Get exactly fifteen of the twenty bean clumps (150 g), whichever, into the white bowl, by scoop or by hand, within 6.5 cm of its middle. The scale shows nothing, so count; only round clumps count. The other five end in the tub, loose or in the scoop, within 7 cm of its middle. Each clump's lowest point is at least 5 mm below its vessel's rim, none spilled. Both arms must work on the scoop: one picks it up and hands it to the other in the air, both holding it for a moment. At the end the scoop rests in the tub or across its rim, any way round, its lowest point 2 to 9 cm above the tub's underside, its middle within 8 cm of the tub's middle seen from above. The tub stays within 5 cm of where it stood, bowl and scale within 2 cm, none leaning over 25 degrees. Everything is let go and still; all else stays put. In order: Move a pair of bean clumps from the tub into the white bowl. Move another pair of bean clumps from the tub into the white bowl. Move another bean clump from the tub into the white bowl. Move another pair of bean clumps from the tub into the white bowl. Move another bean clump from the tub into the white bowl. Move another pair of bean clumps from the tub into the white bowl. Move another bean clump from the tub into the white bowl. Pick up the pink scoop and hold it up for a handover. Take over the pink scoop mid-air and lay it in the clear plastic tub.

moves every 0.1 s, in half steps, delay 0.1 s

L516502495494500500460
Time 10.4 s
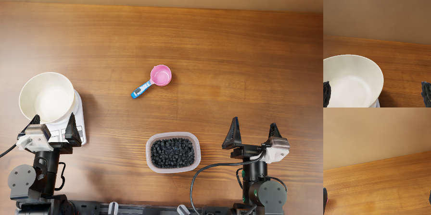C572 R561658293510498599598517490096 L430666298500511599600493501096

L533506490490500501460
L569502478474496499480
L586488469464488500500
L588482465448476501500
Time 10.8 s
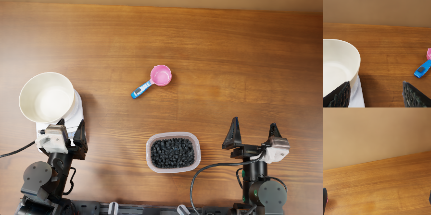C572 R561658293510498599598517490096 L448673294515532593599496485056

L574480470440460501500
L579472477442454493500
L601468484445458481500
L621478481440464473500
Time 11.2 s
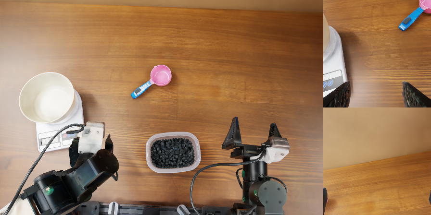C572 R561658293510498599598517490096 L461675286497571570600509495056

L637494472430472474500
L650506459422480474500
L661512451417486477500
L663514445421490481500
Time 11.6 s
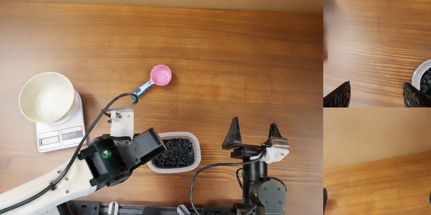C572 R561658293510498599598517490096 L482676282493593536600506505056

L663516441425492482500
L631510448445494485500
L600506458461494486500
L559498473479496489500
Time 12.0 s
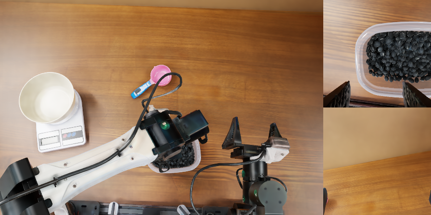C572 R561658293510498599598517490096 L500680277495600506600504506056

L535494484490496493500
L518494491496498494500
L516496495
L514498497
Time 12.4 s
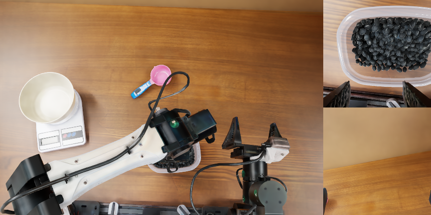C572 R561658293510498599598517490096 L504679274498600500600502507056

L512498497
L510496499
L508498500
L506500502
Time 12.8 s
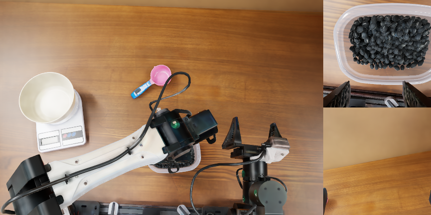C572 R561658293510498599598517490096 L505679274499600500600501508056

hold
hold
hold
hold
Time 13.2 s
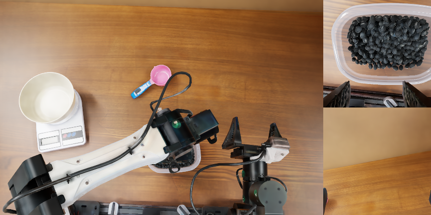C572 R561658293510498599598517490096 L506679274499600499600501508056

L511532513500496500500
L524564529500492500500
L518598533498494502500
L500616528496496506500
L479606517496496508500
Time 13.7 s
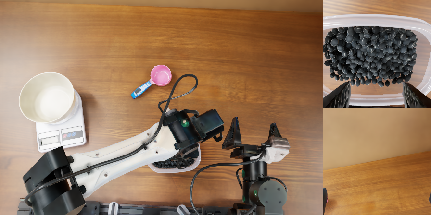C572 R561658293510498599598517490096 L512689277502600501600497509056

L471590510496496508500
L474566501496498506500
L478552501496500506500
L482538501496500506506
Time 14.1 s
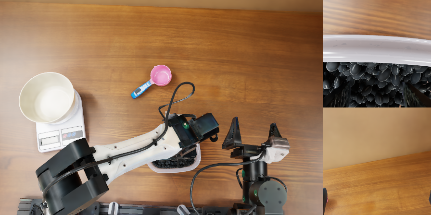C572 R561658293510498599598517490096 L512701279502600500599498510056

L484536503496500508506
L482532503496500508510
L482530503498500508507
L482530503498500508500
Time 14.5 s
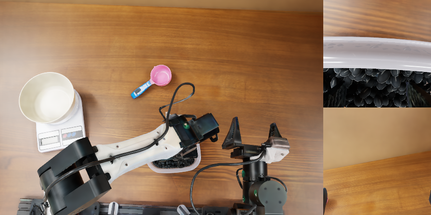C572 R561658293510498599598517490096 L513702278502600500599498510066

L482530503498500508500
L482530503498500508500
L482530503498500508500
L482530503498500508500
L482528503498500508500
L482528503498500508495
L482528503498500508495
L480528503498500508493
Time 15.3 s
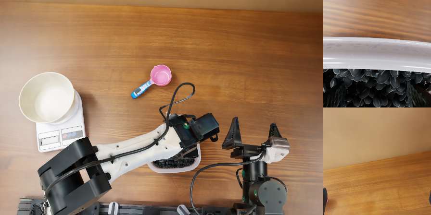C572 R561658293510498599598517490096 L513702279503600500599497510064

L478528503499500510493
L476528503499500510493
L474528501499498512493
L474528501499498512493
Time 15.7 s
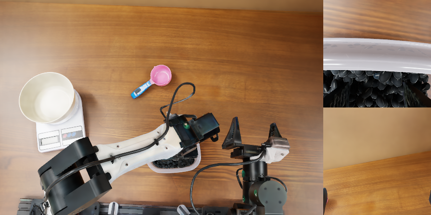C572 R561658293510498599598517490096 L514702279504600500599496510055

L476528501499498510493
L476528501499498510493
L478528503498498508493
L480526501498500508493
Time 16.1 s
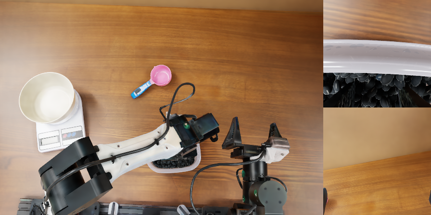C572 R561658293510498599598517490096 L513703279502600500600498510045

L482522501498500506493
L484520503498498506493
L486518503498498504493
L488516503498498504493
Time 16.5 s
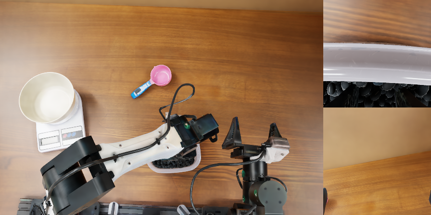C572 R561658293510498599598517490096 L512704279500600500600500510039

L488514503498498504495
L488514503498498504495
L492512504498498504506
L496508508
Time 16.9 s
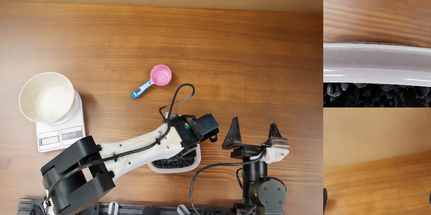C572 R561658293510498599598517490096 L512704278500600499600500510038

L501500510
L505490512
L505470512
L505452512
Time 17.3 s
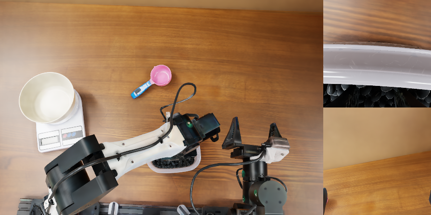C572 R561658293510498599598517490096 L512703278497600498599503510038

L503424512504498496500
L503400510506500494500
L484390495508500492506
L469380482509498487500
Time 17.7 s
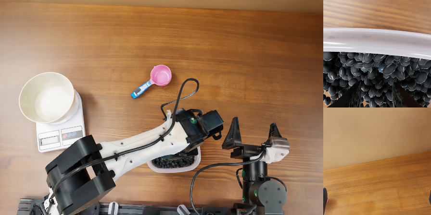C572 R561658293510498599598517490096 L510696277494600495599507510033

L460394470509498487506
L450422463508498492500
L460458468504498498506
L475476477
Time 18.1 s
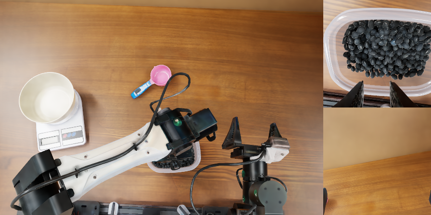C572 R561658293510498599598517490096 L505683274499600498599501511028

L485482489502500500506
L485482491
L485482491502500498506
L492484494
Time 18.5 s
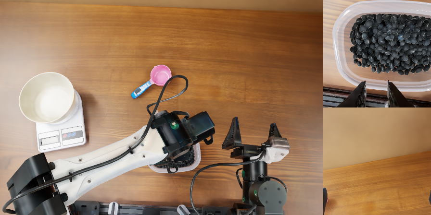C572 R561658293510498599598517490096 L504683273498600498599502511024

L496488496502500498506
L498496498
L498500500500500502506
hold
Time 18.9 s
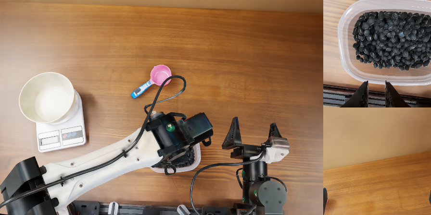C572 R561658293510498599598517490096 L503681272500600499599500511019

L500500502502500500506
hold
L500500502502500500506
hold
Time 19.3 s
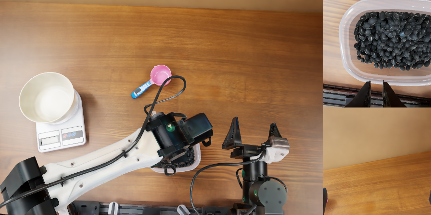C572 R561658293510498599598517490096 L503681272499600499599501511014

L500500502500500500506
hold
L500500500500500500506
hold
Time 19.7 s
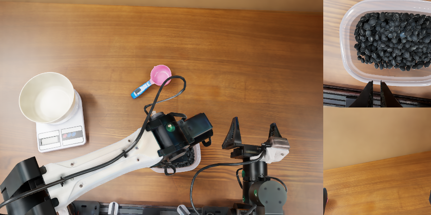C572 R561658293510498599598517490096 L503681272499600499599501511009

L500500500500502500506
hold
L500500500500500500506
hold
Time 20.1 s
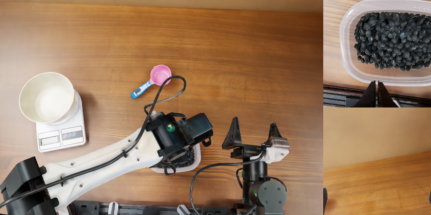C572 R561658293510498599598517490096 L503681272499600499599501511004

L500500500500500500506
hold
L500500500500500500506
hold
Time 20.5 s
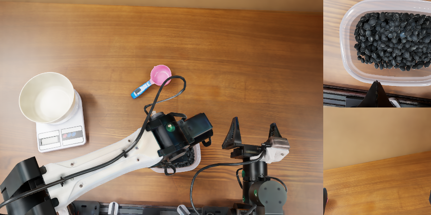C572 R561658293510498599598517490096 L503681272499600499599501511000

hold
hold
L518508501500502500540
L536514500500502500540
L550520501500502500535
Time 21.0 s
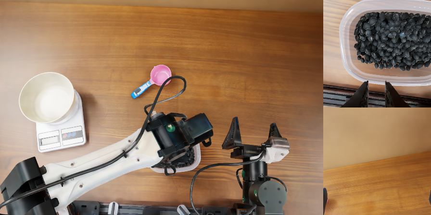C572 R561658293510498599598517490096 L504681272499600499599501510039

L560526505500500500516
L546518507500498498508
L533510508
L523502509
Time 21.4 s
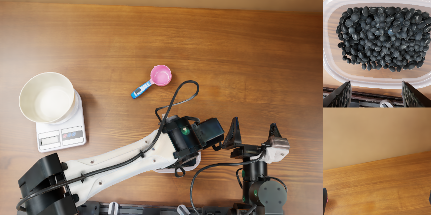C572 R561658293510498599598517490096 L508684271497600499600503509055

L521502509
L520502507
L518504507
L514504505
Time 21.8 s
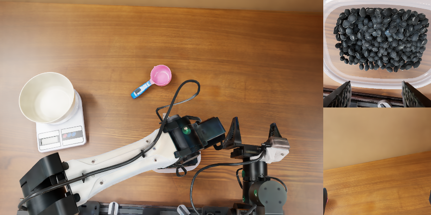C572 R561658293510498599598517490096 L510684272499600499600502510055

L508504502
L506500502
hold
hold
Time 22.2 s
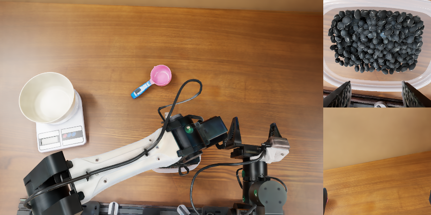C572 R561658293510498599598517490096 L511684273499600499599501510055

hold
hold
L496520506500502500506
L493540516500502500506
L477570517
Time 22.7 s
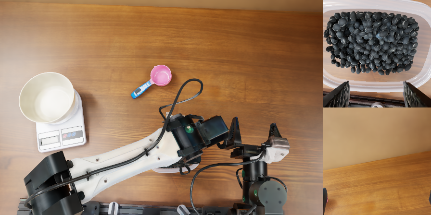C572 R561658293510498599598517490096 L514685274503600501599497510060

L457596513495502510500
L454596509495502512500
L462584502495502510500
L472566498496502508500
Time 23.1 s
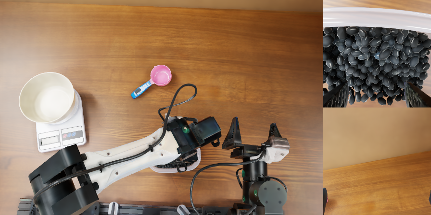C572 R561658293510498599598517490096 L512699275502600501600498510060

L474556497496502506500
L480540497496502506505
L480538495495500510505
L476534495495500512507
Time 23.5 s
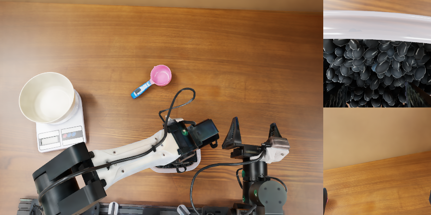C572 R561658293510498599598517490096 L513702276504600502600496509065

L476532495495500510505
L474530494495500510500
L476530493495500510500
L476530493495500510500
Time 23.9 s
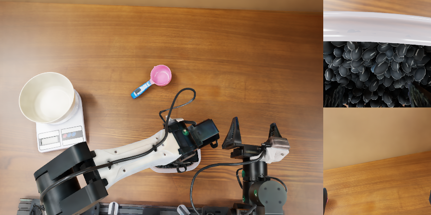C572 R561658293510498599598517490096 L513702276503600502600496509069

L476530493495500510500
L476530493495500510500
L476530493495500510500
L476530493495500510495
L476530493495500510495
L476530493495500510493
L476530493495500510493
L476528493495500510493
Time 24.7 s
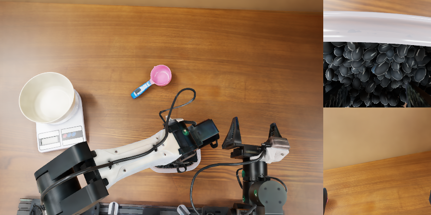C572 R561658293510498599598517490096 L513702276504600501600496509060

L474526494495500510493
L474524494495500510493
L474524494495500510493
L474524494495500510493
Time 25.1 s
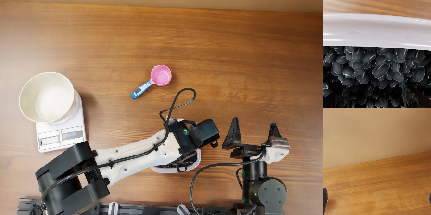C572 R561658293510498599598517490096 L513703276504600501599496509053

L473524492495502510493
L471524492495502512493
L471524492495500512493
L471524492495500512493
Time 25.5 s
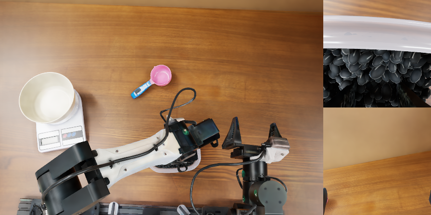C572 R561658293510498599598517490096 L514703276505600502599495509042

L471524492495500512493
L471524492495500512493
L471524492495500512493
L471524492495500512493
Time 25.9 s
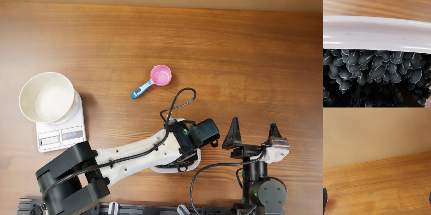C572 R561658293510498599598517490096 L514703276505600502599495509034

L471524492495500512493
L473524492495502510493
L475524489495502510493
L475524487495502510493
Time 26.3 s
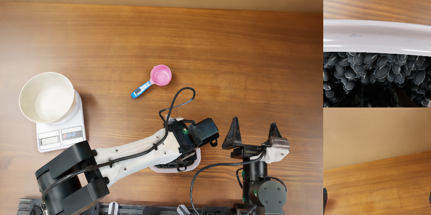C572 R561658293510498599598517490096 L513702277503600502599497510027

L477526489494502508493
L479526489494502508493
L483524489494502506493
L485516489494502506493
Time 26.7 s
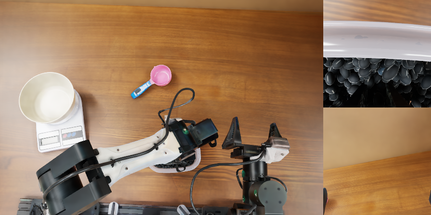C572 R561658293510498599598517490096 L512704277501600502600499510021

L485514489494502504495
L485514489494502504495
L490512493494502504506
L494508494496502504500
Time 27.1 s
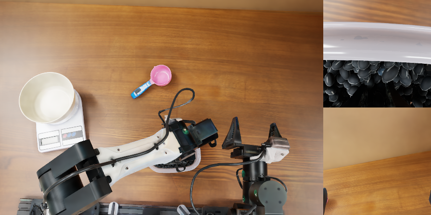C572 R561658293510498599598517490096 L512704277501600501600499509020

L498498496496502504500
L502490498496500504500
L504470500
L504450500
L504422498
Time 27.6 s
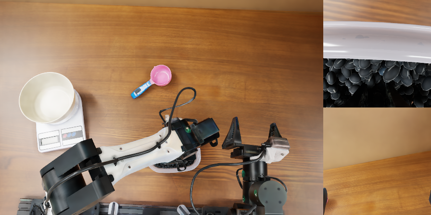C572 R561658293510498599598517490096 L510703276496600499599504509020

L510398501502500492500
L500384498505500488500
L488374493507500484500
L479384489509500481500
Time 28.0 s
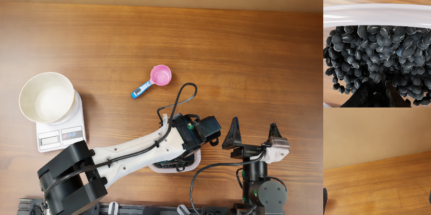C572 R561658293510498599598517490096 L507695274491599496599510509020

L477404489509500479500
L486434493507500484500
L488458493504500492500
L494470494502500494500
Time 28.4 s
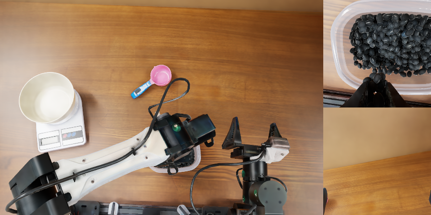C572 R561658293510498599598517490096 L504684273497600499600503509020

L494472496502500494500
L496472496502500494500
L496472496502500494500
L498474498502500492500
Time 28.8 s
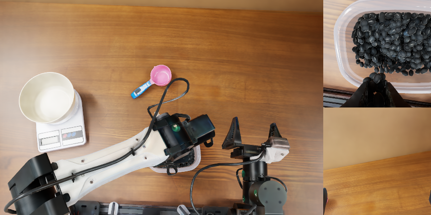C572 R561658293510498599598517490096 L503683272496600498600504509020

L500480500502500494500
L500490500
hold
hold
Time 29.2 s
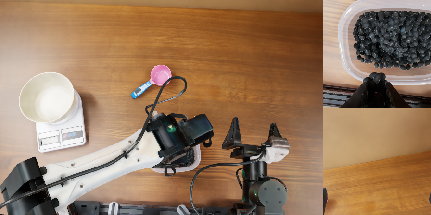C572 R561658293510498599598517490096 L503681272499600499600501509020

hold
L484496509
L469494516
L424484536
L389478550
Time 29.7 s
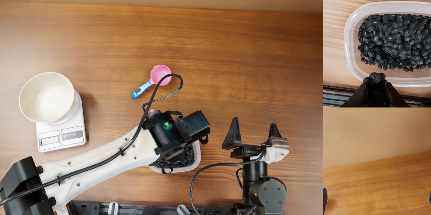C572 R561658293510498599598517490096 L498680274499600498599501510020

L359474562
L350478567502508498500
L346486567502512500500
L346494567500516502500
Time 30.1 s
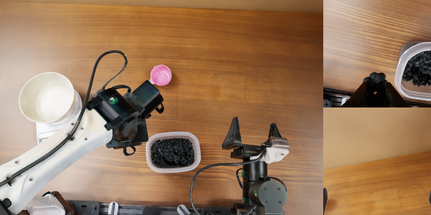C572 R561658293510498599598517490096 L473675287501600499599499517020

L345498565500518502500
L343500565500520502500
L343498563500520502500
L345496565500522502500
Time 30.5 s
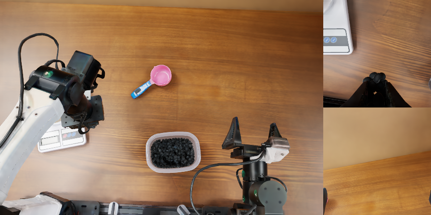C572 R561658293510498599598517490096 L445675298501600499598499518020

L350510573500522502500
L352526579500520502500
L387572561500520502500
L421608553504518502500
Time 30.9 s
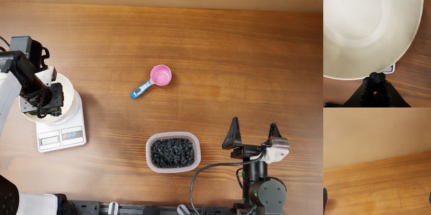C572 R561658293510498599598517490096 L420679308501600499599499516020

L461604522498516502500
L482590497490510501500
L492552496494506500514
L492528500496504500512
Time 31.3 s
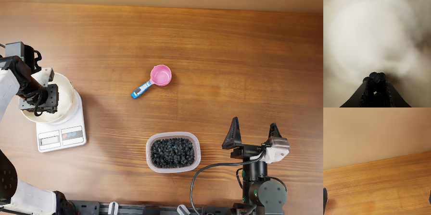C572 R561658293510498599598517490096 L416692311501600500600499510025

L494518500496502500507
L496518500
L496516502
L496516502
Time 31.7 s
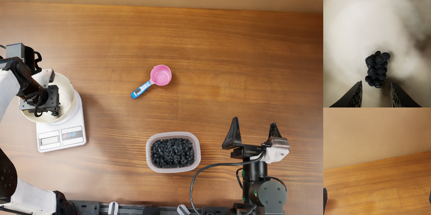C572 R561658293510498599598517490096 L416692311501600499600499509032

L496492500
L498464500
L522414495
L542368498508500504500
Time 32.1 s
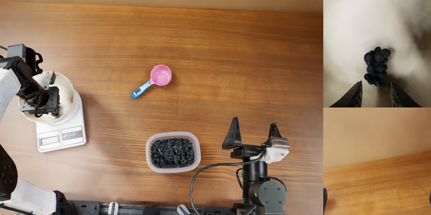C572 R561658293510498599598517490096 L416692309502600494600498509032

L593384485514498505526
L639420474518498505526
L665466448510494503513
L668498426502488502500
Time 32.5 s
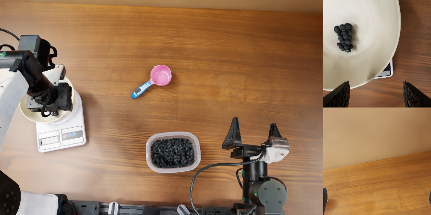C572 R561658293510498599598517490096 L436677304501600499600499502058

L666510422500484502500
L664508424502480502500
L664508430504478500500
L664510430504478500500
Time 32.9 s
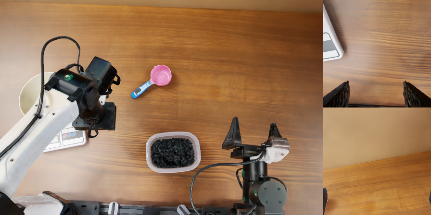C572 R561658293510498599598517490096 L465679291500600498600500500058

L664516428502478500500
L669516434502478500500
L671506442506478498500
L669504444506480496500
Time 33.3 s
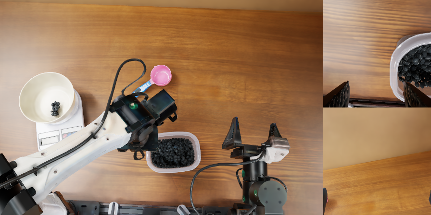C572 R561658293510498599598517490096 L492684279497600497600503501058

L634502456506480496500
L598498468504482496500
L555492485504486496500
L532488494504490496500
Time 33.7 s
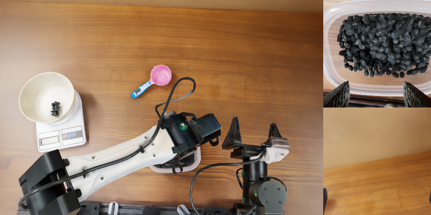C572 R561658293510498599598517490096 L509686273498600498600503507058

L518488495502494496500
L516488495
L514490495
L514490495
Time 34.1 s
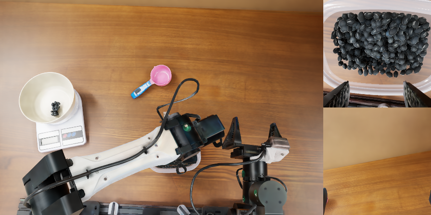C572 R561658293510498599598517490096 L510686273498600498600502509058

L512492495
L508494496
L504498498
hold
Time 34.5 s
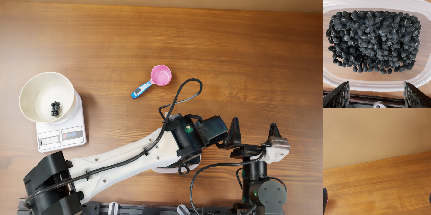C572 R561658293510498599598517490096 L512684273500600499600500509058

hold
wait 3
L492520508500472500495
L483540517500442500495
L467570520498430502493
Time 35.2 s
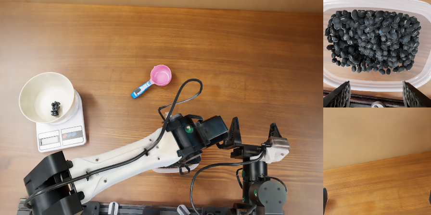C572 R561658293510498599598517490096 L513686273502600500598498518054

L449592517496428506493
L453588513496446506493
L464578506496466506493
L476564501498482506493
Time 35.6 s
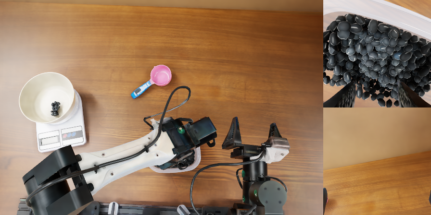C572 R561658293510498599598517490096 L509697275502600500591498542045

L478556501498490506494
L484540501498494506500
L486530501496496508500
L486520503498496506508
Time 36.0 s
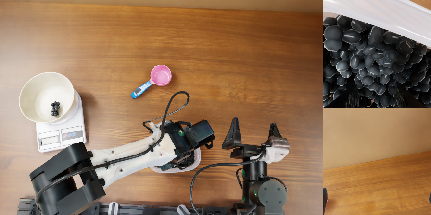C572 R561658293510498599598517490096 L509704275501600500589500546038

L488514503498496504508
L488512503498496504505
L486512503
L488512503
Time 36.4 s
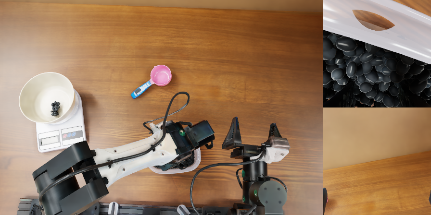C572 R561658293510498599598517490096 L509704275500600500589500547045

L488512503
L488510501498498504495
L488510501500498504495
L490508499500498502493
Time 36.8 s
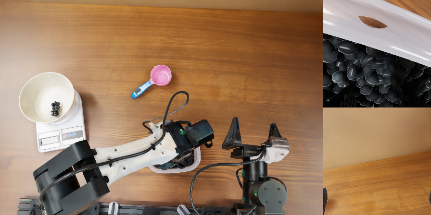C572 R561658293510498599598517490096 L509705275500600499588500547043

L492506496500500502493
L492506496500500502493
L492506496500500502495
L492504498500500502506
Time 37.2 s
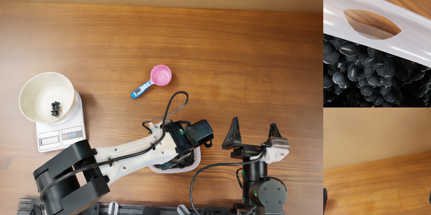C572 R561658293510498599598517490096 L509705275500600499588500548040

L498500500
L502498502
L506488504
L512480507
L512460507
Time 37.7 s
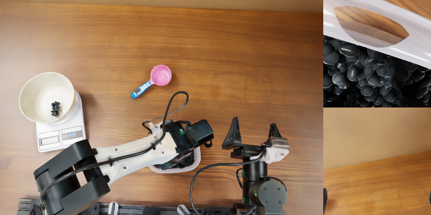C572 R561658293510498599598517490096 L509705275499600499588502548040

L512442507
L514414507504500494500
L519390511505500490500
L508378504507528486500
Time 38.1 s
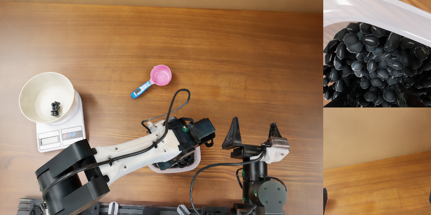C572 R561658293510498599598517490096 L506699274491599495587510548040

L500372496507556480500
L491390490507570480500
L491408490507574480500
L500436494505554484500
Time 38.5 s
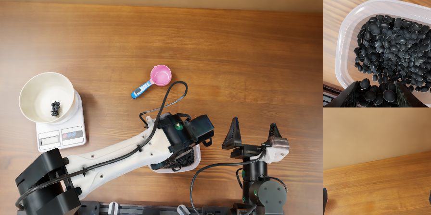C572 R561658293510498599598517490096 L502686272495600497596506526040

L502456496505536488500
L502470498504520492500
L504470498504512492500
L504470500504510492500
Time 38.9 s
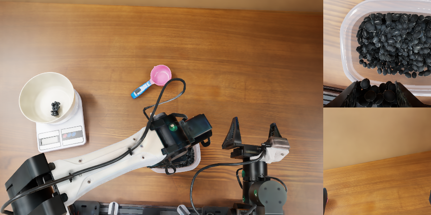C572 R561658293510498599598517490096 L502685272496600498599505514040

L504470500504508492500
L506472502504506492500
L506480502504502494500
L506488502
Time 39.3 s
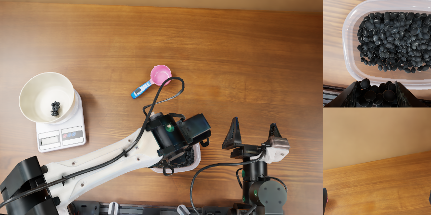C572 R561658293510498599598517490096 L502682272498600499599502511040

L506492502
L506494502
L506494502
L506494502
L504496500
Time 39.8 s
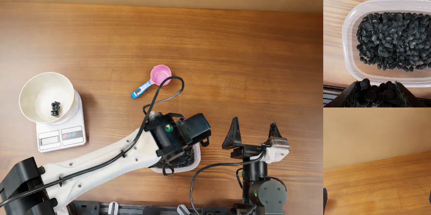C572 R561658293510498599598517490096 L502681272499600499599501511040

hold
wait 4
L486498509
L473494518
L432488538
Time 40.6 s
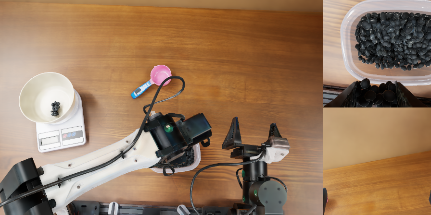C572 R561658293510498599598517490096 L502680272500600500599500510040

L395488558
L362492572496502504500
L352496575496506506500
L346504575494512506500
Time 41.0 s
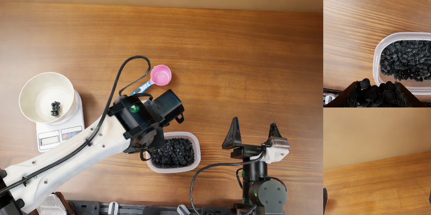C572 R561658293510498599598517490096 L484674285502600502599498516040

L346510573494514506500
L346514573494516504500
L348514569494518504500
L348514567492518504500
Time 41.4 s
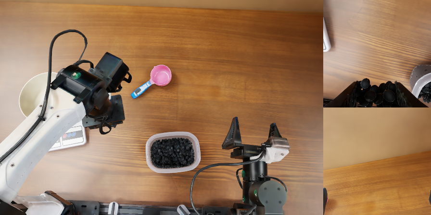C572 R561658293510498599598517490096 L459673299501600502598498518040

L352512571492520502500
L356510580494518502500
L356512582494518502500
L360534578494518500500
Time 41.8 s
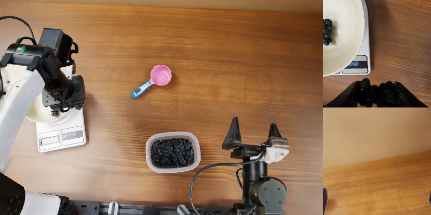C572 R561658293510498599598517490096 L434672312501600502599499517040

L362556576494516500500
L397600552492516500500
L430628538496514500500
L465618510492512498500
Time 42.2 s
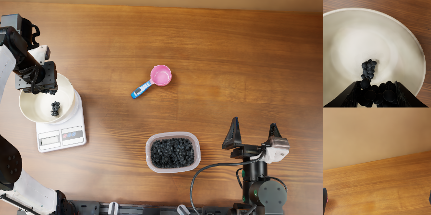C572 R561658293510498599598517490096 L416681325500600505599500513040

L479602485484508497500
L487570483486504497514
L489548485490502499512
L489540483490500499506
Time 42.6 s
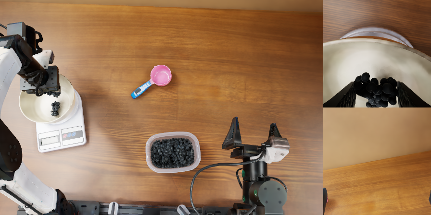C572 R561658293510498599598517490096 L415690326500600503600500510052

L489538483490500499500
L489538483490500499500
L489538483490500499500
L493508484492500498500
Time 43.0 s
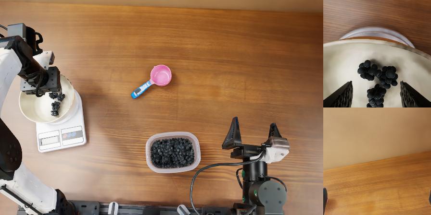C572 R561658293510498599598517490096 L414692324500600501600500510052

L497472490
L527416482
L551368483
L600382470514498503507
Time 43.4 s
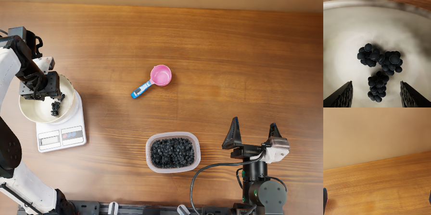C572 R561658293510498599598517490096 L416687318502600490600499510052

L644416458520498503507
L670466426510494501500
L671498408502490500500
L669508410502486500500
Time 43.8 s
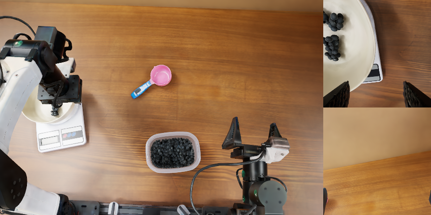C572 R561658293510498599598517490096 L442678308500600496600500503058

L667506412504482500500
L667504412506480498500
L667506410506478498500
L667506408504478498500
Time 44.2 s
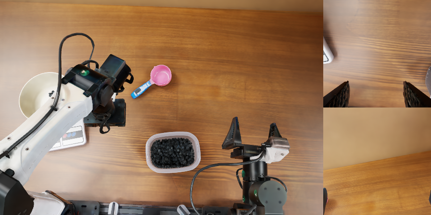C572 R561658293510498599598517490096 L471681293498600498600502501058

L665510408502478498500
L667514416502478498500
L670508422504478496500
L637500440504480494500
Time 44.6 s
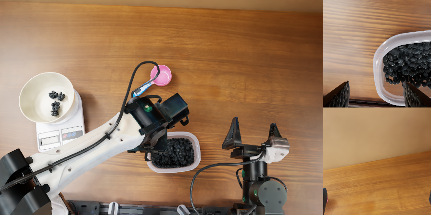C572 R561658293510498599598517490096 L498685277496600498600504502058

L602496458504480494500
L559492479502484494500
L534488492502488494500
L520488495502492496500
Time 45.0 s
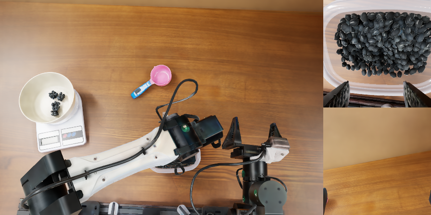C572 R561658293510498599598517490096 L508686273497600499600503509058

L518488495502496496500
L518488495
L518490495
L512492495
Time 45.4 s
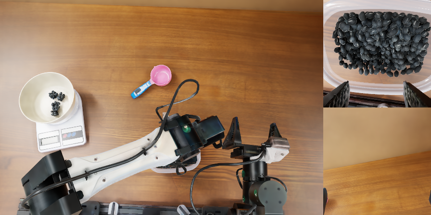C572 R561658293510498599598517490096 L510685273498600499599502510058

L506496496
hold
hold
hold
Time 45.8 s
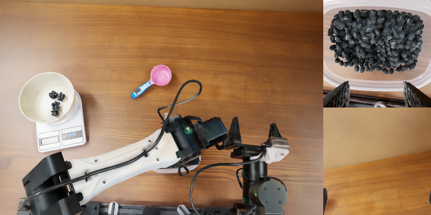C572 R561658293510498599598517490096 L511684272499600500599501511058

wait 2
L490520509500470500495
L479540517500442500495
L461570518498428502493
L441590515496428504493
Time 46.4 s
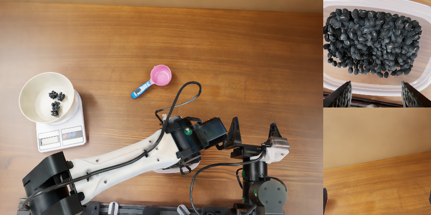C572 R561658293510498599598517490096 L511689273501600501596499528052

L449584513496448504494
L462572504496468504500
L478556501498482504500
L478554499496490506500
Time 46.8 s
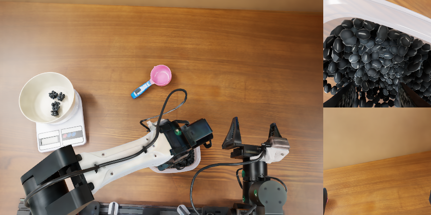C572 R561658293510498599598517490096 L508700275501600501589498546046

L482540499496494506500
L486528499496496506500
L484522497496496506508
L486518497496496504508
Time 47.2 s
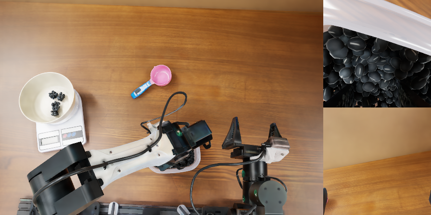C572 R561658293510498599598517490096 L508704275501600501588499547048

L486514499496496504505
L484512497496496504500
L484512497
L484512497
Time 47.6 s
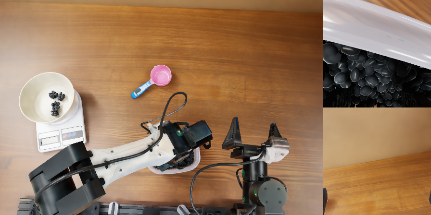C572 R561658293510498599598517490096 L508704275501600501588499548054

L484512497496498504495
L486512497496498504495
L488512495498500504493
L490510495498500502493
L494508496498500502493
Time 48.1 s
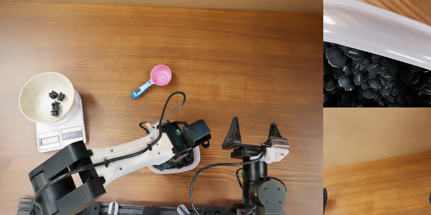C572 R561658293510498599598517490096 L507705275499600500587501549044

L496506496498500502493
L498504498500500500493
L500504498500500500493
L500504500500500500493
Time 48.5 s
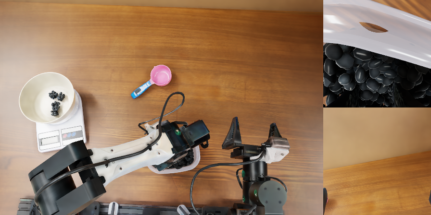C572 R561658293510498599598517490096 L506705275498600499587502549035

L502504500500500498493
L504504502502500498493
L506504502502500498493
L508502504502500498493
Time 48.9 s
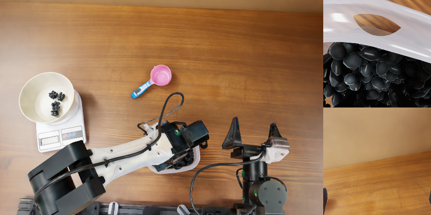C572 R561658293510498599598517490096 L505705274497600498587503549025

L510502503502500496493
L512502505502500496493
L512502505504500496493
L514502507504500496493
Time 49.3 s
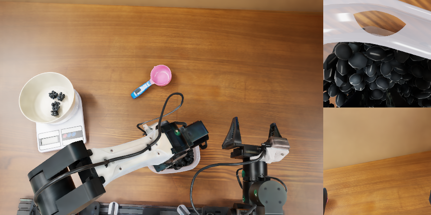C572 R561658293510498599598517490096 L504705274496600498587504549020

L514502507504500496495
L514502507504500494506
L519500509504500494500
L523496511
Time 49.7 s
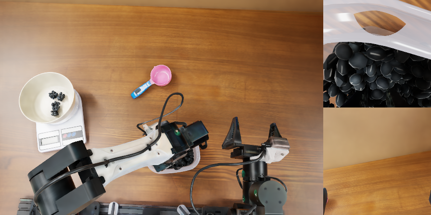C572 R561658293510498599598517490096 L504705274496600498587504549020

L527488512504500494500
L531478516504500494500
L531460516504500494500
L531440516504502492500
L527412514507502490500
L521392513507502490500
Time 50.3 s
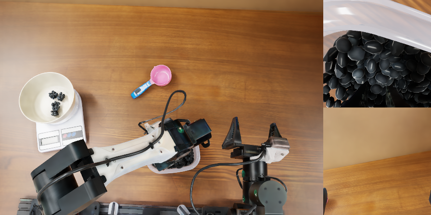C572 R561658293510498599598517490096 L505702274493600495587508549020

L510382503509528485500
L508374500509556479500
L502390494509570479500
L502410494509574481500
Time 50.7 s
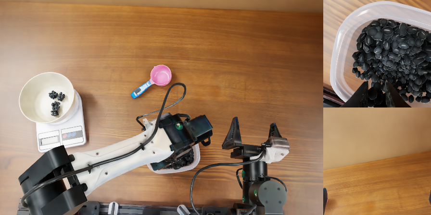C572 R561658293510498599598517490096 L502690272492600495592509539020

L508436498507554484500
L512452501507536486500
L514460501507522488500
L514462501507514488500
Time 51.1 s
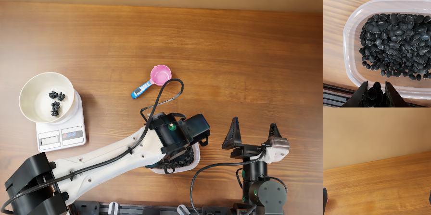C572 R561658293510498599598517490096 L501686272494600496598506517020

L514462501507510488500
L514462501507508490500
L514466501507506490500
L512478503506504494500
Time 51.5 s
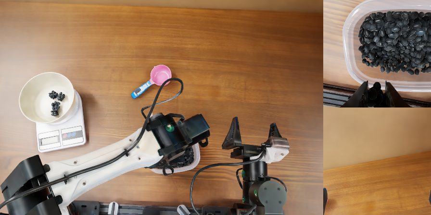C572 R561658293510498599598517490096 L501682271498600498599503513020

L508488506
L504494506
hold
hold
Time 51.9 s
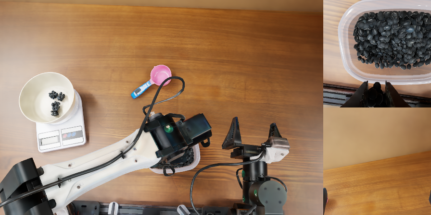C572 R561658293510498599598517490096 L503681272500600499599500512020

hold
hold
hold
hold
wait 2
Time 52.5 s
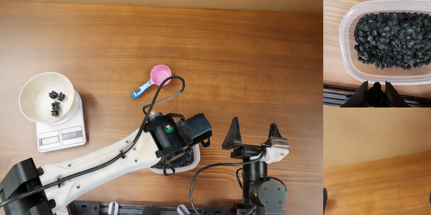C572 R561658293510498599598517490096 L502680272500600500599500512020

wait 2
L484500507
L471498514
L428490534
L389482552
L354478566
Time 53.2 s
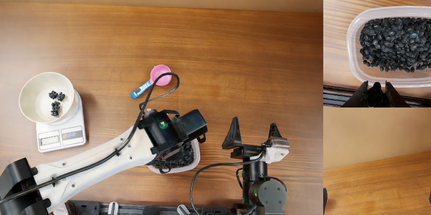C572 R561658293510498599598517490096 L495678277500600500599501514020

L346482569
L340492569498508502500
L340500567498512502500
L339504565496514502500
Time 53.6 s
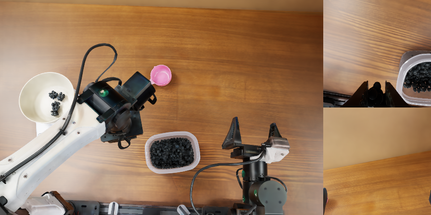C572 R561658293510498599598517490096 L470674291501600501598499519020

L341506561496518502500
L343504561496518500500
L345502563496520500500
L350502571498518500500
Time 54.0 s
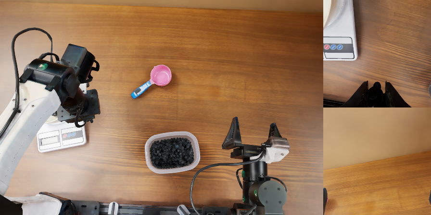C572 R561658293510498599598517490096 L446674301500600500598500519020

L350502575498518500500
L354522570498518498500
L358542568498516498500
L394584546498514498500
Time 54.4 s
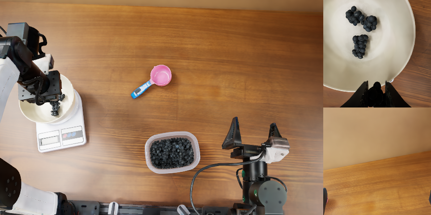C572 R561658293510498599598517490096 L418676315500600498599500517020

L428614536500514498500
L467606510496512498500
L485592487490506495500
L491558482492502496514
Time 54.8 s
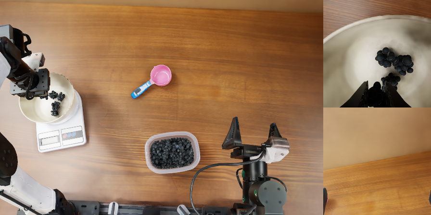C572 R561658293510498599598517490096 L410689322499600501599501512020

L491534484496500496512
L493524484496500496507
L493522484496498496500
L495522484496498496500
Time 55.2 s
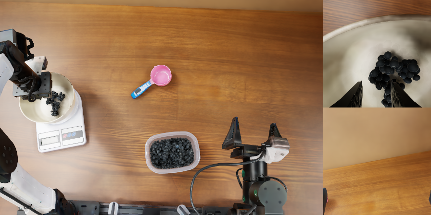C572 R561658293510498599598517490096 L409692321499600500599501510032

L495522484496498496500
L497496488
L502470494
L522422491
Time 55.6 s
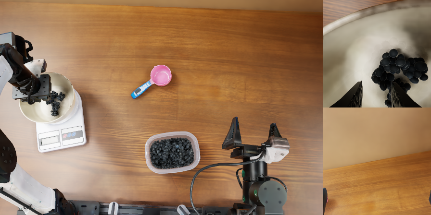C572 R561658293510498599598517490096 L409693318500600497599500511032

L538374496
L583384485514498501500
L629410473518498503500
L661456445512496501526
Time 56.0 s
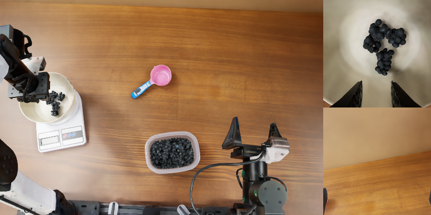C572 R561658293510498599598517490096 L419678315500600498600500509032

L666490424502492498526
L664504419500488498513
L662506425502484498500
L662504427504482498500
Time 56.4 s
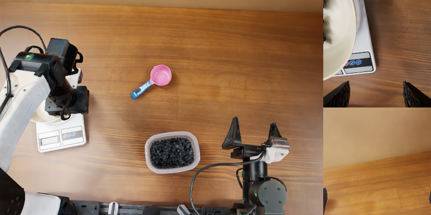C572 R561658293510498599598517490096 L447679301499600496600502504058

L660506425504480496500
L660508423504480496500
L660508421504480496500
L660510421502480496500
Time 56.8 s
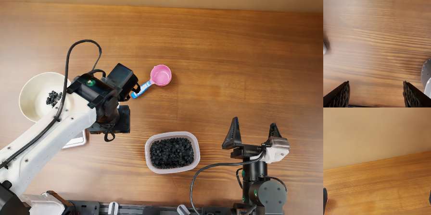C572 R561658293510498599598517490096 L474681289498600499600502503058

L662514425500478498500
L665506434502478496500
L663502437502480494500
L625500451502482494500
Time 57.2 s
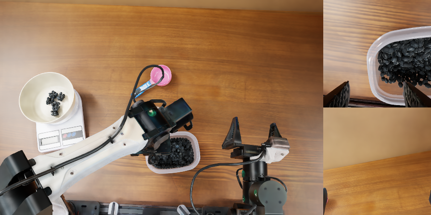C572 R561658293510498599598517490096 L499684277496600499600504505058

L592498461502484494500
L551492479500486494500
L531490488500490496500
L520490493500492496500
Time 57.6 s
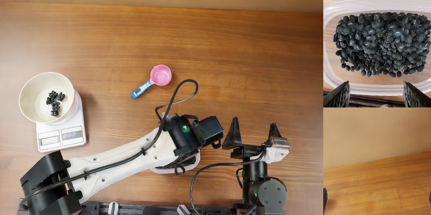C572 R561658293510498599598517490096 L509686273497600499600503510058

L518490493
L516492493
L516490493
L512492493
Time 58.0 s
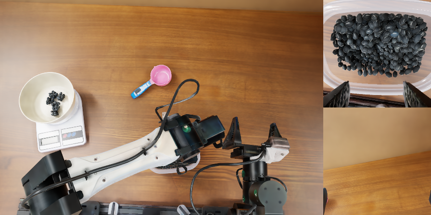C572 R561658293510498599598517490096 L510685273499600500599501512058

L508496494
L502498496
hold
hold
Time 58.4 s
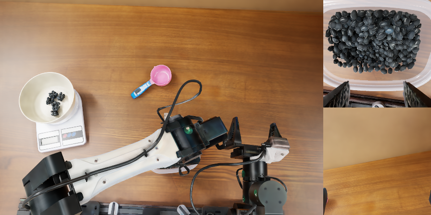C572 R561658293510498599598517490096 L511684272499600500599501513058

hold
L495520510500472500500
L489540519500440500500
L473570524498428502500
L455596521496426506500
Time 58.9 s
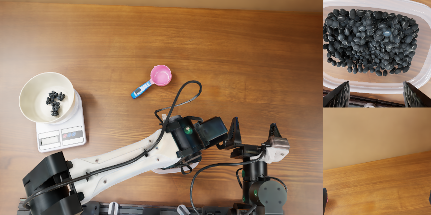C572 R561658293510498599598517490096 L512688273502600501595498530058

L455596515496446508500
L466584506496468506500
L478566503498484504500
L480556503498490506500
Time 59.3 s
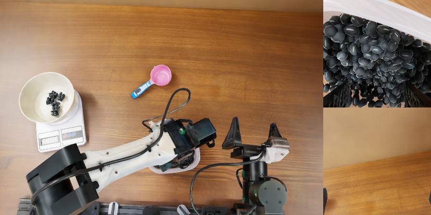C572 R561658293510498599598517490096 L510701275501600500588499548058

L484538503498492506500
L486534501498494506500
L484532501496496506500
L484530501496496506500
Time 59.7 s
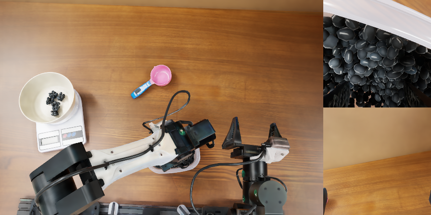C572 R561658293510498599598517490096 L510702275502600501587498550058

L484530499496496506500
L484530499496496506500
L482528499496496506500
L482528499496496506495
L484528499496496506495
L482526499496496508493
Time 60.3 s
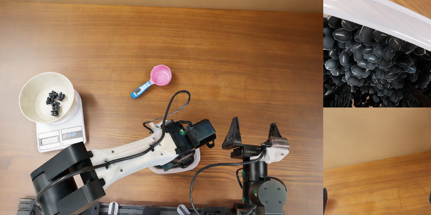C572 R561658293510498599598517490096 L511702276503600501586497550053

L480526497496498508493
L480526497496498508493
L480522497496500508493
L488508499498500502493
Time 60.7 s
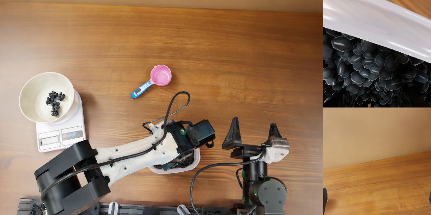C572 R561658293510498599598517490096 L509705276500600500586500551043

L490506499500500502493
L492504498500500502493
L494502500500500502493
L496502500500500500493
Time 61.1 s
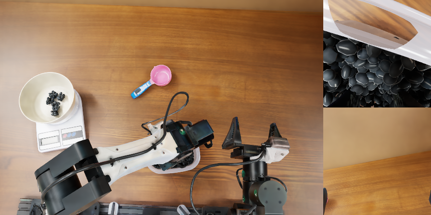C572 R561658293510498599598517490096 L508705275499600499586502551033

L498502502502500500493
L500502502502500500493
L502500504502500498493
L504500506502500498493
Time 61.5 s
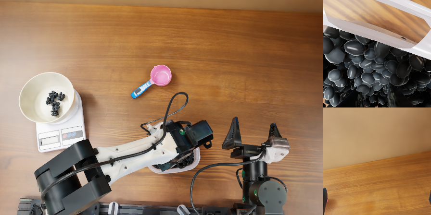C572 R561658293510498599598517490096 L508705274497600498586503551024

L504500506504500498493
L506500506504500496493
L506500508504500496493
L508500508504500496493
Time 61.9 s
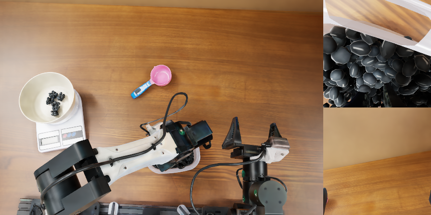C572 R561658293510498599598517490096 L507705274497600497586504551014

L511500509504500496495
L511502509504500496495
L511502509504500496495
L513500509504500496495
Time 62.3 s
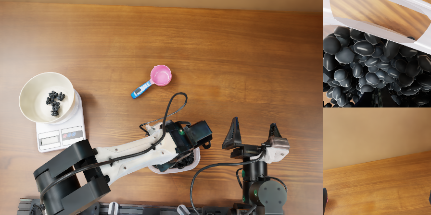C572 R561658293510498599598517490096 L506705274496600497586505551001

L513502509504500494500
L513502509504500494500
L513502509504500496500
L513502509504500496506
L517498511504500496500
L521496513504500496500
L525486515504500496500
L529478518504500494500
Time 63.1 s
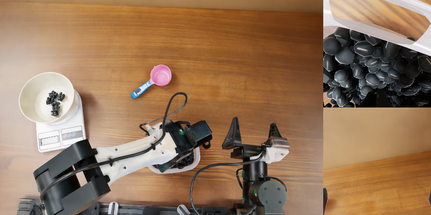C572 R561658293510498599598517490096 L507705274496600497586505551000

L529458516506500494500
L525440515506500494500
L519412511506500492500
L517390511507500490500
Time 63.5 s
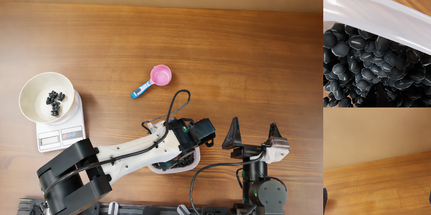C572 R561658293510498599598517490096 L507702275493600496585508551000

L504378502507528486500
L494370494509556481500
L483388487509570481500
L483408487507572482500
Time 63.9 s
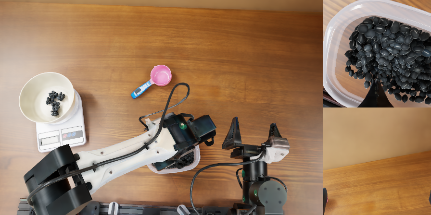C572 R561658293510498599598517490096 L504689273494600496593507536000

L488438493507552486500
L492460494506534492500
L496472496504518494500
L498472498504512494500
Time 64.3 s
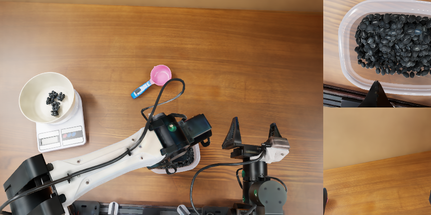C572 R561658293510498599598517490096 L502684272497600498598503519000

L500472498504508494500
L500472498504506494500
L502474500504504494500
L502480500504502496500
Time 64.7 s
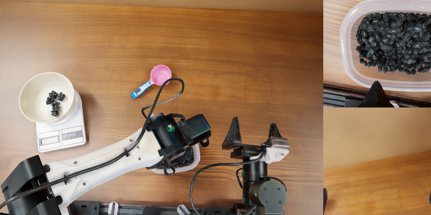C572 R561658293510498599598517490096 L502682272498600498599502515000

L504488500
L504494502
L506496502
L506494502
L506494502
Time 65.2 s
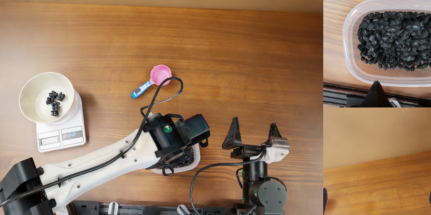C572 R561658293510498599598517490096 L501681271499600498599502514000

L504496504
L502498504
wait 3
L509508510502496500540
L515518517500492500540
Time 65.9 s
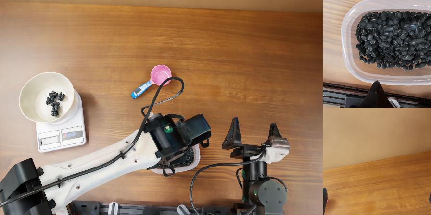C572 R561658293510498599598517490096 L502681272499600499599501514009

L526544531500476500529
L539572546498464502509
L528578536496464506500
L512568529496470506500
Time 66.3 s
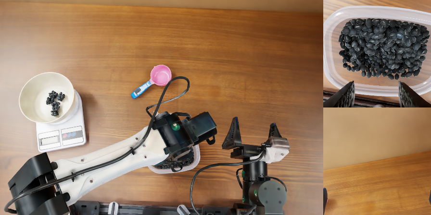C572 R561658293510498599598517490096 L508687276500600500597500524048

L501542518498478504500
L495528512498486504500
L490526509496490506500
L490526509496492506500
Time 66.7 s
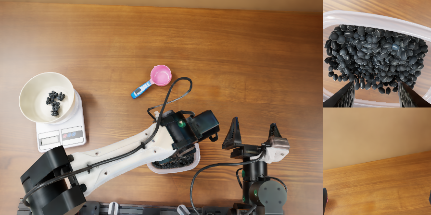C572 R561658293510498599598517490096 L510689277501600501595499530048

L490526509496494506500
L490524509496494506500
L492520506498496504500
L494512504
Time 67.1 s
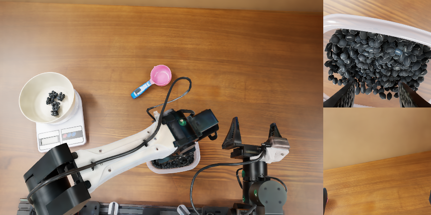C572 R561658293510498599598517490096 L509692278499600500595501533048

L496508500
L492506498
L494506496
L494506496
L496504498
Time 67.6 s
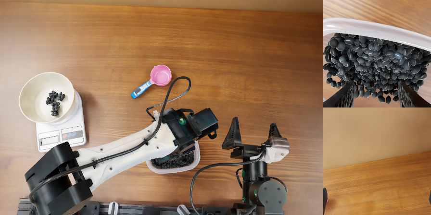C572 R561658293510498599598517490096 L509692278499600500594501533048

L498504498
hold
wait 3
L494518492500484500500
L489536487500470500500
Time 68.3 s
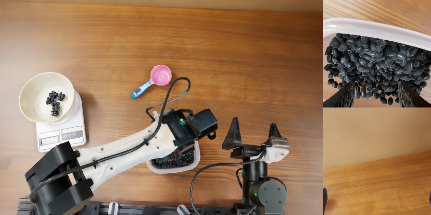C572 R561658293510498599598517490096 L509694278499600500594501534048

L487548485498474500500
L493550490498482500500
L500544494498492500500
L500540494
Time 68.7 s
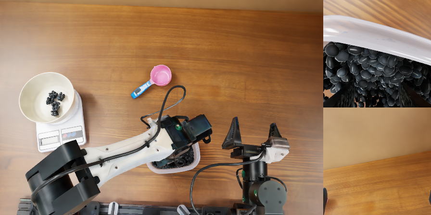C572 R561658293510498599598517490096 L507702277499600500590501544048

L504526498498498500505
L510512499498500500505
L508508500498500500507
L506506500498500500505
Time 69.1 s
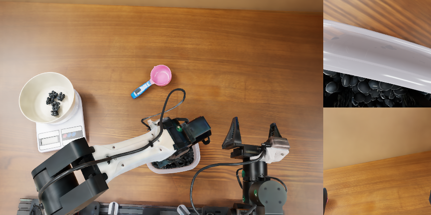C572 R561658293510498599598517490096 L507705277499600500589501545054

L504504500498500500493
L504504498498500502493
L504504498498500500493
L506504500498500500493
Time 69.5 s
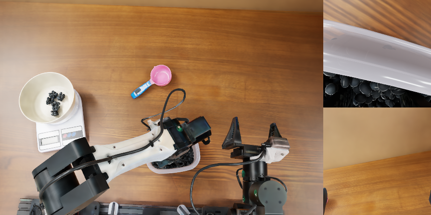C572 R561658293510498599598517490096 L507705277499600499589501545048

L506504500500500500493
L508502502500500498493
L510502501500500498493
L510502501500500498493
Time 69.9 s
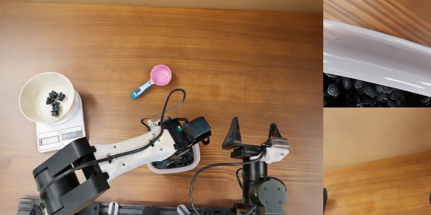C572 R561658293510498599598517490096 L507705277498600499589502545040

L510502501500500498493
L508502502500500498495
L508500502500500498506
L512498503
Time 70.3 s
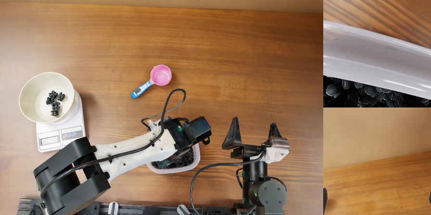C572 R561658293510498599598517490096 L507706277498600499589502545039

L516494507
L519486509
L516478507
L510458503
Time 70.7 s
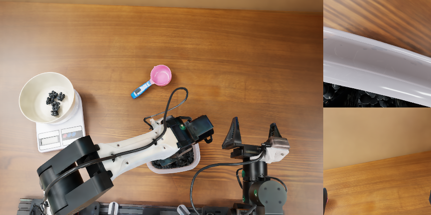C572 R561658293510498599598517490096 L509705278498600499589502545039

L512438505
L508412504502500494500
L506392502504500492500
L491382488505524490500
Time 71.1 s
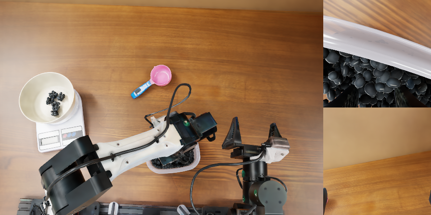C572 R561658293510498599598517490096 L508699277493600496589508545039

L483376477505546486500
L474394467505558486500
L474416463505560486500
L480446469503546490500
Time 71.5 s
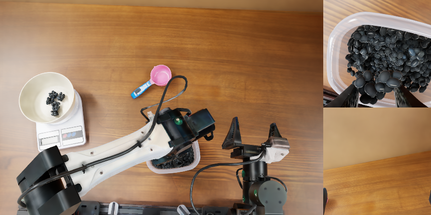C572 R561658293510498599598517490096 L504685275498600499596502528039

L482468473500532496500
L489480481500518498500
L489482481500512498500
L491480482500510498500
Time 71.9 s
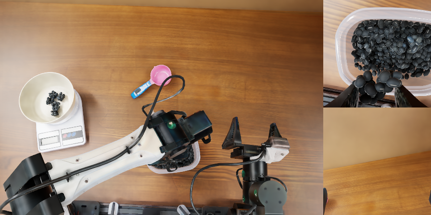C572 R561658293510498599598517490096 L503683274498600499598502518039

L493478482500508498500
L497480488502506496500
L498486492
L498496496
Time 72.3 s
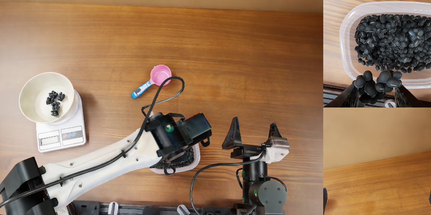C572 R561658293510498599598517490096 L502681272500600500599500515039

hold
hold
hold
L486498505
L471496512
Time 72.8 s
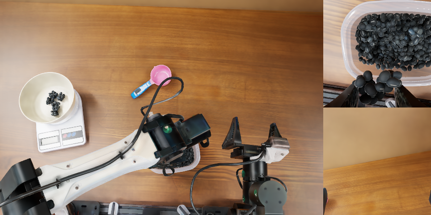C572 R561658293510498599598517490096 L502681272499600500599501514039

L434486534
L401476556
L372472573
L362474578
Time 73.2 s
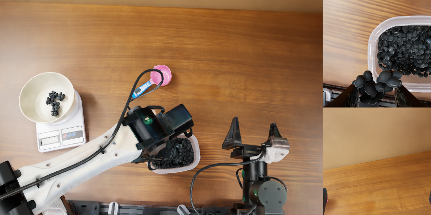C572 R561658293510498599598517490096 L488678278499600499599501517039

L356484578500508500500
L354490576500510500500
L354494574500512500500
L352494573500514500500
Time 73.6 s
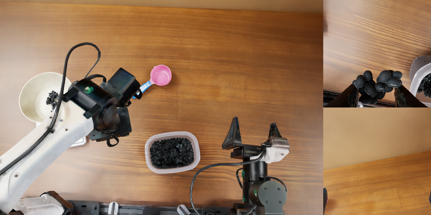C572 R561658293510498599598517490096 L463675292500600499598500521039

L352494573500516500500
L352492577500516500500
L355490584502518500500
L355492590502516500500
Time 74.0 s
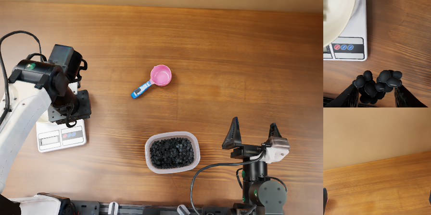C572 R561658293510498599598517490096 L438675303500600498598500521039

L357514584502516500500
L360536582502514500500
L393576562502514500500
L425604550504512500500
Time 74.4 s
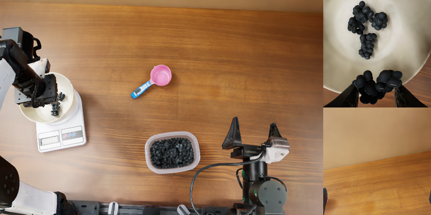C572 R561658293510498599598517490096 L416680314501600498598499518039

L459594524500508500500
L478582501492504498500
L484548499496502498514
L484526503498500500512
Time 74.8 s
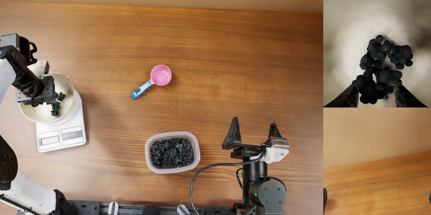C572 R561658293510498599598517490096 L412692317501600499599499513044

L486516503498498500506
L486514503
L486514503
L486514503
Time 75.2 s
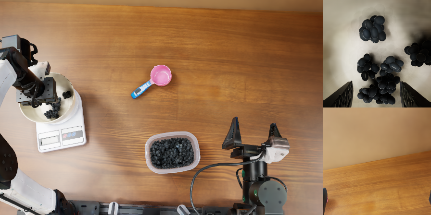C572 R561658293510498599598517490096 L412693317501600499599499512051

L490490503
L496460502
L524410495
L550368491508498502500
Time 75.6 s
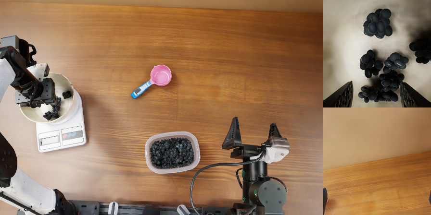C572 R561658293510498599598517490096 L412691314502600493599499513051

L601386474514496503507
L646420464518496505507
L673466436510494501500
L676498418502490500500
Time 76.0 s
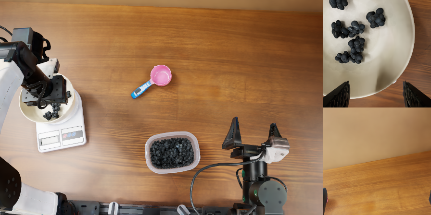C572 R561658293510498599598517490096 L433677308500600498600500508057

L671508414500484500500
L672508420504482500500
L670508420504478500500
L670508418504478498500
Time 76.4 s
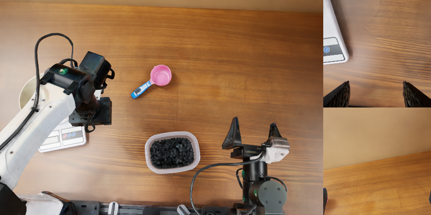C572 R561658293510498599598517490096 L459680296499600497600501504057

L670510418504476498500
L670516420502476500500
L672512428502476498500
L675506434504478496500
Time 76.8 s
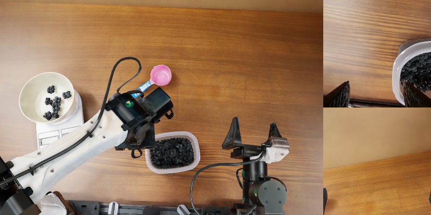C572 R561658293510498599598517490096 L490684279497600497600504505057

L639500450504478494500
L604498462504482496500
L557490481504484496500
L532488492502488496500
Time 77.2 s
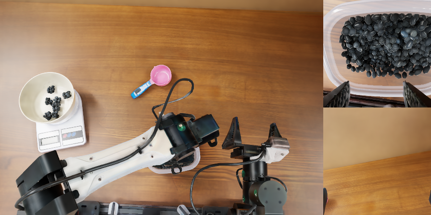C572 R561658293510498599598517490096 L508686272497600498599503511057

L518488497502492496500
L516488499502494496500
L514488497
L514490497
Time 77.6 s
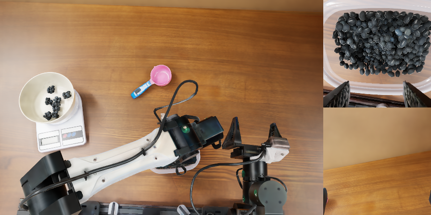C572 R561658293510498599598517490096 L509685273498600499599502514057

L512492497
L508496496
L504498498
hold
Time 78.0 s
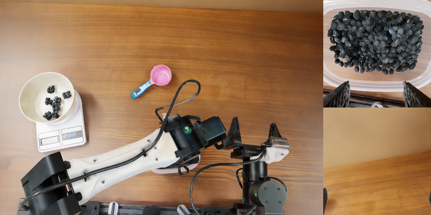C572 R561658293510498599598517490096 L511684272500600500599500515057

hold
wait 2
L501520522500552500495
L503540544500604500495
L496568542500614502493
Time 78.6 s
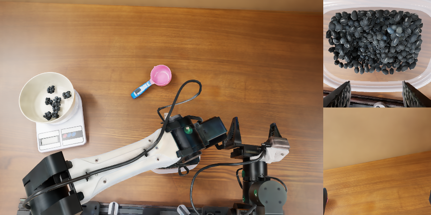C572 R561658293510498599598517490096 L512687273499600499600501497053

L486582539500598500493
L477582519498564502493
L470582506496538506495
L476568503496520506500
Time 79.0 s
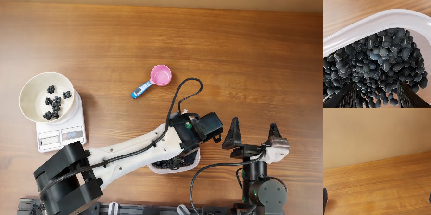C572 R561658293510498599598517490096 L513698278501600500591499460044

L480556503496510506500
L486540505498504504500
L488536503498502506500
L484532501496500506507
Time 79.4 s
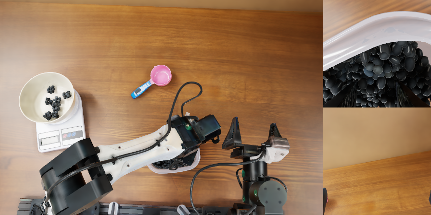C572 R561658293510498599598517490096 L513702278502600500590499456043

L484530501496500506507
L484530501498500506493
L484528501498500506493
L482528501498500508493
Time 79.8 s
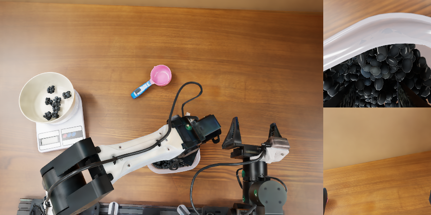C572 R561658293510498599598517490096 L514702278503600499590497456041

L480528503498500508493
L480528503498500508493
L478526503500500508493
L478526503500500508493
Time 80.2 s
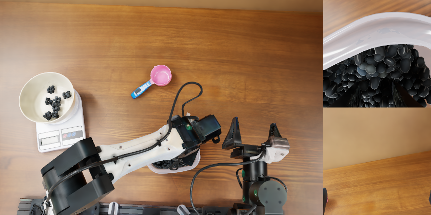C572 R561658293510498599598517490096 L514703278503600499590497456032

L478526505500500508493
L480518505500500508493
L490502507502500502493
L492500504502500502493
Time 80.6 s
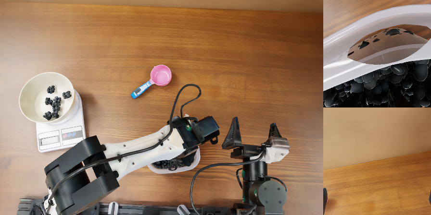C572 R561658293510498599598517490096 L512706278500600498590500456023

L494500502500500502493
L496500502500500500493
L496500502500500500495
L496500502500500500495
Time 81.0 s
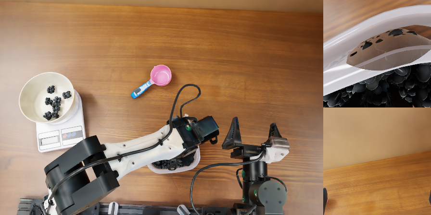C572 R561658293510498599598517490096 L512706278499600499590500456020

L502496502500500500506
L506494504
L512484503
L516476505
L518458505
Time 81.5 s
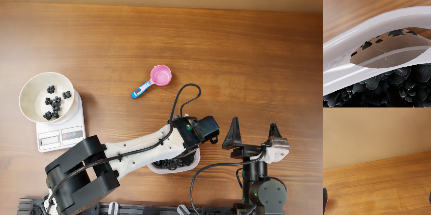C572 R561658293510498599598517490096 L512705278498600498590501455020

L518438505
L518410505504500494500
L522388505505500488500
L502378492509458485500
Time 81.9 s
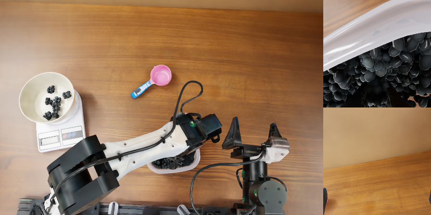C572 R561658293510498599598517490096 L510700277491599495589506455020

L481370479511418483500
L468382470513396483500
L458410462509394485500
L470446470506424492500
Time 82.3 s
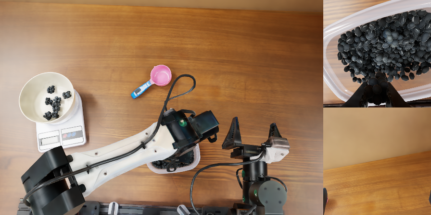C572 R561658293510498599598517490096 L504685274496600498600504493020

L487464481504452492500
L501470490504474492500
L504470492504486492500
L508466494503492490500
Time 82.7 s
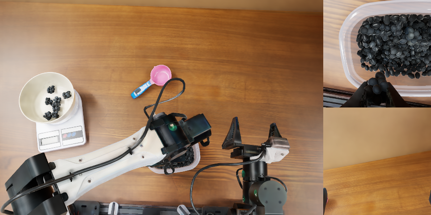C572 R561658293510498599598517490096 L501685273495600498599505513020

L508466494503496490500
L508470494504498492500
L508480494502500494500
L508490496
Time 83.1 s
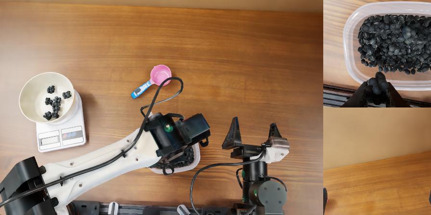C572 R561658293510498599598517490096 L501682272498600499599502515020

L506494500
L506494500
L506494500
L506494500
L504496500
hold
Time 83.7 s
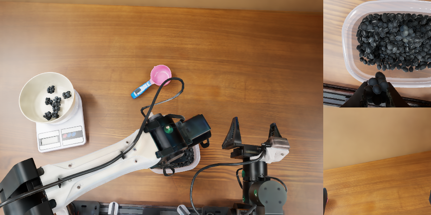C572 R561658293510498599598517490096 L502681272499600500599501515020

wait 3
L488496509
L475494517
L436486540
L399484562
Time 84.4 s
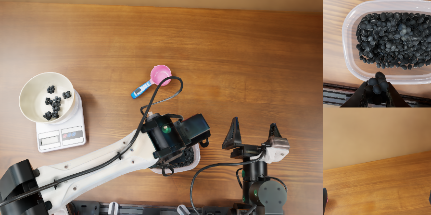C572 R561658293510498599598517490096 L500678274502600500599498514020

L362490576
L350498579496506506500
L346506579496510508500
L346510577494514506500
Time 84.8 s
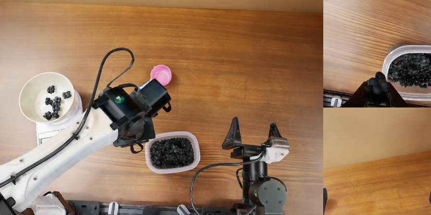C572 R561658293510498599598517490096 L478674289503600502598497520020

L346512575494516506500
L346514573494516506500
L350512573494516504500
L354510578494518504500
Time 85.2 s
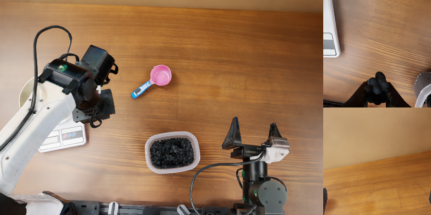C572 R561658293510498599598517490096 L453673302502600502598498521020

L357512586494518502500
L357514584492516502500
L360536580494516502500
L364556578494514502500
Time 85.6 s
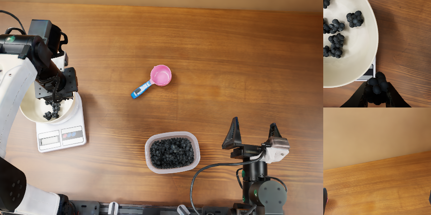C572 R561658293510498599598517490096 L429672317501600502598499520020

L399598554492514500500
L428628540494512500500
L463618510492510500500
L479604485486506499500
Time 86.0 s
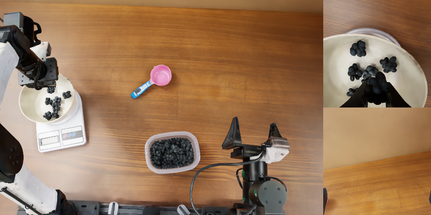C572 R561658293510498599598517490096 L416686328500600504599499515020

L485570479486502499514
L487548483488500499512
L487540483490498501506
L487540483490498501500
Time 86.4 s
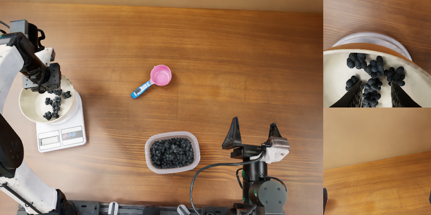C572 R561658293510498599598517490096 L416690327501600503599499513032

L487540483488498501500
L489538483488498499500
L491508484490498501500
L495472488
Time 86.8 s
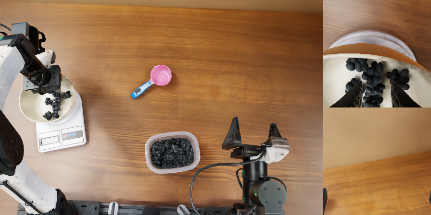C572 R561658293510498599598517490096 L415693326501600500599499514032

L523416481
L547368483506500502500
L596382466514498503526
L642416454520498505526
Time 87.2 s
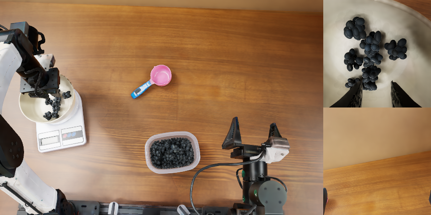C572 R561658293510498599598517490096 L421681320502600494599499513045

L670464422512496503513
L669496406502492502500
L663506409502486502500
L661506411506484500500
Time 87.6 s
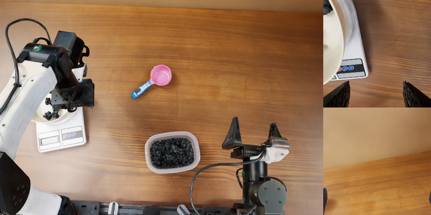C572 R561658293510498599598517490096 L450679305500600495600501506057

L663504409506482500500
L663504407506480500500
L663506409506478500500
L663512407504478500500
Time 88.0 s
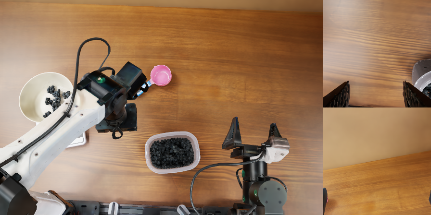C572 R561658293510498599598517490096 L479681289499600498600501505057

L661516413502478500500
L666508420504478498500
L633500442506480496500
L600496458504480496500
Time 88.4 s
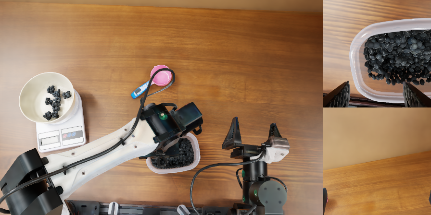C572 R561658293510498599598517490096 L501685276497600497600503506057

L555492481504484496500
L530488494504488496500
L518488495504492496500
L516488497502496496500
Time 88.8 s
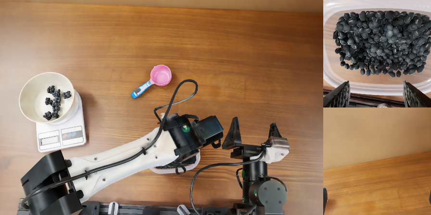C572 R561658293510498599598517490096 L509686272497600498599503513057

L516488497
L516488497
L512490497
L506494498
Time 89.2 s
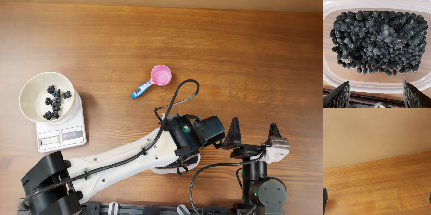C572 R561658293510498599598517490096 L510685272499600499599501514057

hold
hold
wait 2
L503520520500486500506
L504542540500472500506
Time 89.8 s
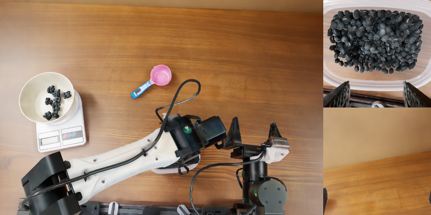C572 R561658293510498599598517490096 L511685272499600499599501515060

L496568538500470502500
L482584531500472502500
L471586514498482506500
L466584504496488508500
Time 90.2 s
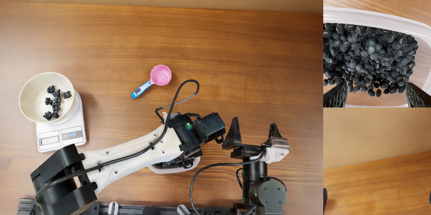C572 R561658293510498599598517490096 L513695277502600501596498526063

L472570504496492508500
L474558505496494508500
L480542507496496506500
L486534507498496506500
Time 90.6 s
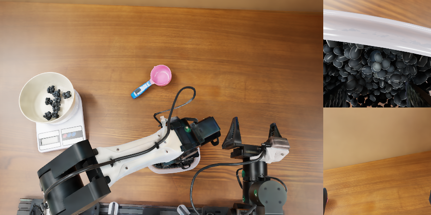C572 R561658293510498599598517490096 L513702277501600500596499528063

L488528507498496506507
L490522507498496504507
L492514506500496502493
L492508508500496500493
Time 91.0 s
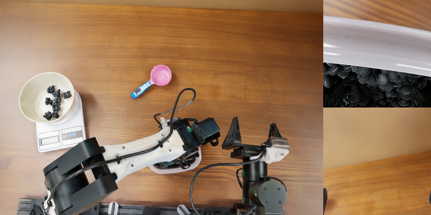C572 R561658293510498599598517490096 L512705277499600499596501528065

L490508507500496500493
L490508507500496500493
L488508505500498502493
L486508501498498504493
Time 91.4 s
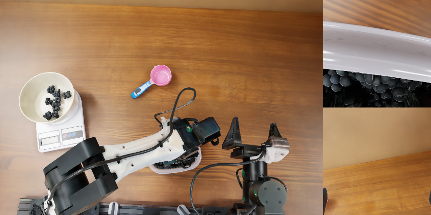C572 R561658293510498599598517490096 L513705277500600500596500529054

L488508501498498504493
L490506499498500502493
L492504498500500502493
L494504498500500502493
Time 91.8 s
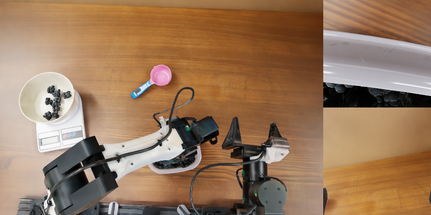C572 R561658293510498599598517490096 L512705277499600499596501529044

L496502498500500502493
L498500500500500500493
L500500500500500500493
L500500500500500500493
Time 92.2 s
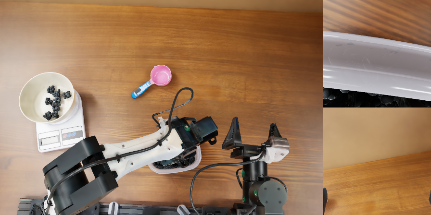C572 R561658293510498599598517490096 L511706277499600499596502530038

L500500500500500500495
L502500500500500500506
L506496502
L512494501
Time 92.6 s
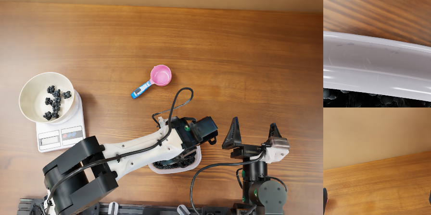C572 R561658293510498599598517490096 L511706277499600499596502530038

L516484501
L524476503
L524458503
L524440505
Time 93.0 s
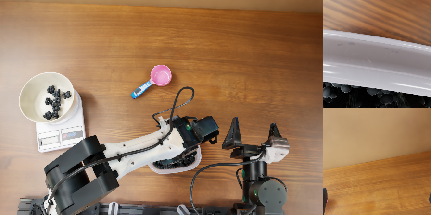C572 R561658293510498599598517490096 L511705277496600497595504530038

L522416505504502492500
L520396503505502490500
L499384490507512488500
L481374481509524483500
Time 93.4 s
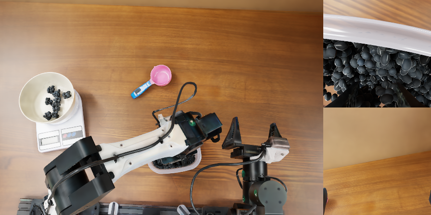C572 R561658293510498599598517490096 L509696276492600495595509530038

L466392474507530484500
L456420468505532488500
L469458476504524494500
L485474485502518496500
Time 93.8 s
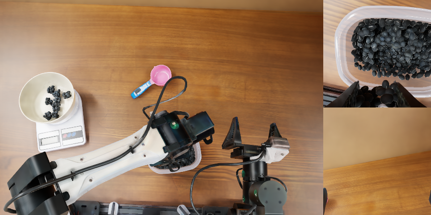C572 R561658293510498599598517490096 L503684273498600498598502521038

L500480492502512496500
L502480494502508496500
L504478494502506496500
L504478494504506496500
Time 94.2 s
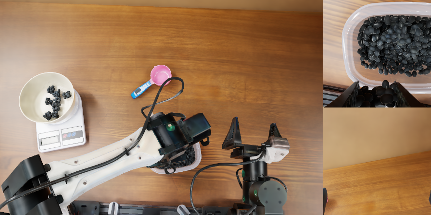C572 R561658293510498599598517490096 L502683272497600498599503517038

L504480496504504494500
L506482498504504496500
L506490498
L504498498
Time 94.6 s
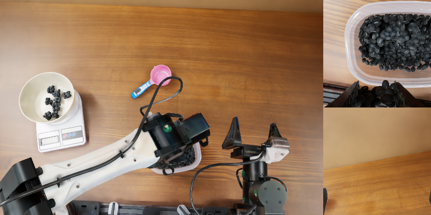C572 R561658293510498599598517490096 L501681272499600499599501515038

L506498502
L504498504
L504498504
L504498504
L504498504
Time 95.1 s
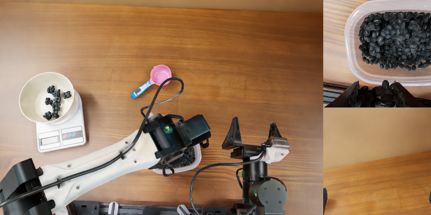C572 R561658293510498599598517490096 L502681272499600499599501515038

hold
hold
hold
hold
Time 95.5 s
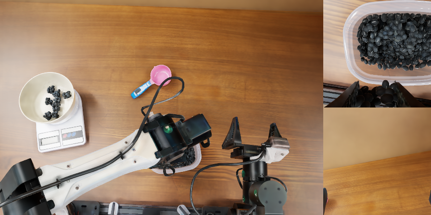C572 R561658293510498599598517490096 L502680272500600500599500514038

L486500507
L471498516
L432490538
L395482558
L360478572
L350480575
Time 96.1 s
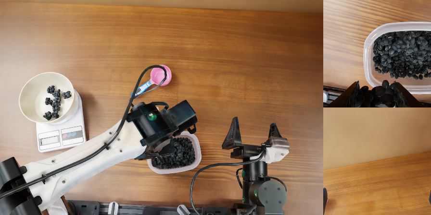C572 R561658293510498599598517490096 L490677281500600500598500517038

L344490573498506500500
L344496573498510502500
L346500569496512502500
L348502567496514502500
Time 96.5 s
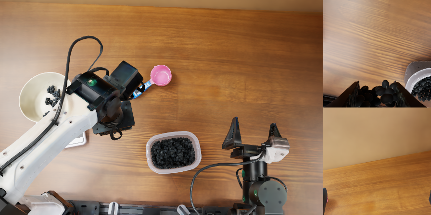C572 R561658293510498599598517490096 L465675296500600500598500522038

L350500569498514500500
L352498575498514500500
L356498582498514500500
L356500580498514500500
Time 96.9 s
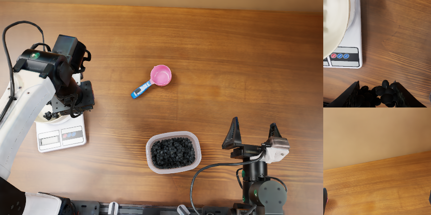C572 R561658293510498599598517490096 L439674309500600500597500522038

L360522578498514498500
L364542574500514498500
L399584552498512498500
L432612536500510498500
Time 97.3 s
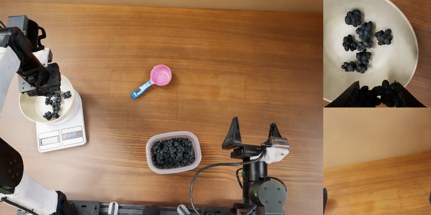C572 R561658293510498599598517490096 L417680322500600500598500520038

L467602512498508498500
L483588487490506497500
L489554483492502496514
L491532484494500496512
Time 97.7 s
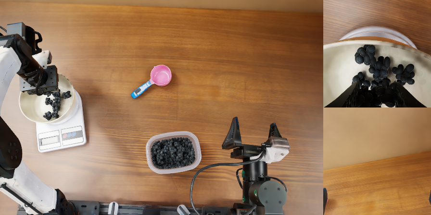C572 R561658293510498599598517490096 L414692325500600500599500516043

L491522484496498496506
L493522486496496496500
L493520486496496496500
L493520486496496496500
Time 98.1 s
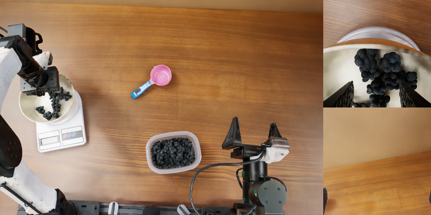C572 R561658293510498599598517490096 L413692325500600500599500515050

L497498488
L502474492
L521424487
L535376490
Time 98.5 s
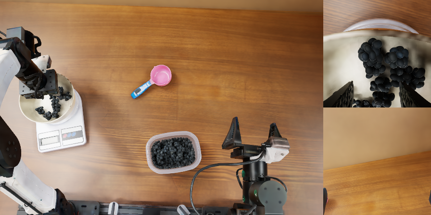C572 R561658293510498599598517490096 L413692320501600493599500516050

L581382481514500501500
L626406469520500503500
L659450439512498501509
L664486419502492498509
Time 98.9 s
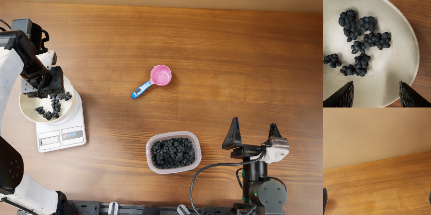C572 R561658293510498599598517490096 L430677315500600499599501512053

L659502413500488498505
L658502417504486498500
L658500421506484498500
L658502419506482496500
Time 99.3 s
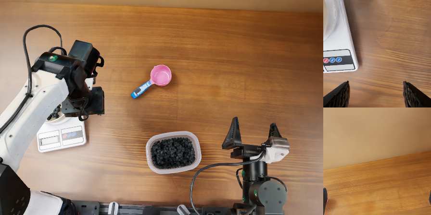C572 R561658293510498599598517490096 L456680301498600497600502508058

L656504419504480496500
L655504415504480496500
L656508417502480496500
L660512419500480498500
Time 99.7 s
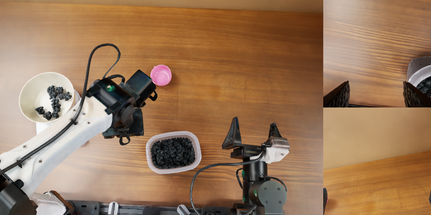C572 R561658293510498599598517490096 L482682286497600498600503508058

L660506429502480496500
L658502431504480494500
L623498447504482492500
L590496461502484494500
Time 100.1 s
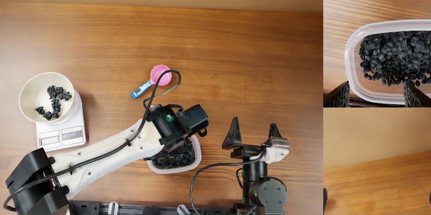C572 R561658293510498599598517490096 L505686274496600499599504511058

L551490481502486494500
L531486490502490494500
L518486491500494496500
L518486493
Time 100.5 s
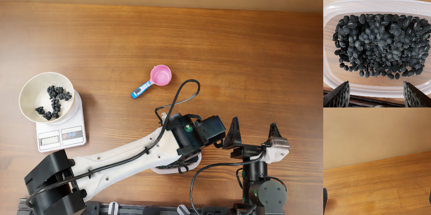C572 R561658293510498599598517490096 L510686273497600499599503516058

L518488493
L518490493
L512492491
L508494494
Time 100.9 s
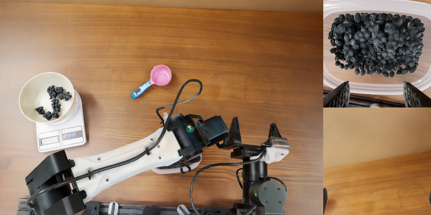C572 R561658293510498599598517490096 L512685273499600500599501517058

L502498496
hold
hold
hold
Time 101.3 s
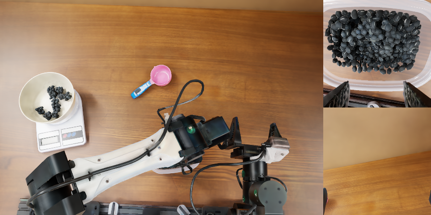C572 R561658293510498599598517490096 L512684272499600499599501517058

L494520530512520501515
L487540559526540503515
L473572562528544504508
L453590547525540513500
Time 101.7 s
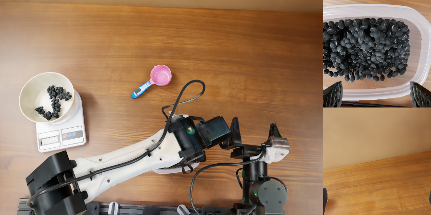C572 R561658293510498599598517490096 L515689276504600507600496504073

L452584533517524513500
L461570524511514511500
L471558520506508508500
L475552517504504508500
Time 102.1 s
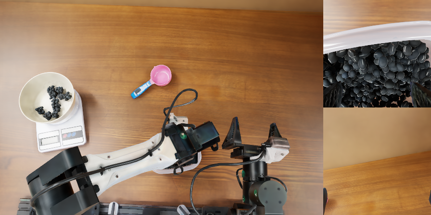C572 R561658293510498599598517490096 L512701279503599512600498494073

L481538515504502508500
L487526515504500508500
L487516515504500506500
L489510515506500504500
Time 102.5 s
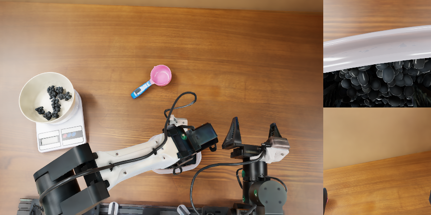C572 R561658293510498599598517490096 L512705279502599511600499493073

L489508515506500504495
L489508515506500504495
L489508515506500504493
L489508515506500504493
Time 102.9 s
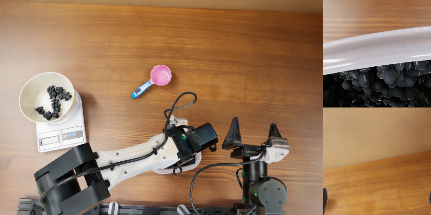C572 R561658293510498599598517490096 L512705279502599512600499493067

L489506513504500504493
L486506509502500504493
L488506507500498504493
L490506503500498502493
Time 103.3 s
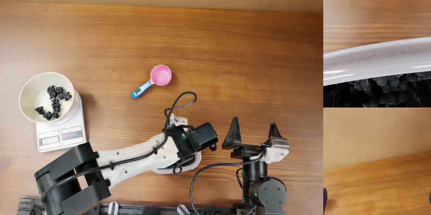C572 R561658293510498599598517490096 L511705280501599514600500493056

L492504500500500502493
L494504500500500502493
L498502500500500500493
L500502498498500500493
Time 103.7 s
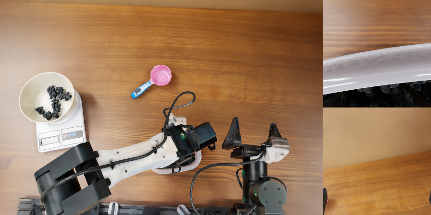C572 R561658293510498599598517490096 L510705281500599514600501493046

L500502498498500500493
L502502496498500500493
L502502496498500500493
L502502496498500500495
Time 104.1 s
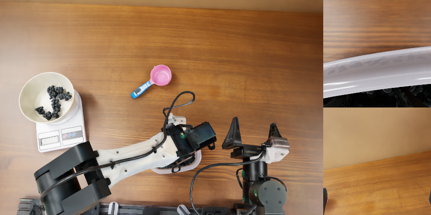C572 R561658293510498599598517490096 L510705281500599515600501493040

L502502496498500500495
L508498498498500500506
L512496497
L518486499
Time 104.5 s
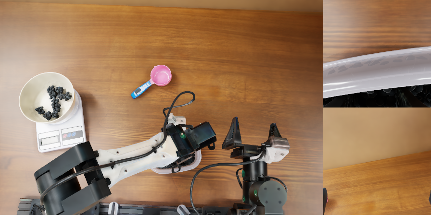C572 R561658293510498599598517490096 L510705281499599515600502493040

L522476499
L524458499
L524438501502500494500
L522412501503500490500
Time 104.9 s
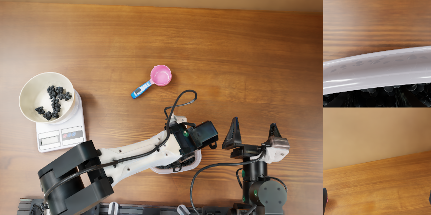C572 R561658293510498599598517490096 L509704281495599512600506493040

L520390501505500488500
L503376482497482484500
L492368466489466481500
L483388453485458479500
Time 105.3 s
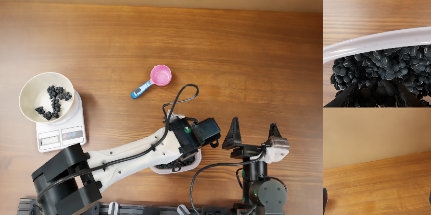C572 R561658293510498599598517490096 L506694278491599508599509496040

L485412449485456479500
L496438466489468481500
L499460478493480486500
L501474488497488490500
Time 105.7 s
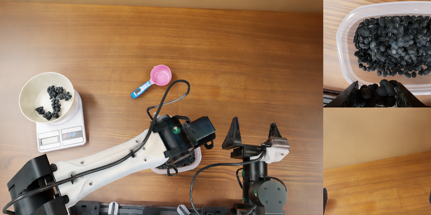C572 R561658293510498599598517490096 L503684272496600500599504513040

L500476492498492492500
L500474494500494492500
L502472496502496492500
L500476496502498494500
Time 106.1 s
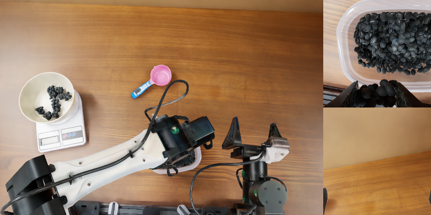C572 R561658293510498599598517490096 L503683271498600499599503516040

L502484498
L502492498
L504496500
L504496500
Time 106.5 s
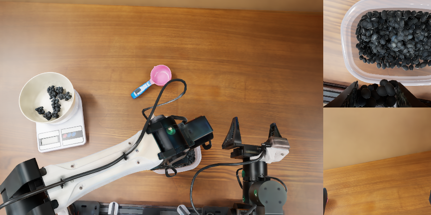C572 R561658293510498599598517490096 L503681271499600499599501516040

L504496502
L504496502
L504496502
L504496502
L504496502
L504496502
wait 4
L486498507
L471496514
L430488534
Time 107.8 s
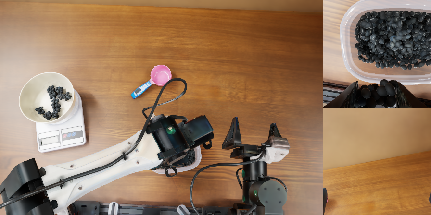C572 R561658293510498599598517490096 L503680272500600500599500516040

L391486550
L359490560
L349494563496506504500
L343502563496510506500
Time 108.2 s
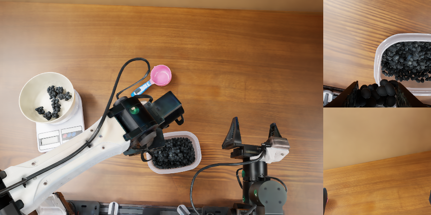C572 R561658293510498599598517490096 L483675283502600501597498522040

L343506561496514504500
L345510559494518504500
L345512557494520504500
L347514557494520504500
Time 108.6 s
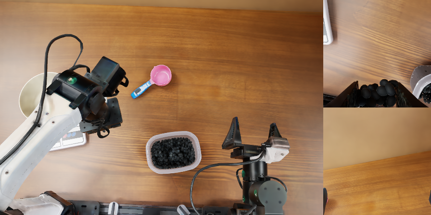C572 R561658293510498599598517490096 L457673297501600502597498525040

L349512559494520502500
L353508564494520502500
L354508572494520502500
L360530568494520500500
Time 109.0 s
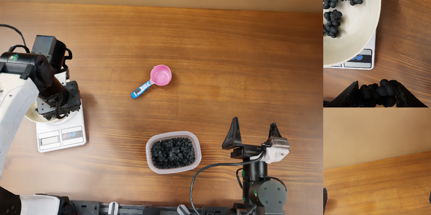C572 R561658293510498599598517490096 L431672308501600501597499524040

L364552566496520500500
L400594546494518500500
L434622536496516500500
L469614510492514498500
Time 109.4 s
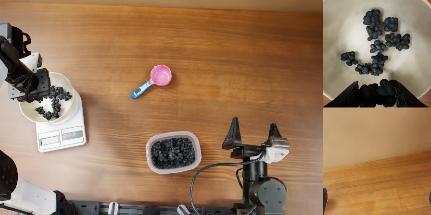C572 R561658293510498599598517490096 L412682319500600505598499520040

L485600485486508497500
L493566480488504499514
L495542484492502498512
L497534484492502498506
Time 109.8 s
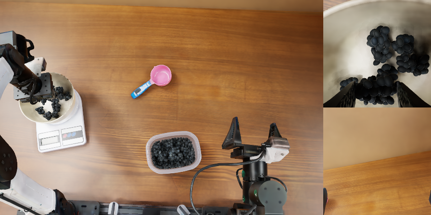C572 R561658293510498599598517490096 L411690319500600502599499517052

L497532484492502498500
L497532482492500498500
L497532484492500498500
L499502486492500498500
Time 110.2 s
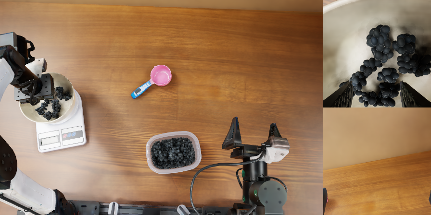C572 R561658293510498599598517490096 L411692318501600501599499516052

L502470492
L527416486
L551370489506500502500
L603386474512498503507
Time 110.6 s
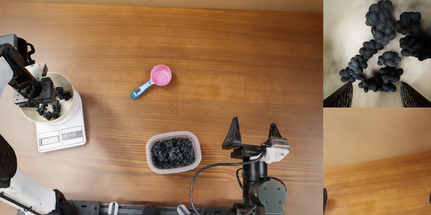C572 R561658293510498599598517490096 L414686312503600491599499516052

L648422465518498505507
L675468440512496503500
L678500420502490500500
L674508418502484500500
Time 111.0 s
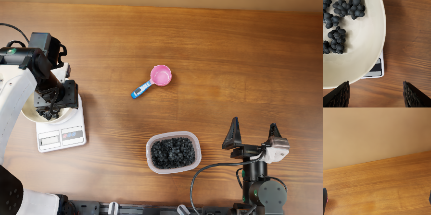C572 R561658293510498599598517490096 L441678304500600496600500508058

L672508422504480500500
L674508422504480500500
L672508422504478500500
L672512420504478500500
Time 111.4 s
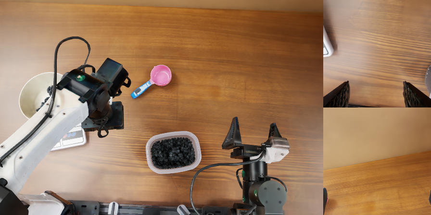C572 R561658293510498599598517490096 L470680291499600498600501506058

L674516424502476500500
L677510434504476498500
L677504436506478496500
L641500450506480494500
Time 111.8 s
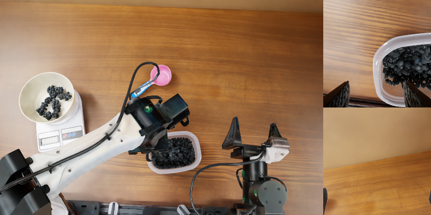C572 R561658293510498599598517490096 L498684278497600497600504509058

L604498462504482494500
L557492483504484496500
L534490494502488496500
L520490495502492496500
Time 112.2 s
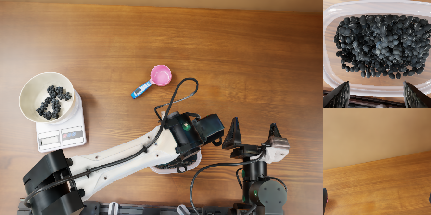C572 R561658293510498599598517490096 L510686274498600498599503515058

L516490495
L514490493
L514490493
L512492495
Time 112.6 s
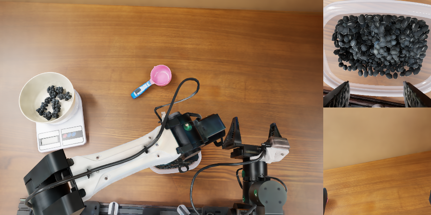C572 R561658293510498599598517490096 L511685273498600499599502517058

L508494498
L504498498
hold
hold
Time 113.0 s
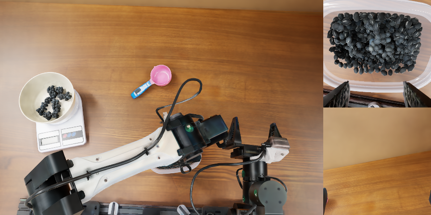C572 R561658293510498599598517490096 L512684273500600500598500517058

hold
hold
L493520510500500500522
L487540521500498500522
L473570518498498502511
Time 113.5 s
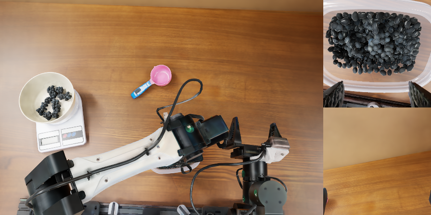C572 R561658293510498599598517490096 L513685274502600501598498517079

L456594509496498508500
L456594503496500508500
L466584500496500508500
L474566501496500506500
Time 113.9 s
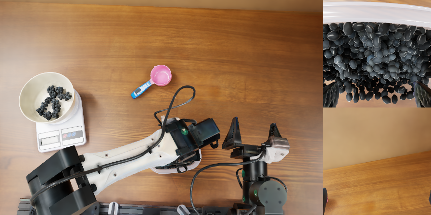C572 R561658293510498599598517490096 L511697274502600501598498518080

L476556503496500506500
L482538503496500506500
L488526503496500506500
L488516503
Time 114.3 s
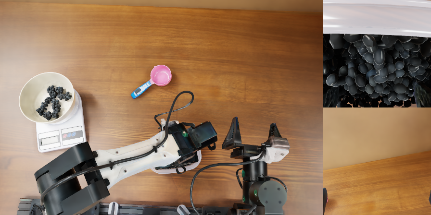C572 R561658293510498599598517490096 L511704274500600500598500518080

L490512505
L490510505500500502495
L490510505500500502495
L490510505500500502493
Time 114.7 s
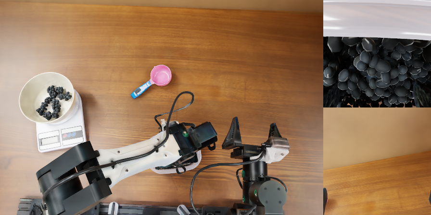C572 R561658293510498599598517490096 L511704274500600499598500518076

L490510505500500502493
L490510505498500502493
L488510503498500502493
L490508501498500502493
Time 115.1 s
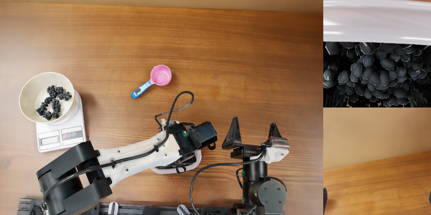C572 R561658293510498599598517490096 L511705275500600500598500518065

L490508499498500502493
L492506496498500502493
L494504496500500502493
L496504498500500502493
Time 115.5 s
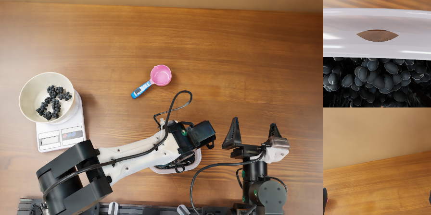C572 R561658293510498599598517490096 L510705275499600499598501518055

L498504498500500500493
L502502498500500500493
L502502498500500500493
L506502500500500498493
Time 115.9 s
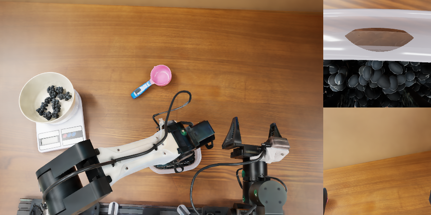C572 R561658293510498599598517490096 L508705275498600499598502518046

L508502500500500498493
L508502500500500498493
L510502499502500496493
L510502499502500496493
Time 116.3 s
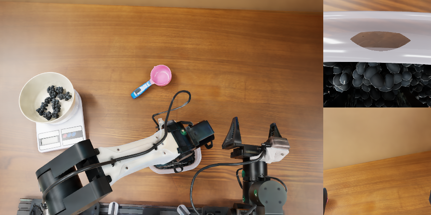C572 R561658293510498599598517490096 L508705275497600499598503518038

L510502499502500496493
L510502499502500496495
L510502499502500496506
L516500499
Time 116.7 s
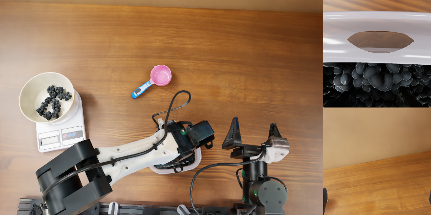C572 R561658293510498599598517490096 L508705275497600499598503518037

L522496499
L526486501
L530478500
L530458502
L524440503
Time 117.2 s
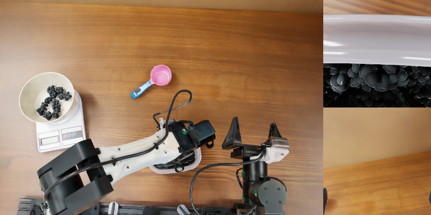C572 R561658293510498599598517490096 L509705275497600499598503518037

L520414499502498494500
L518394499504498492500
L506382492505498488500
L493374486507498484500
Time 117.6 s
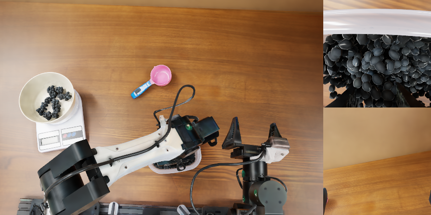C572 R561658293510498599598517490096 L507696274492600496598509517037

L485390483507498484500
L483410483507498484500
L491440486505498488500
L493462486504498492500
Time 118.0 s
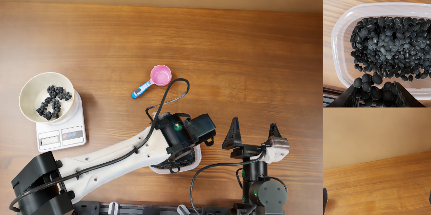C572 R561658293510498599598517490096 L504685273497600498598504518037

L497474488
L499476490
L502474492502498494500
L502474492502498494500
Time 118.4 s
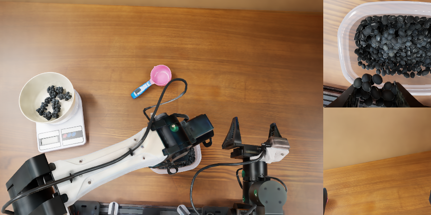C572 R561658293510498599598517490096 L503684272497600499598503518037

L502476492
L504484494
L506492496
L504496498
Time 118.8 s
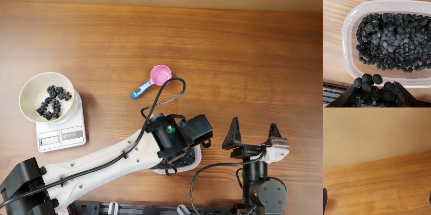C572 R561658293510498599598517490096 L503681272499600499598501519037

L504498500
L504496502
L504496502
L504496502
L504498502
L504498502
L504498502
L504498502
hold
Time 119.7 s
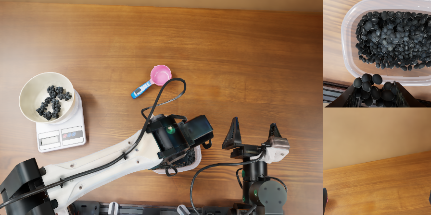C572 R561658293510498599598517490096 L503681271500600499598501519037

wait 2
L482498509
L467496518
L422486541
L379482561
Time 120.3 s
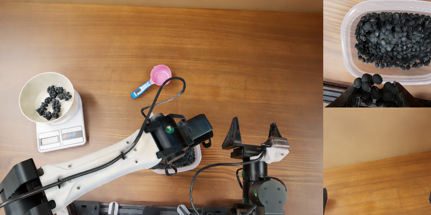C572 R561658293510498599598517490096 L501679273501600500598499519037

L344484577
L336488579498508504500
L332498578498512506500
L332504576496516506500
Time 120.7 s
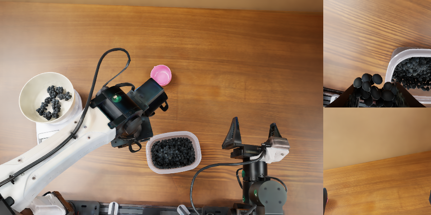C572 R561658293510498599598517490096 L476674289502600501597498525037

L332508572496518506500
L332508572496518504500
L334506572496520504500
L338504575496520504500
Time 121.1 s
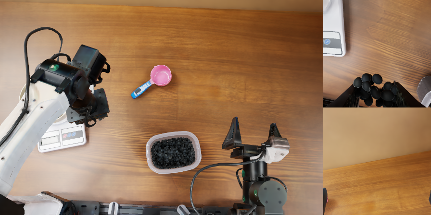C572 R561658293510498599598517490096 L448673302501600501596498527037

L342520581496520502500
L344536579496520502500
L379582557494518502500
L414620543496518502500
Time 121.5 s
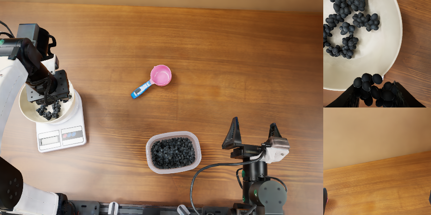C572 R561658293510498599598517490096 L424677316501600501597499524037

L453616515494514500500
L471602484486510501500
L483564479488506501514
L487540483490502501512
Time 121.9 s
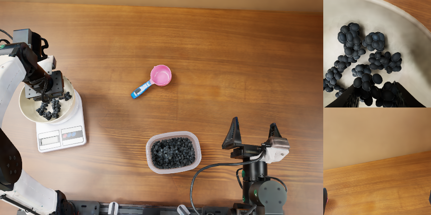C572 R561658293510498599598517490096 L419691320501600502598499518042

L487530483492500500506
L487528483492500500500
L487528483492500500500
L487528481492500500500
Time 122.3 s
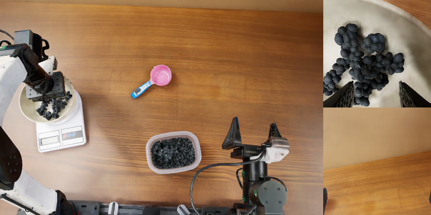C572 R561658293510498599598517490096 L419691320501600502598499518049

L491502484492500500500
L495472490
L521418487
L541372490506500504500
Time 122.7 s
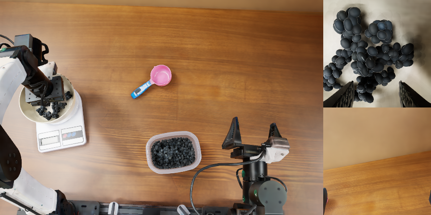C572 R561658293510498599598517490096 L419691315502600493598499518049

L591386475514498503509
L636416462520498505509
L665462434512494501505
L667494414502490500500
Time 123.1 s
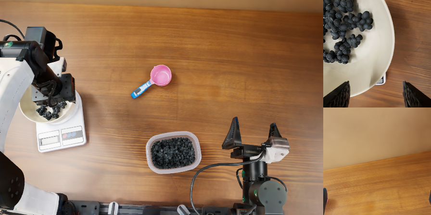C572 R561658293510498599598517490096 L434677311501600499599499513057

L663508411498484500500
L661506417502482500500
L664506419506480500500
L661506417506480500500
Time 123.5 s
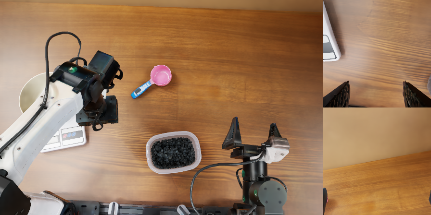C572 R561658293510498599598517490096 L463680296499600496600501509057

L661510417504478500500
L662516419502478500500
L664512428504478498500
L664504432506478496500
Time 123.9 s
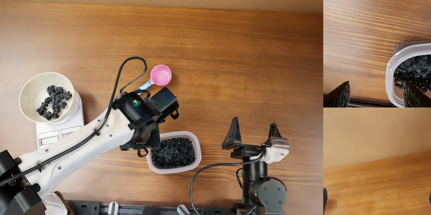C572 R561658293510498599598517490096 L493684279497600497599504510057

L631498448506480494500
L598496462504482496500
L555492483504486496500
L532488494504490496500
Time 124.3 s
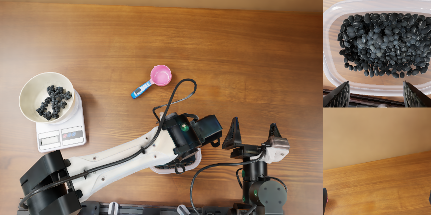C572 R561658293510498599598517490096 L510686272497600498599503515057

L516488497502492496500
L514486497502496496500
L514488497
L514488497
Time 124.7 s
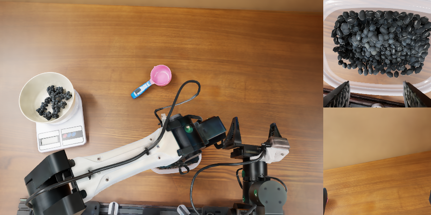C572 R561658293510498599598517490096 L510686273498600498598502518057

L512490495
L506494496
L502498498
hold
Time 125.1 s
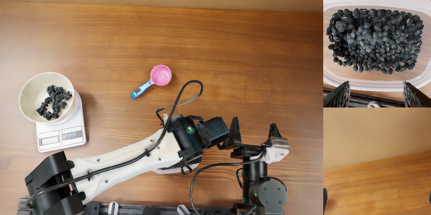C572 R561658293510498599598517490096 L512685272499600499598501518057

hold
L485518511500500500495
L467538522500502500495
L453568519500502502493
L441584513498502504493
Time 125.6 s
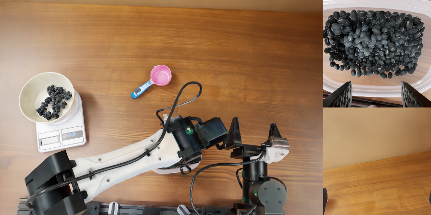C572 R561658293510498599598517490096 L510691273500600499598500518051

L454574507500502502493
L468562502500502502493
L480548503500502502493
L480546503498500504495
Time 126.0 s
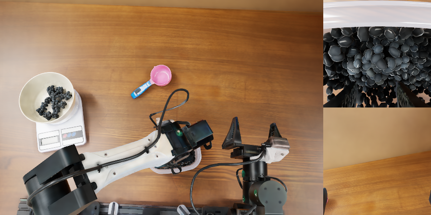C572 R561658293510498599598517490096 L508701274501600500598499518040

L484540503
L486532501498500506500
L486520501498500504495
L486514503498500504495
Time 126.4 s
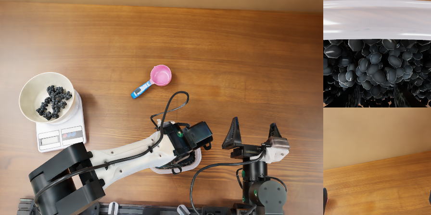C572 R561658293510498599598517490096 L508704274500600500598500518036

L486514501498500504493
L486514501498500504493
L486512503500500502493
L486512503500500502493
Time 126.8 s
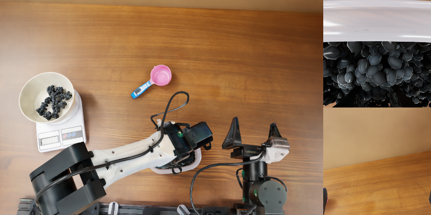C572 R561658293510498599598517490096 L508704274500600499598500518026

L486512501498500504493
L486508501498500504493
L488508501500500502493
L490506501500500502493
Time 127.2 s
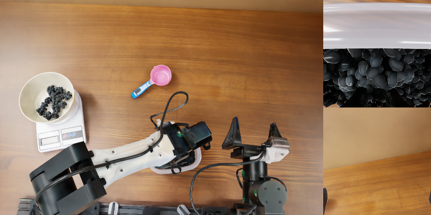C572 R561658293510498599598517490096 L508705274500600499598500518020

L492506498500500502495
L492504500500500502506
L496500500
L502498500
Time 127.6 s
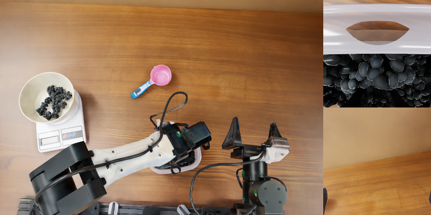C572 R561658293510498599598517490096 L507705274500600499598500518020

L508488502
L514480503
L514460503
L518442505
L522416507504500494500
L525394509505500490500
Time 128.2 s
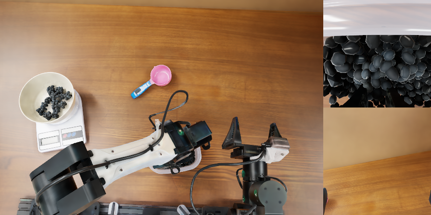C572 R561658293510498599598517490096 L505701273493600496598507517020

L516382503509500485500
L510376497511500483500
L506394494511500483500
L506416494509500483500
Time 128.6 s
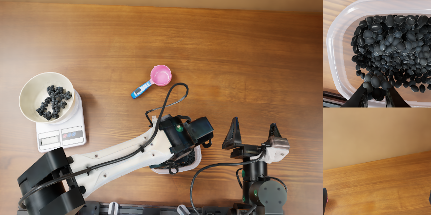C572 R561658293510498599598517490096 L502688272493600496598507517020

L512442497509500485500
L516454499507500488500
L516464501505500490500
L516466501505500490500
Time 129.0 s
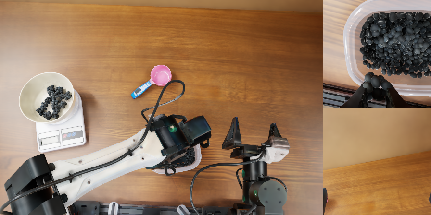C572 R561658293510498599598517490096 L501685271495600497598506517020

L518464501507500490500
L518466501505500490500
L516468503505500490500
L514476501506500492500
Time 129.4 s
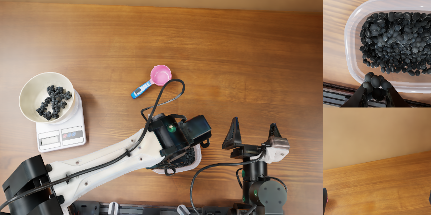C572 R561658293510498599598517490096 L502682272498600498598502518020

L508488500
L504496498
hold
hold
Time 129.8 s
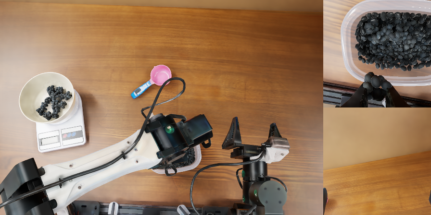C572 R561658293510498599598517490096 L503681272500600499598500518020

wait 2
L486498507
L473494514
L432488530
L392486546
L357490560496502506500
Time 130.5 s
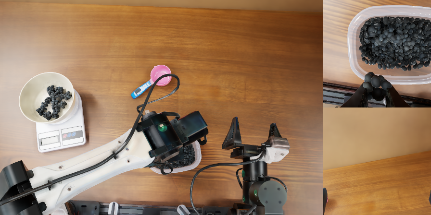C572 R561658293510498599598517490096 L496677275502600501598498520020

L347494563496506506500
L341502561496510506500
L341508559496514504500
L341512557494516504500
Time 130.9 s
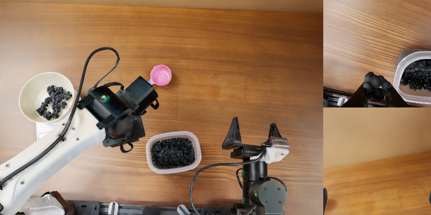C572 R561658293510498599598517490096 L471673288502600502597498525020

L341514555492518504500
L343514553492520504500
L347512551492520502500
R491504513496498498460 L351510557494520502500
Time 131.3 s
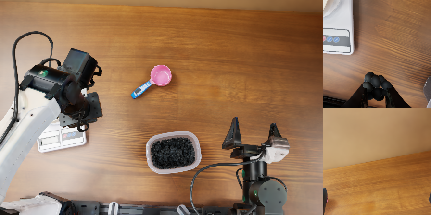C572 R561658293510498599598517490096 L445673299501600501597499526020

R481508525492496496460 L351510565494520500500
R455526557469488488461 L357532564494520500500
R443534581455484479479 L361556560494520500500
R433528596444478469490 L400594542494518498500
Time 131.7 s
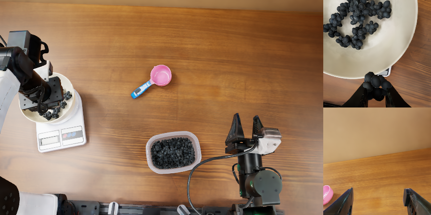C572 R555662299503508600599514496041 L423674308500600501597500525020

R433518596442474463500 L432620530496516498500
R433508592442470463500 L468612504492514496500
R431504590444464463500 L485600481486510495500
R427504590446460465500 L493564480488506495514
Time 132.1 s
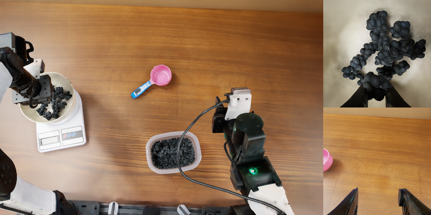C572 R544670314495549587600497507036 L412688316499600503598501519020

R423502591446458467500 L495542482492502496512
R417514589444456469500 L497514484492500496507
R415520587444456471500 L497496482492500496500
R407540585444456471500 L513446485494518496513
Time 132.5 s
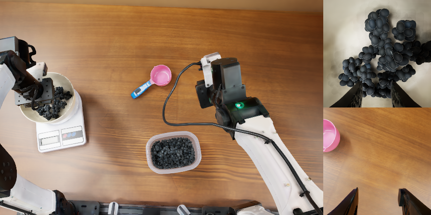C572 R534674327493581559595487530036 L412690315499600501598501517032

R401554586444458473500 L526400497498534498513
R398570578457466478500 L567398508506550498507
R400578572471474486500 L609418512510560497500
R425562548486484493500 L606460502504548498500
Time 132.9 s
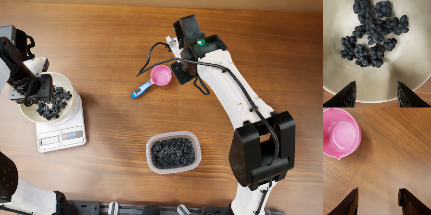C572 R517687341497597525584489553036 L422674313499600498600501497045

R446544535496490496500 L580486499502532496500
R473520518 L538498500500514496500
R486506509 L516500499500506496500
R492504502 L506500500
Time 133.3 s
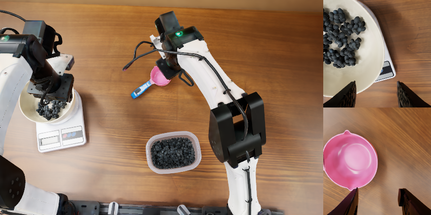C572 R511691345497597523582489556036 L431673313499600499599501484045

R494508500 L504500500
R494508500 L504500500
R494508500 L504500500
R494508500 L504500500
R498506498
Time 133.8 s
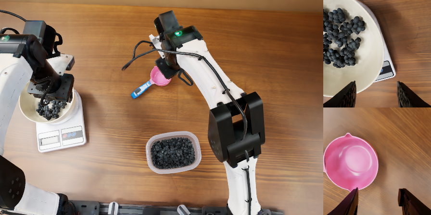C572 R510692346497597523582489557036 L431673313499600499599501484045

hold
hold
hold
hold
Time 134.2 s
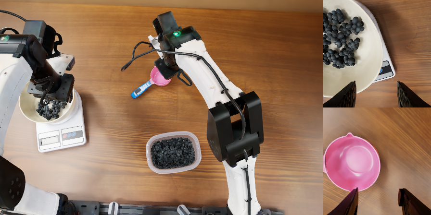C572 R510692346498597523581488557036 L431672313500600499598500483045

hold
hold
hold
R494504504
R488508509
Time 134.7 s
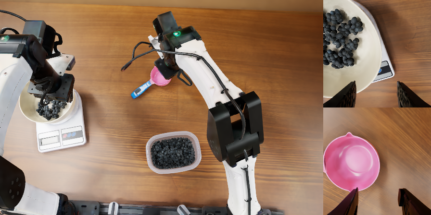C572 R510692346498597523581488557036 L432672313500600499598499483045

R485524515500498500500
R485538517
R491550517 L508498500500502500500
R493552520 L518496501502506498500
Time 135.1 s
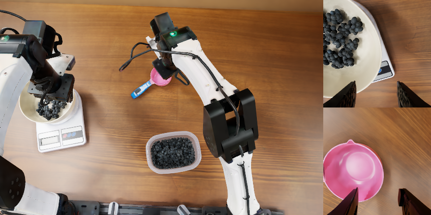C572 R508698348498598522581488558036 L432672313500600499598499483045

R497544516 L540486502508518496500
R499540510 L562476502512528491500
R502526504 L576472502515540485500
R504516500 L578472506517544483500
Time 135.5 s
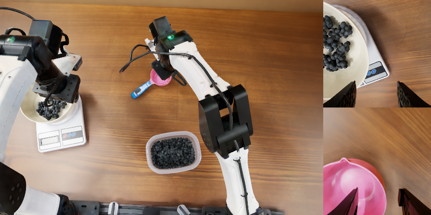C572 R507703350498597523580488558036 L439669312504600503596497471045

R504510498500500500463 L577476510519548481500
R504510498500500500463 L577480508519552481500
R506496494498500500487 L574484506519552481500
R507480490498500500495 L574490502519554481500
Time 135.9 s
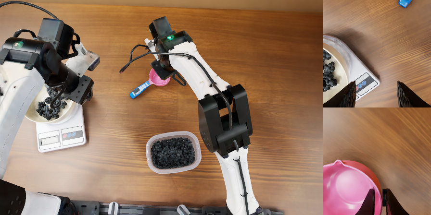C572 R507703351497597524580488558006 L449665314513598511587494451045

R511440477496506504495 L574496498517554481500
R514398467495512510495 L574502494515556481500
R517372449497528524495 L576506494515556481500
R515350445502542538495 L578508494515556481500
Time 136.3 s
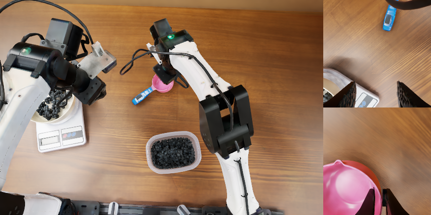C572 R509699343500599514582491557006 L461663315528594518568493427045

R523368417499550544495 L582510493515556483500
R534408398493552544495 L586512493517556481500
R529450408490542537495 L588516491515552483500
R514466433494532528495 L588522489511548485500
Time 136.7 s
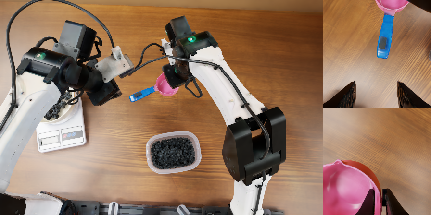C572 R515684328488598514592506538006 L473662316541589519546498411045

R502472464497520520495 L572522490505536490500
R499474482501512516495 L554528491500526492500
R498474494503508514495 L530532492494516496500
R500474496505508512495 L518530495494510498500
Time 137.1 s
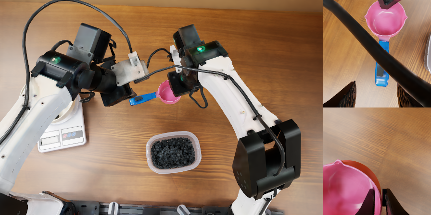C572 R515684324484598512594511532006 L482661316549585518532502405045

R500472498505506510495 L512528495492506500500
R500472498505506510495 L512528495492504500500
R500476500504504508495 L512528495492504500500
R500486498502502506495 L512528495492504500500
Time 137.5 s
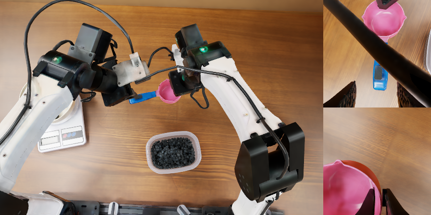C572 R515681324481597514594514530006 L482662315549586517531501405045

L508524496494502500500
L504516496
L502506498
hold
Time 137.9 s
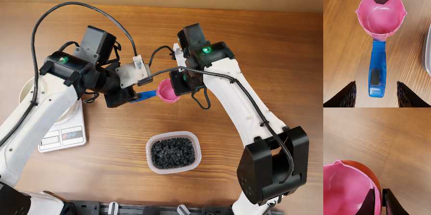C572 R515680324480597514594516529006 L483665315549586514530499405045

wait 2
L504508502
L508516502500502500500
L516534503498508500500
L520548503498512500500
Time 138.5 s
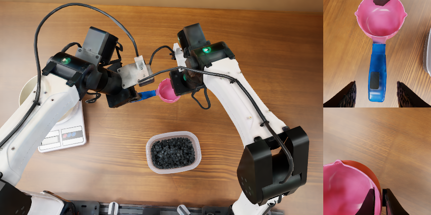C572 R515680324479597514594516529006 L484666315550586514529499404045

L526556503498512502500
L526558501498510502500
L520542501500506500500
L512530501
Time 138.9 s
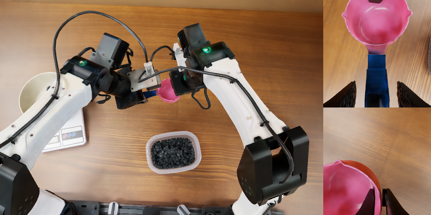C572 R515680324479597514594516529006 L489676316550586511523499403045

L506516500
L504508500
L502504500498500502460
L500502502500500500460
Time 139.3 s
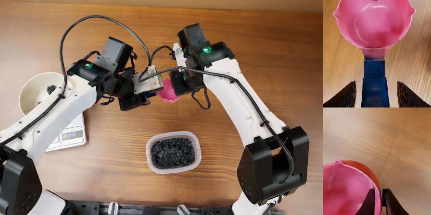C572 R515680324480597514594516530006 L490679316550586511522499403023

L500500502500498500478
L498500502500498500478
L498500502500498500478
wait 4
R500500502500502500523
R498500502500500500523
R500500500500500500515
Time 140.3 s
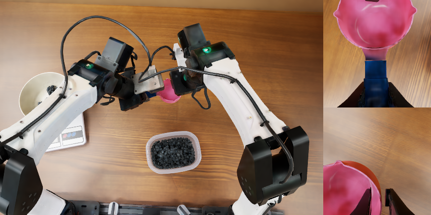C572 R515680324480597515594515530019 L490679316550586511522499403023

R500500500
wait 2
R502486498
R506472496
R528442492
R550416497
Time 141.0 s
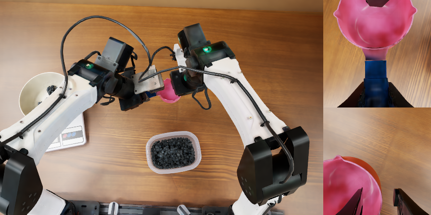C572 R517679322481597511595515528027 L490679316550586511523499403023

R590422505508500502500 L501498490
R617440509510496503500 L501498482500500502490
R625464507506492502500 L502494458500500506490
R614478503504488502500 L506484438502502508490
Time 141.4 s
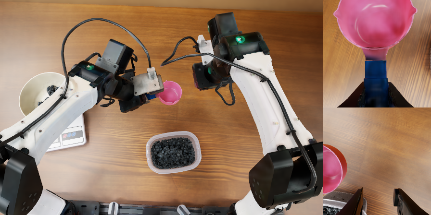C572 R536670323482597513596515523027 L490681314549587508523496403023

R576480504506486504500 L511474405503500514490
R548480503506486504500 L509470385501498520490
R518482501504486504500 L506474365499496526490
R500484500504488504500 L502478362500494528490
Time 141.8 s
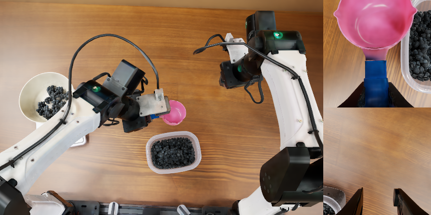C572 R548669324482597514596514525027 L493679294541591505519497402023

R494488500502490504500 L499506376501490526490
R494490498502494504500 L496530394503488520490
R494490500502494504500 L490556438503486516490
R494490500502496504500 L491564478504486508490
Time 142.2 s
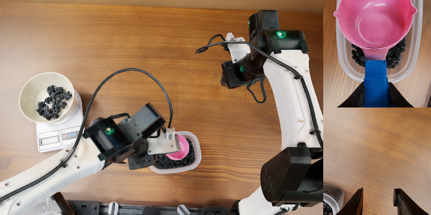C572 R548669324481597514595515527027 L495683273530595502518496402023

R496490500 L492548502506488504490
R498492500 L490538503504494504490
R500494500 L494520502
R500496500 L496510502
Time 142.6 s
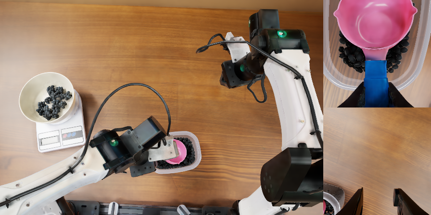C572 R548668324479597514594516529027 L494690273530595505523498403023

L496504502
L496504502
L496504502
L496504502
L496504502
L498504500
L498504500
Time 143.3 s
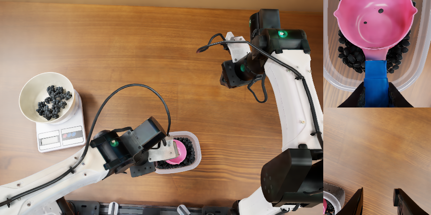C572 R547667324479597515594516529027 L494690273530595505522498403023

L498504500
L498502500
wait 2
L498502500500500502520
L498502500500500502520
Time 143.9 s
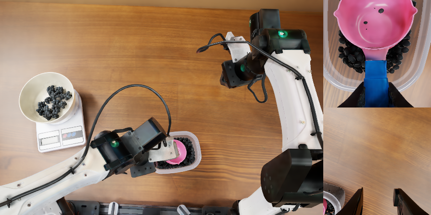C572 R547667324479597515594516529027 L494690273530595506522499403025

L498502500500500502517
hold
hold
hold
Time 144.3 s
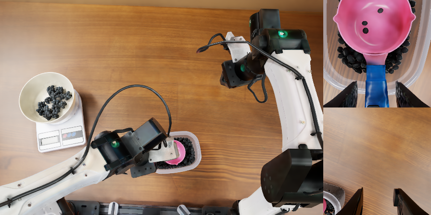C572 R547667324479597515594516529027 L494690273529595506522499402042

L494492502
L492484500
L484456499
L480430497
L492400502503500490500
L507376516509500481500
L509394516509500479500
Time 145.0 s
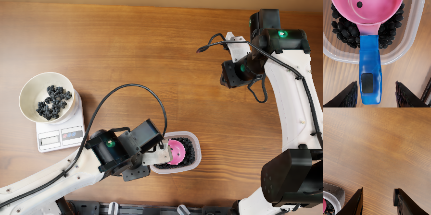C572 R547667324479597515594516529027 L487683270521598502523497403042

L511418513509502481500
L511442509505502484500
L513454509505502486500
L515458509505502486500
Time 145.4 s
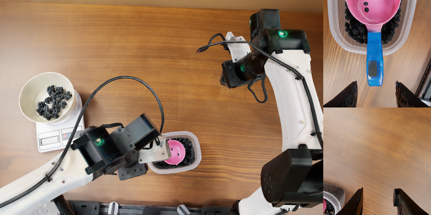C572 R547667324479597515594516529027 L486678271522597504523498403042

L515458509505502486500
L515458509505502486500
L514458507505502486500
L512466505505502488500
L508480500502502492500
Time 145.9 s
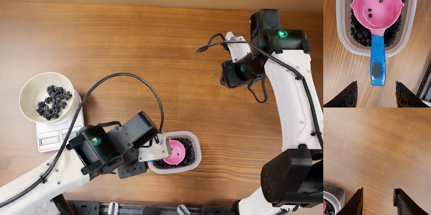C572 R547667324479597515594516529027 L488674272526596507523501403042

L504492498
L504498498
hold
hold
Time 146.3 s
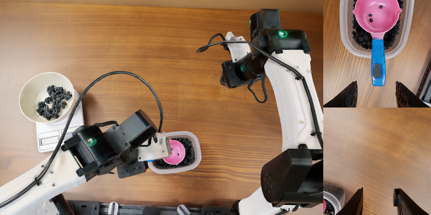C572 R547667324479597515594516529027 L488673272528596506522500403042

hold
hold
hold
hold
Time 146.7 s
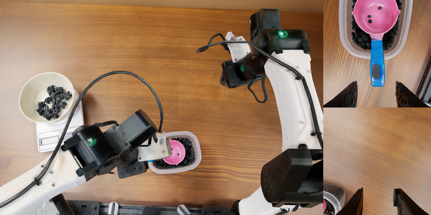C572 R547667324479597515594516529027 L488673272528596506522500403042

hold
hold
hold
hold
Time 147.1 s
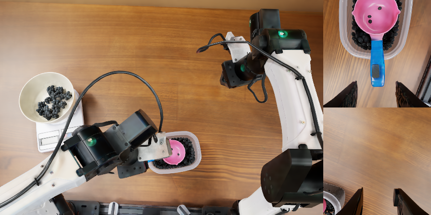C572 R547667324479597515594516529027 L488673272528596506522500403042

hold
hold
hold
hold
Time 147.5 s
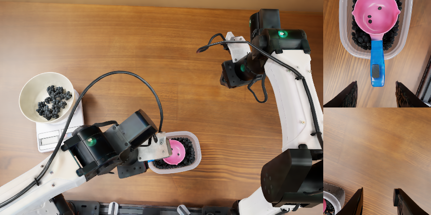C572 R547667324479597515594516529027 L488673272528596506522500403042

hold
hold
hold
hold
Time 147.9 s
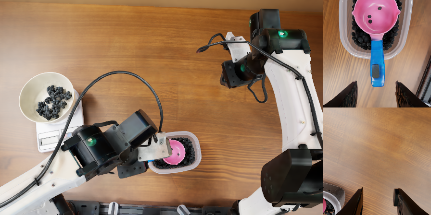C572 R547667324479597515594516529027 L488673272528596506522500403042

done
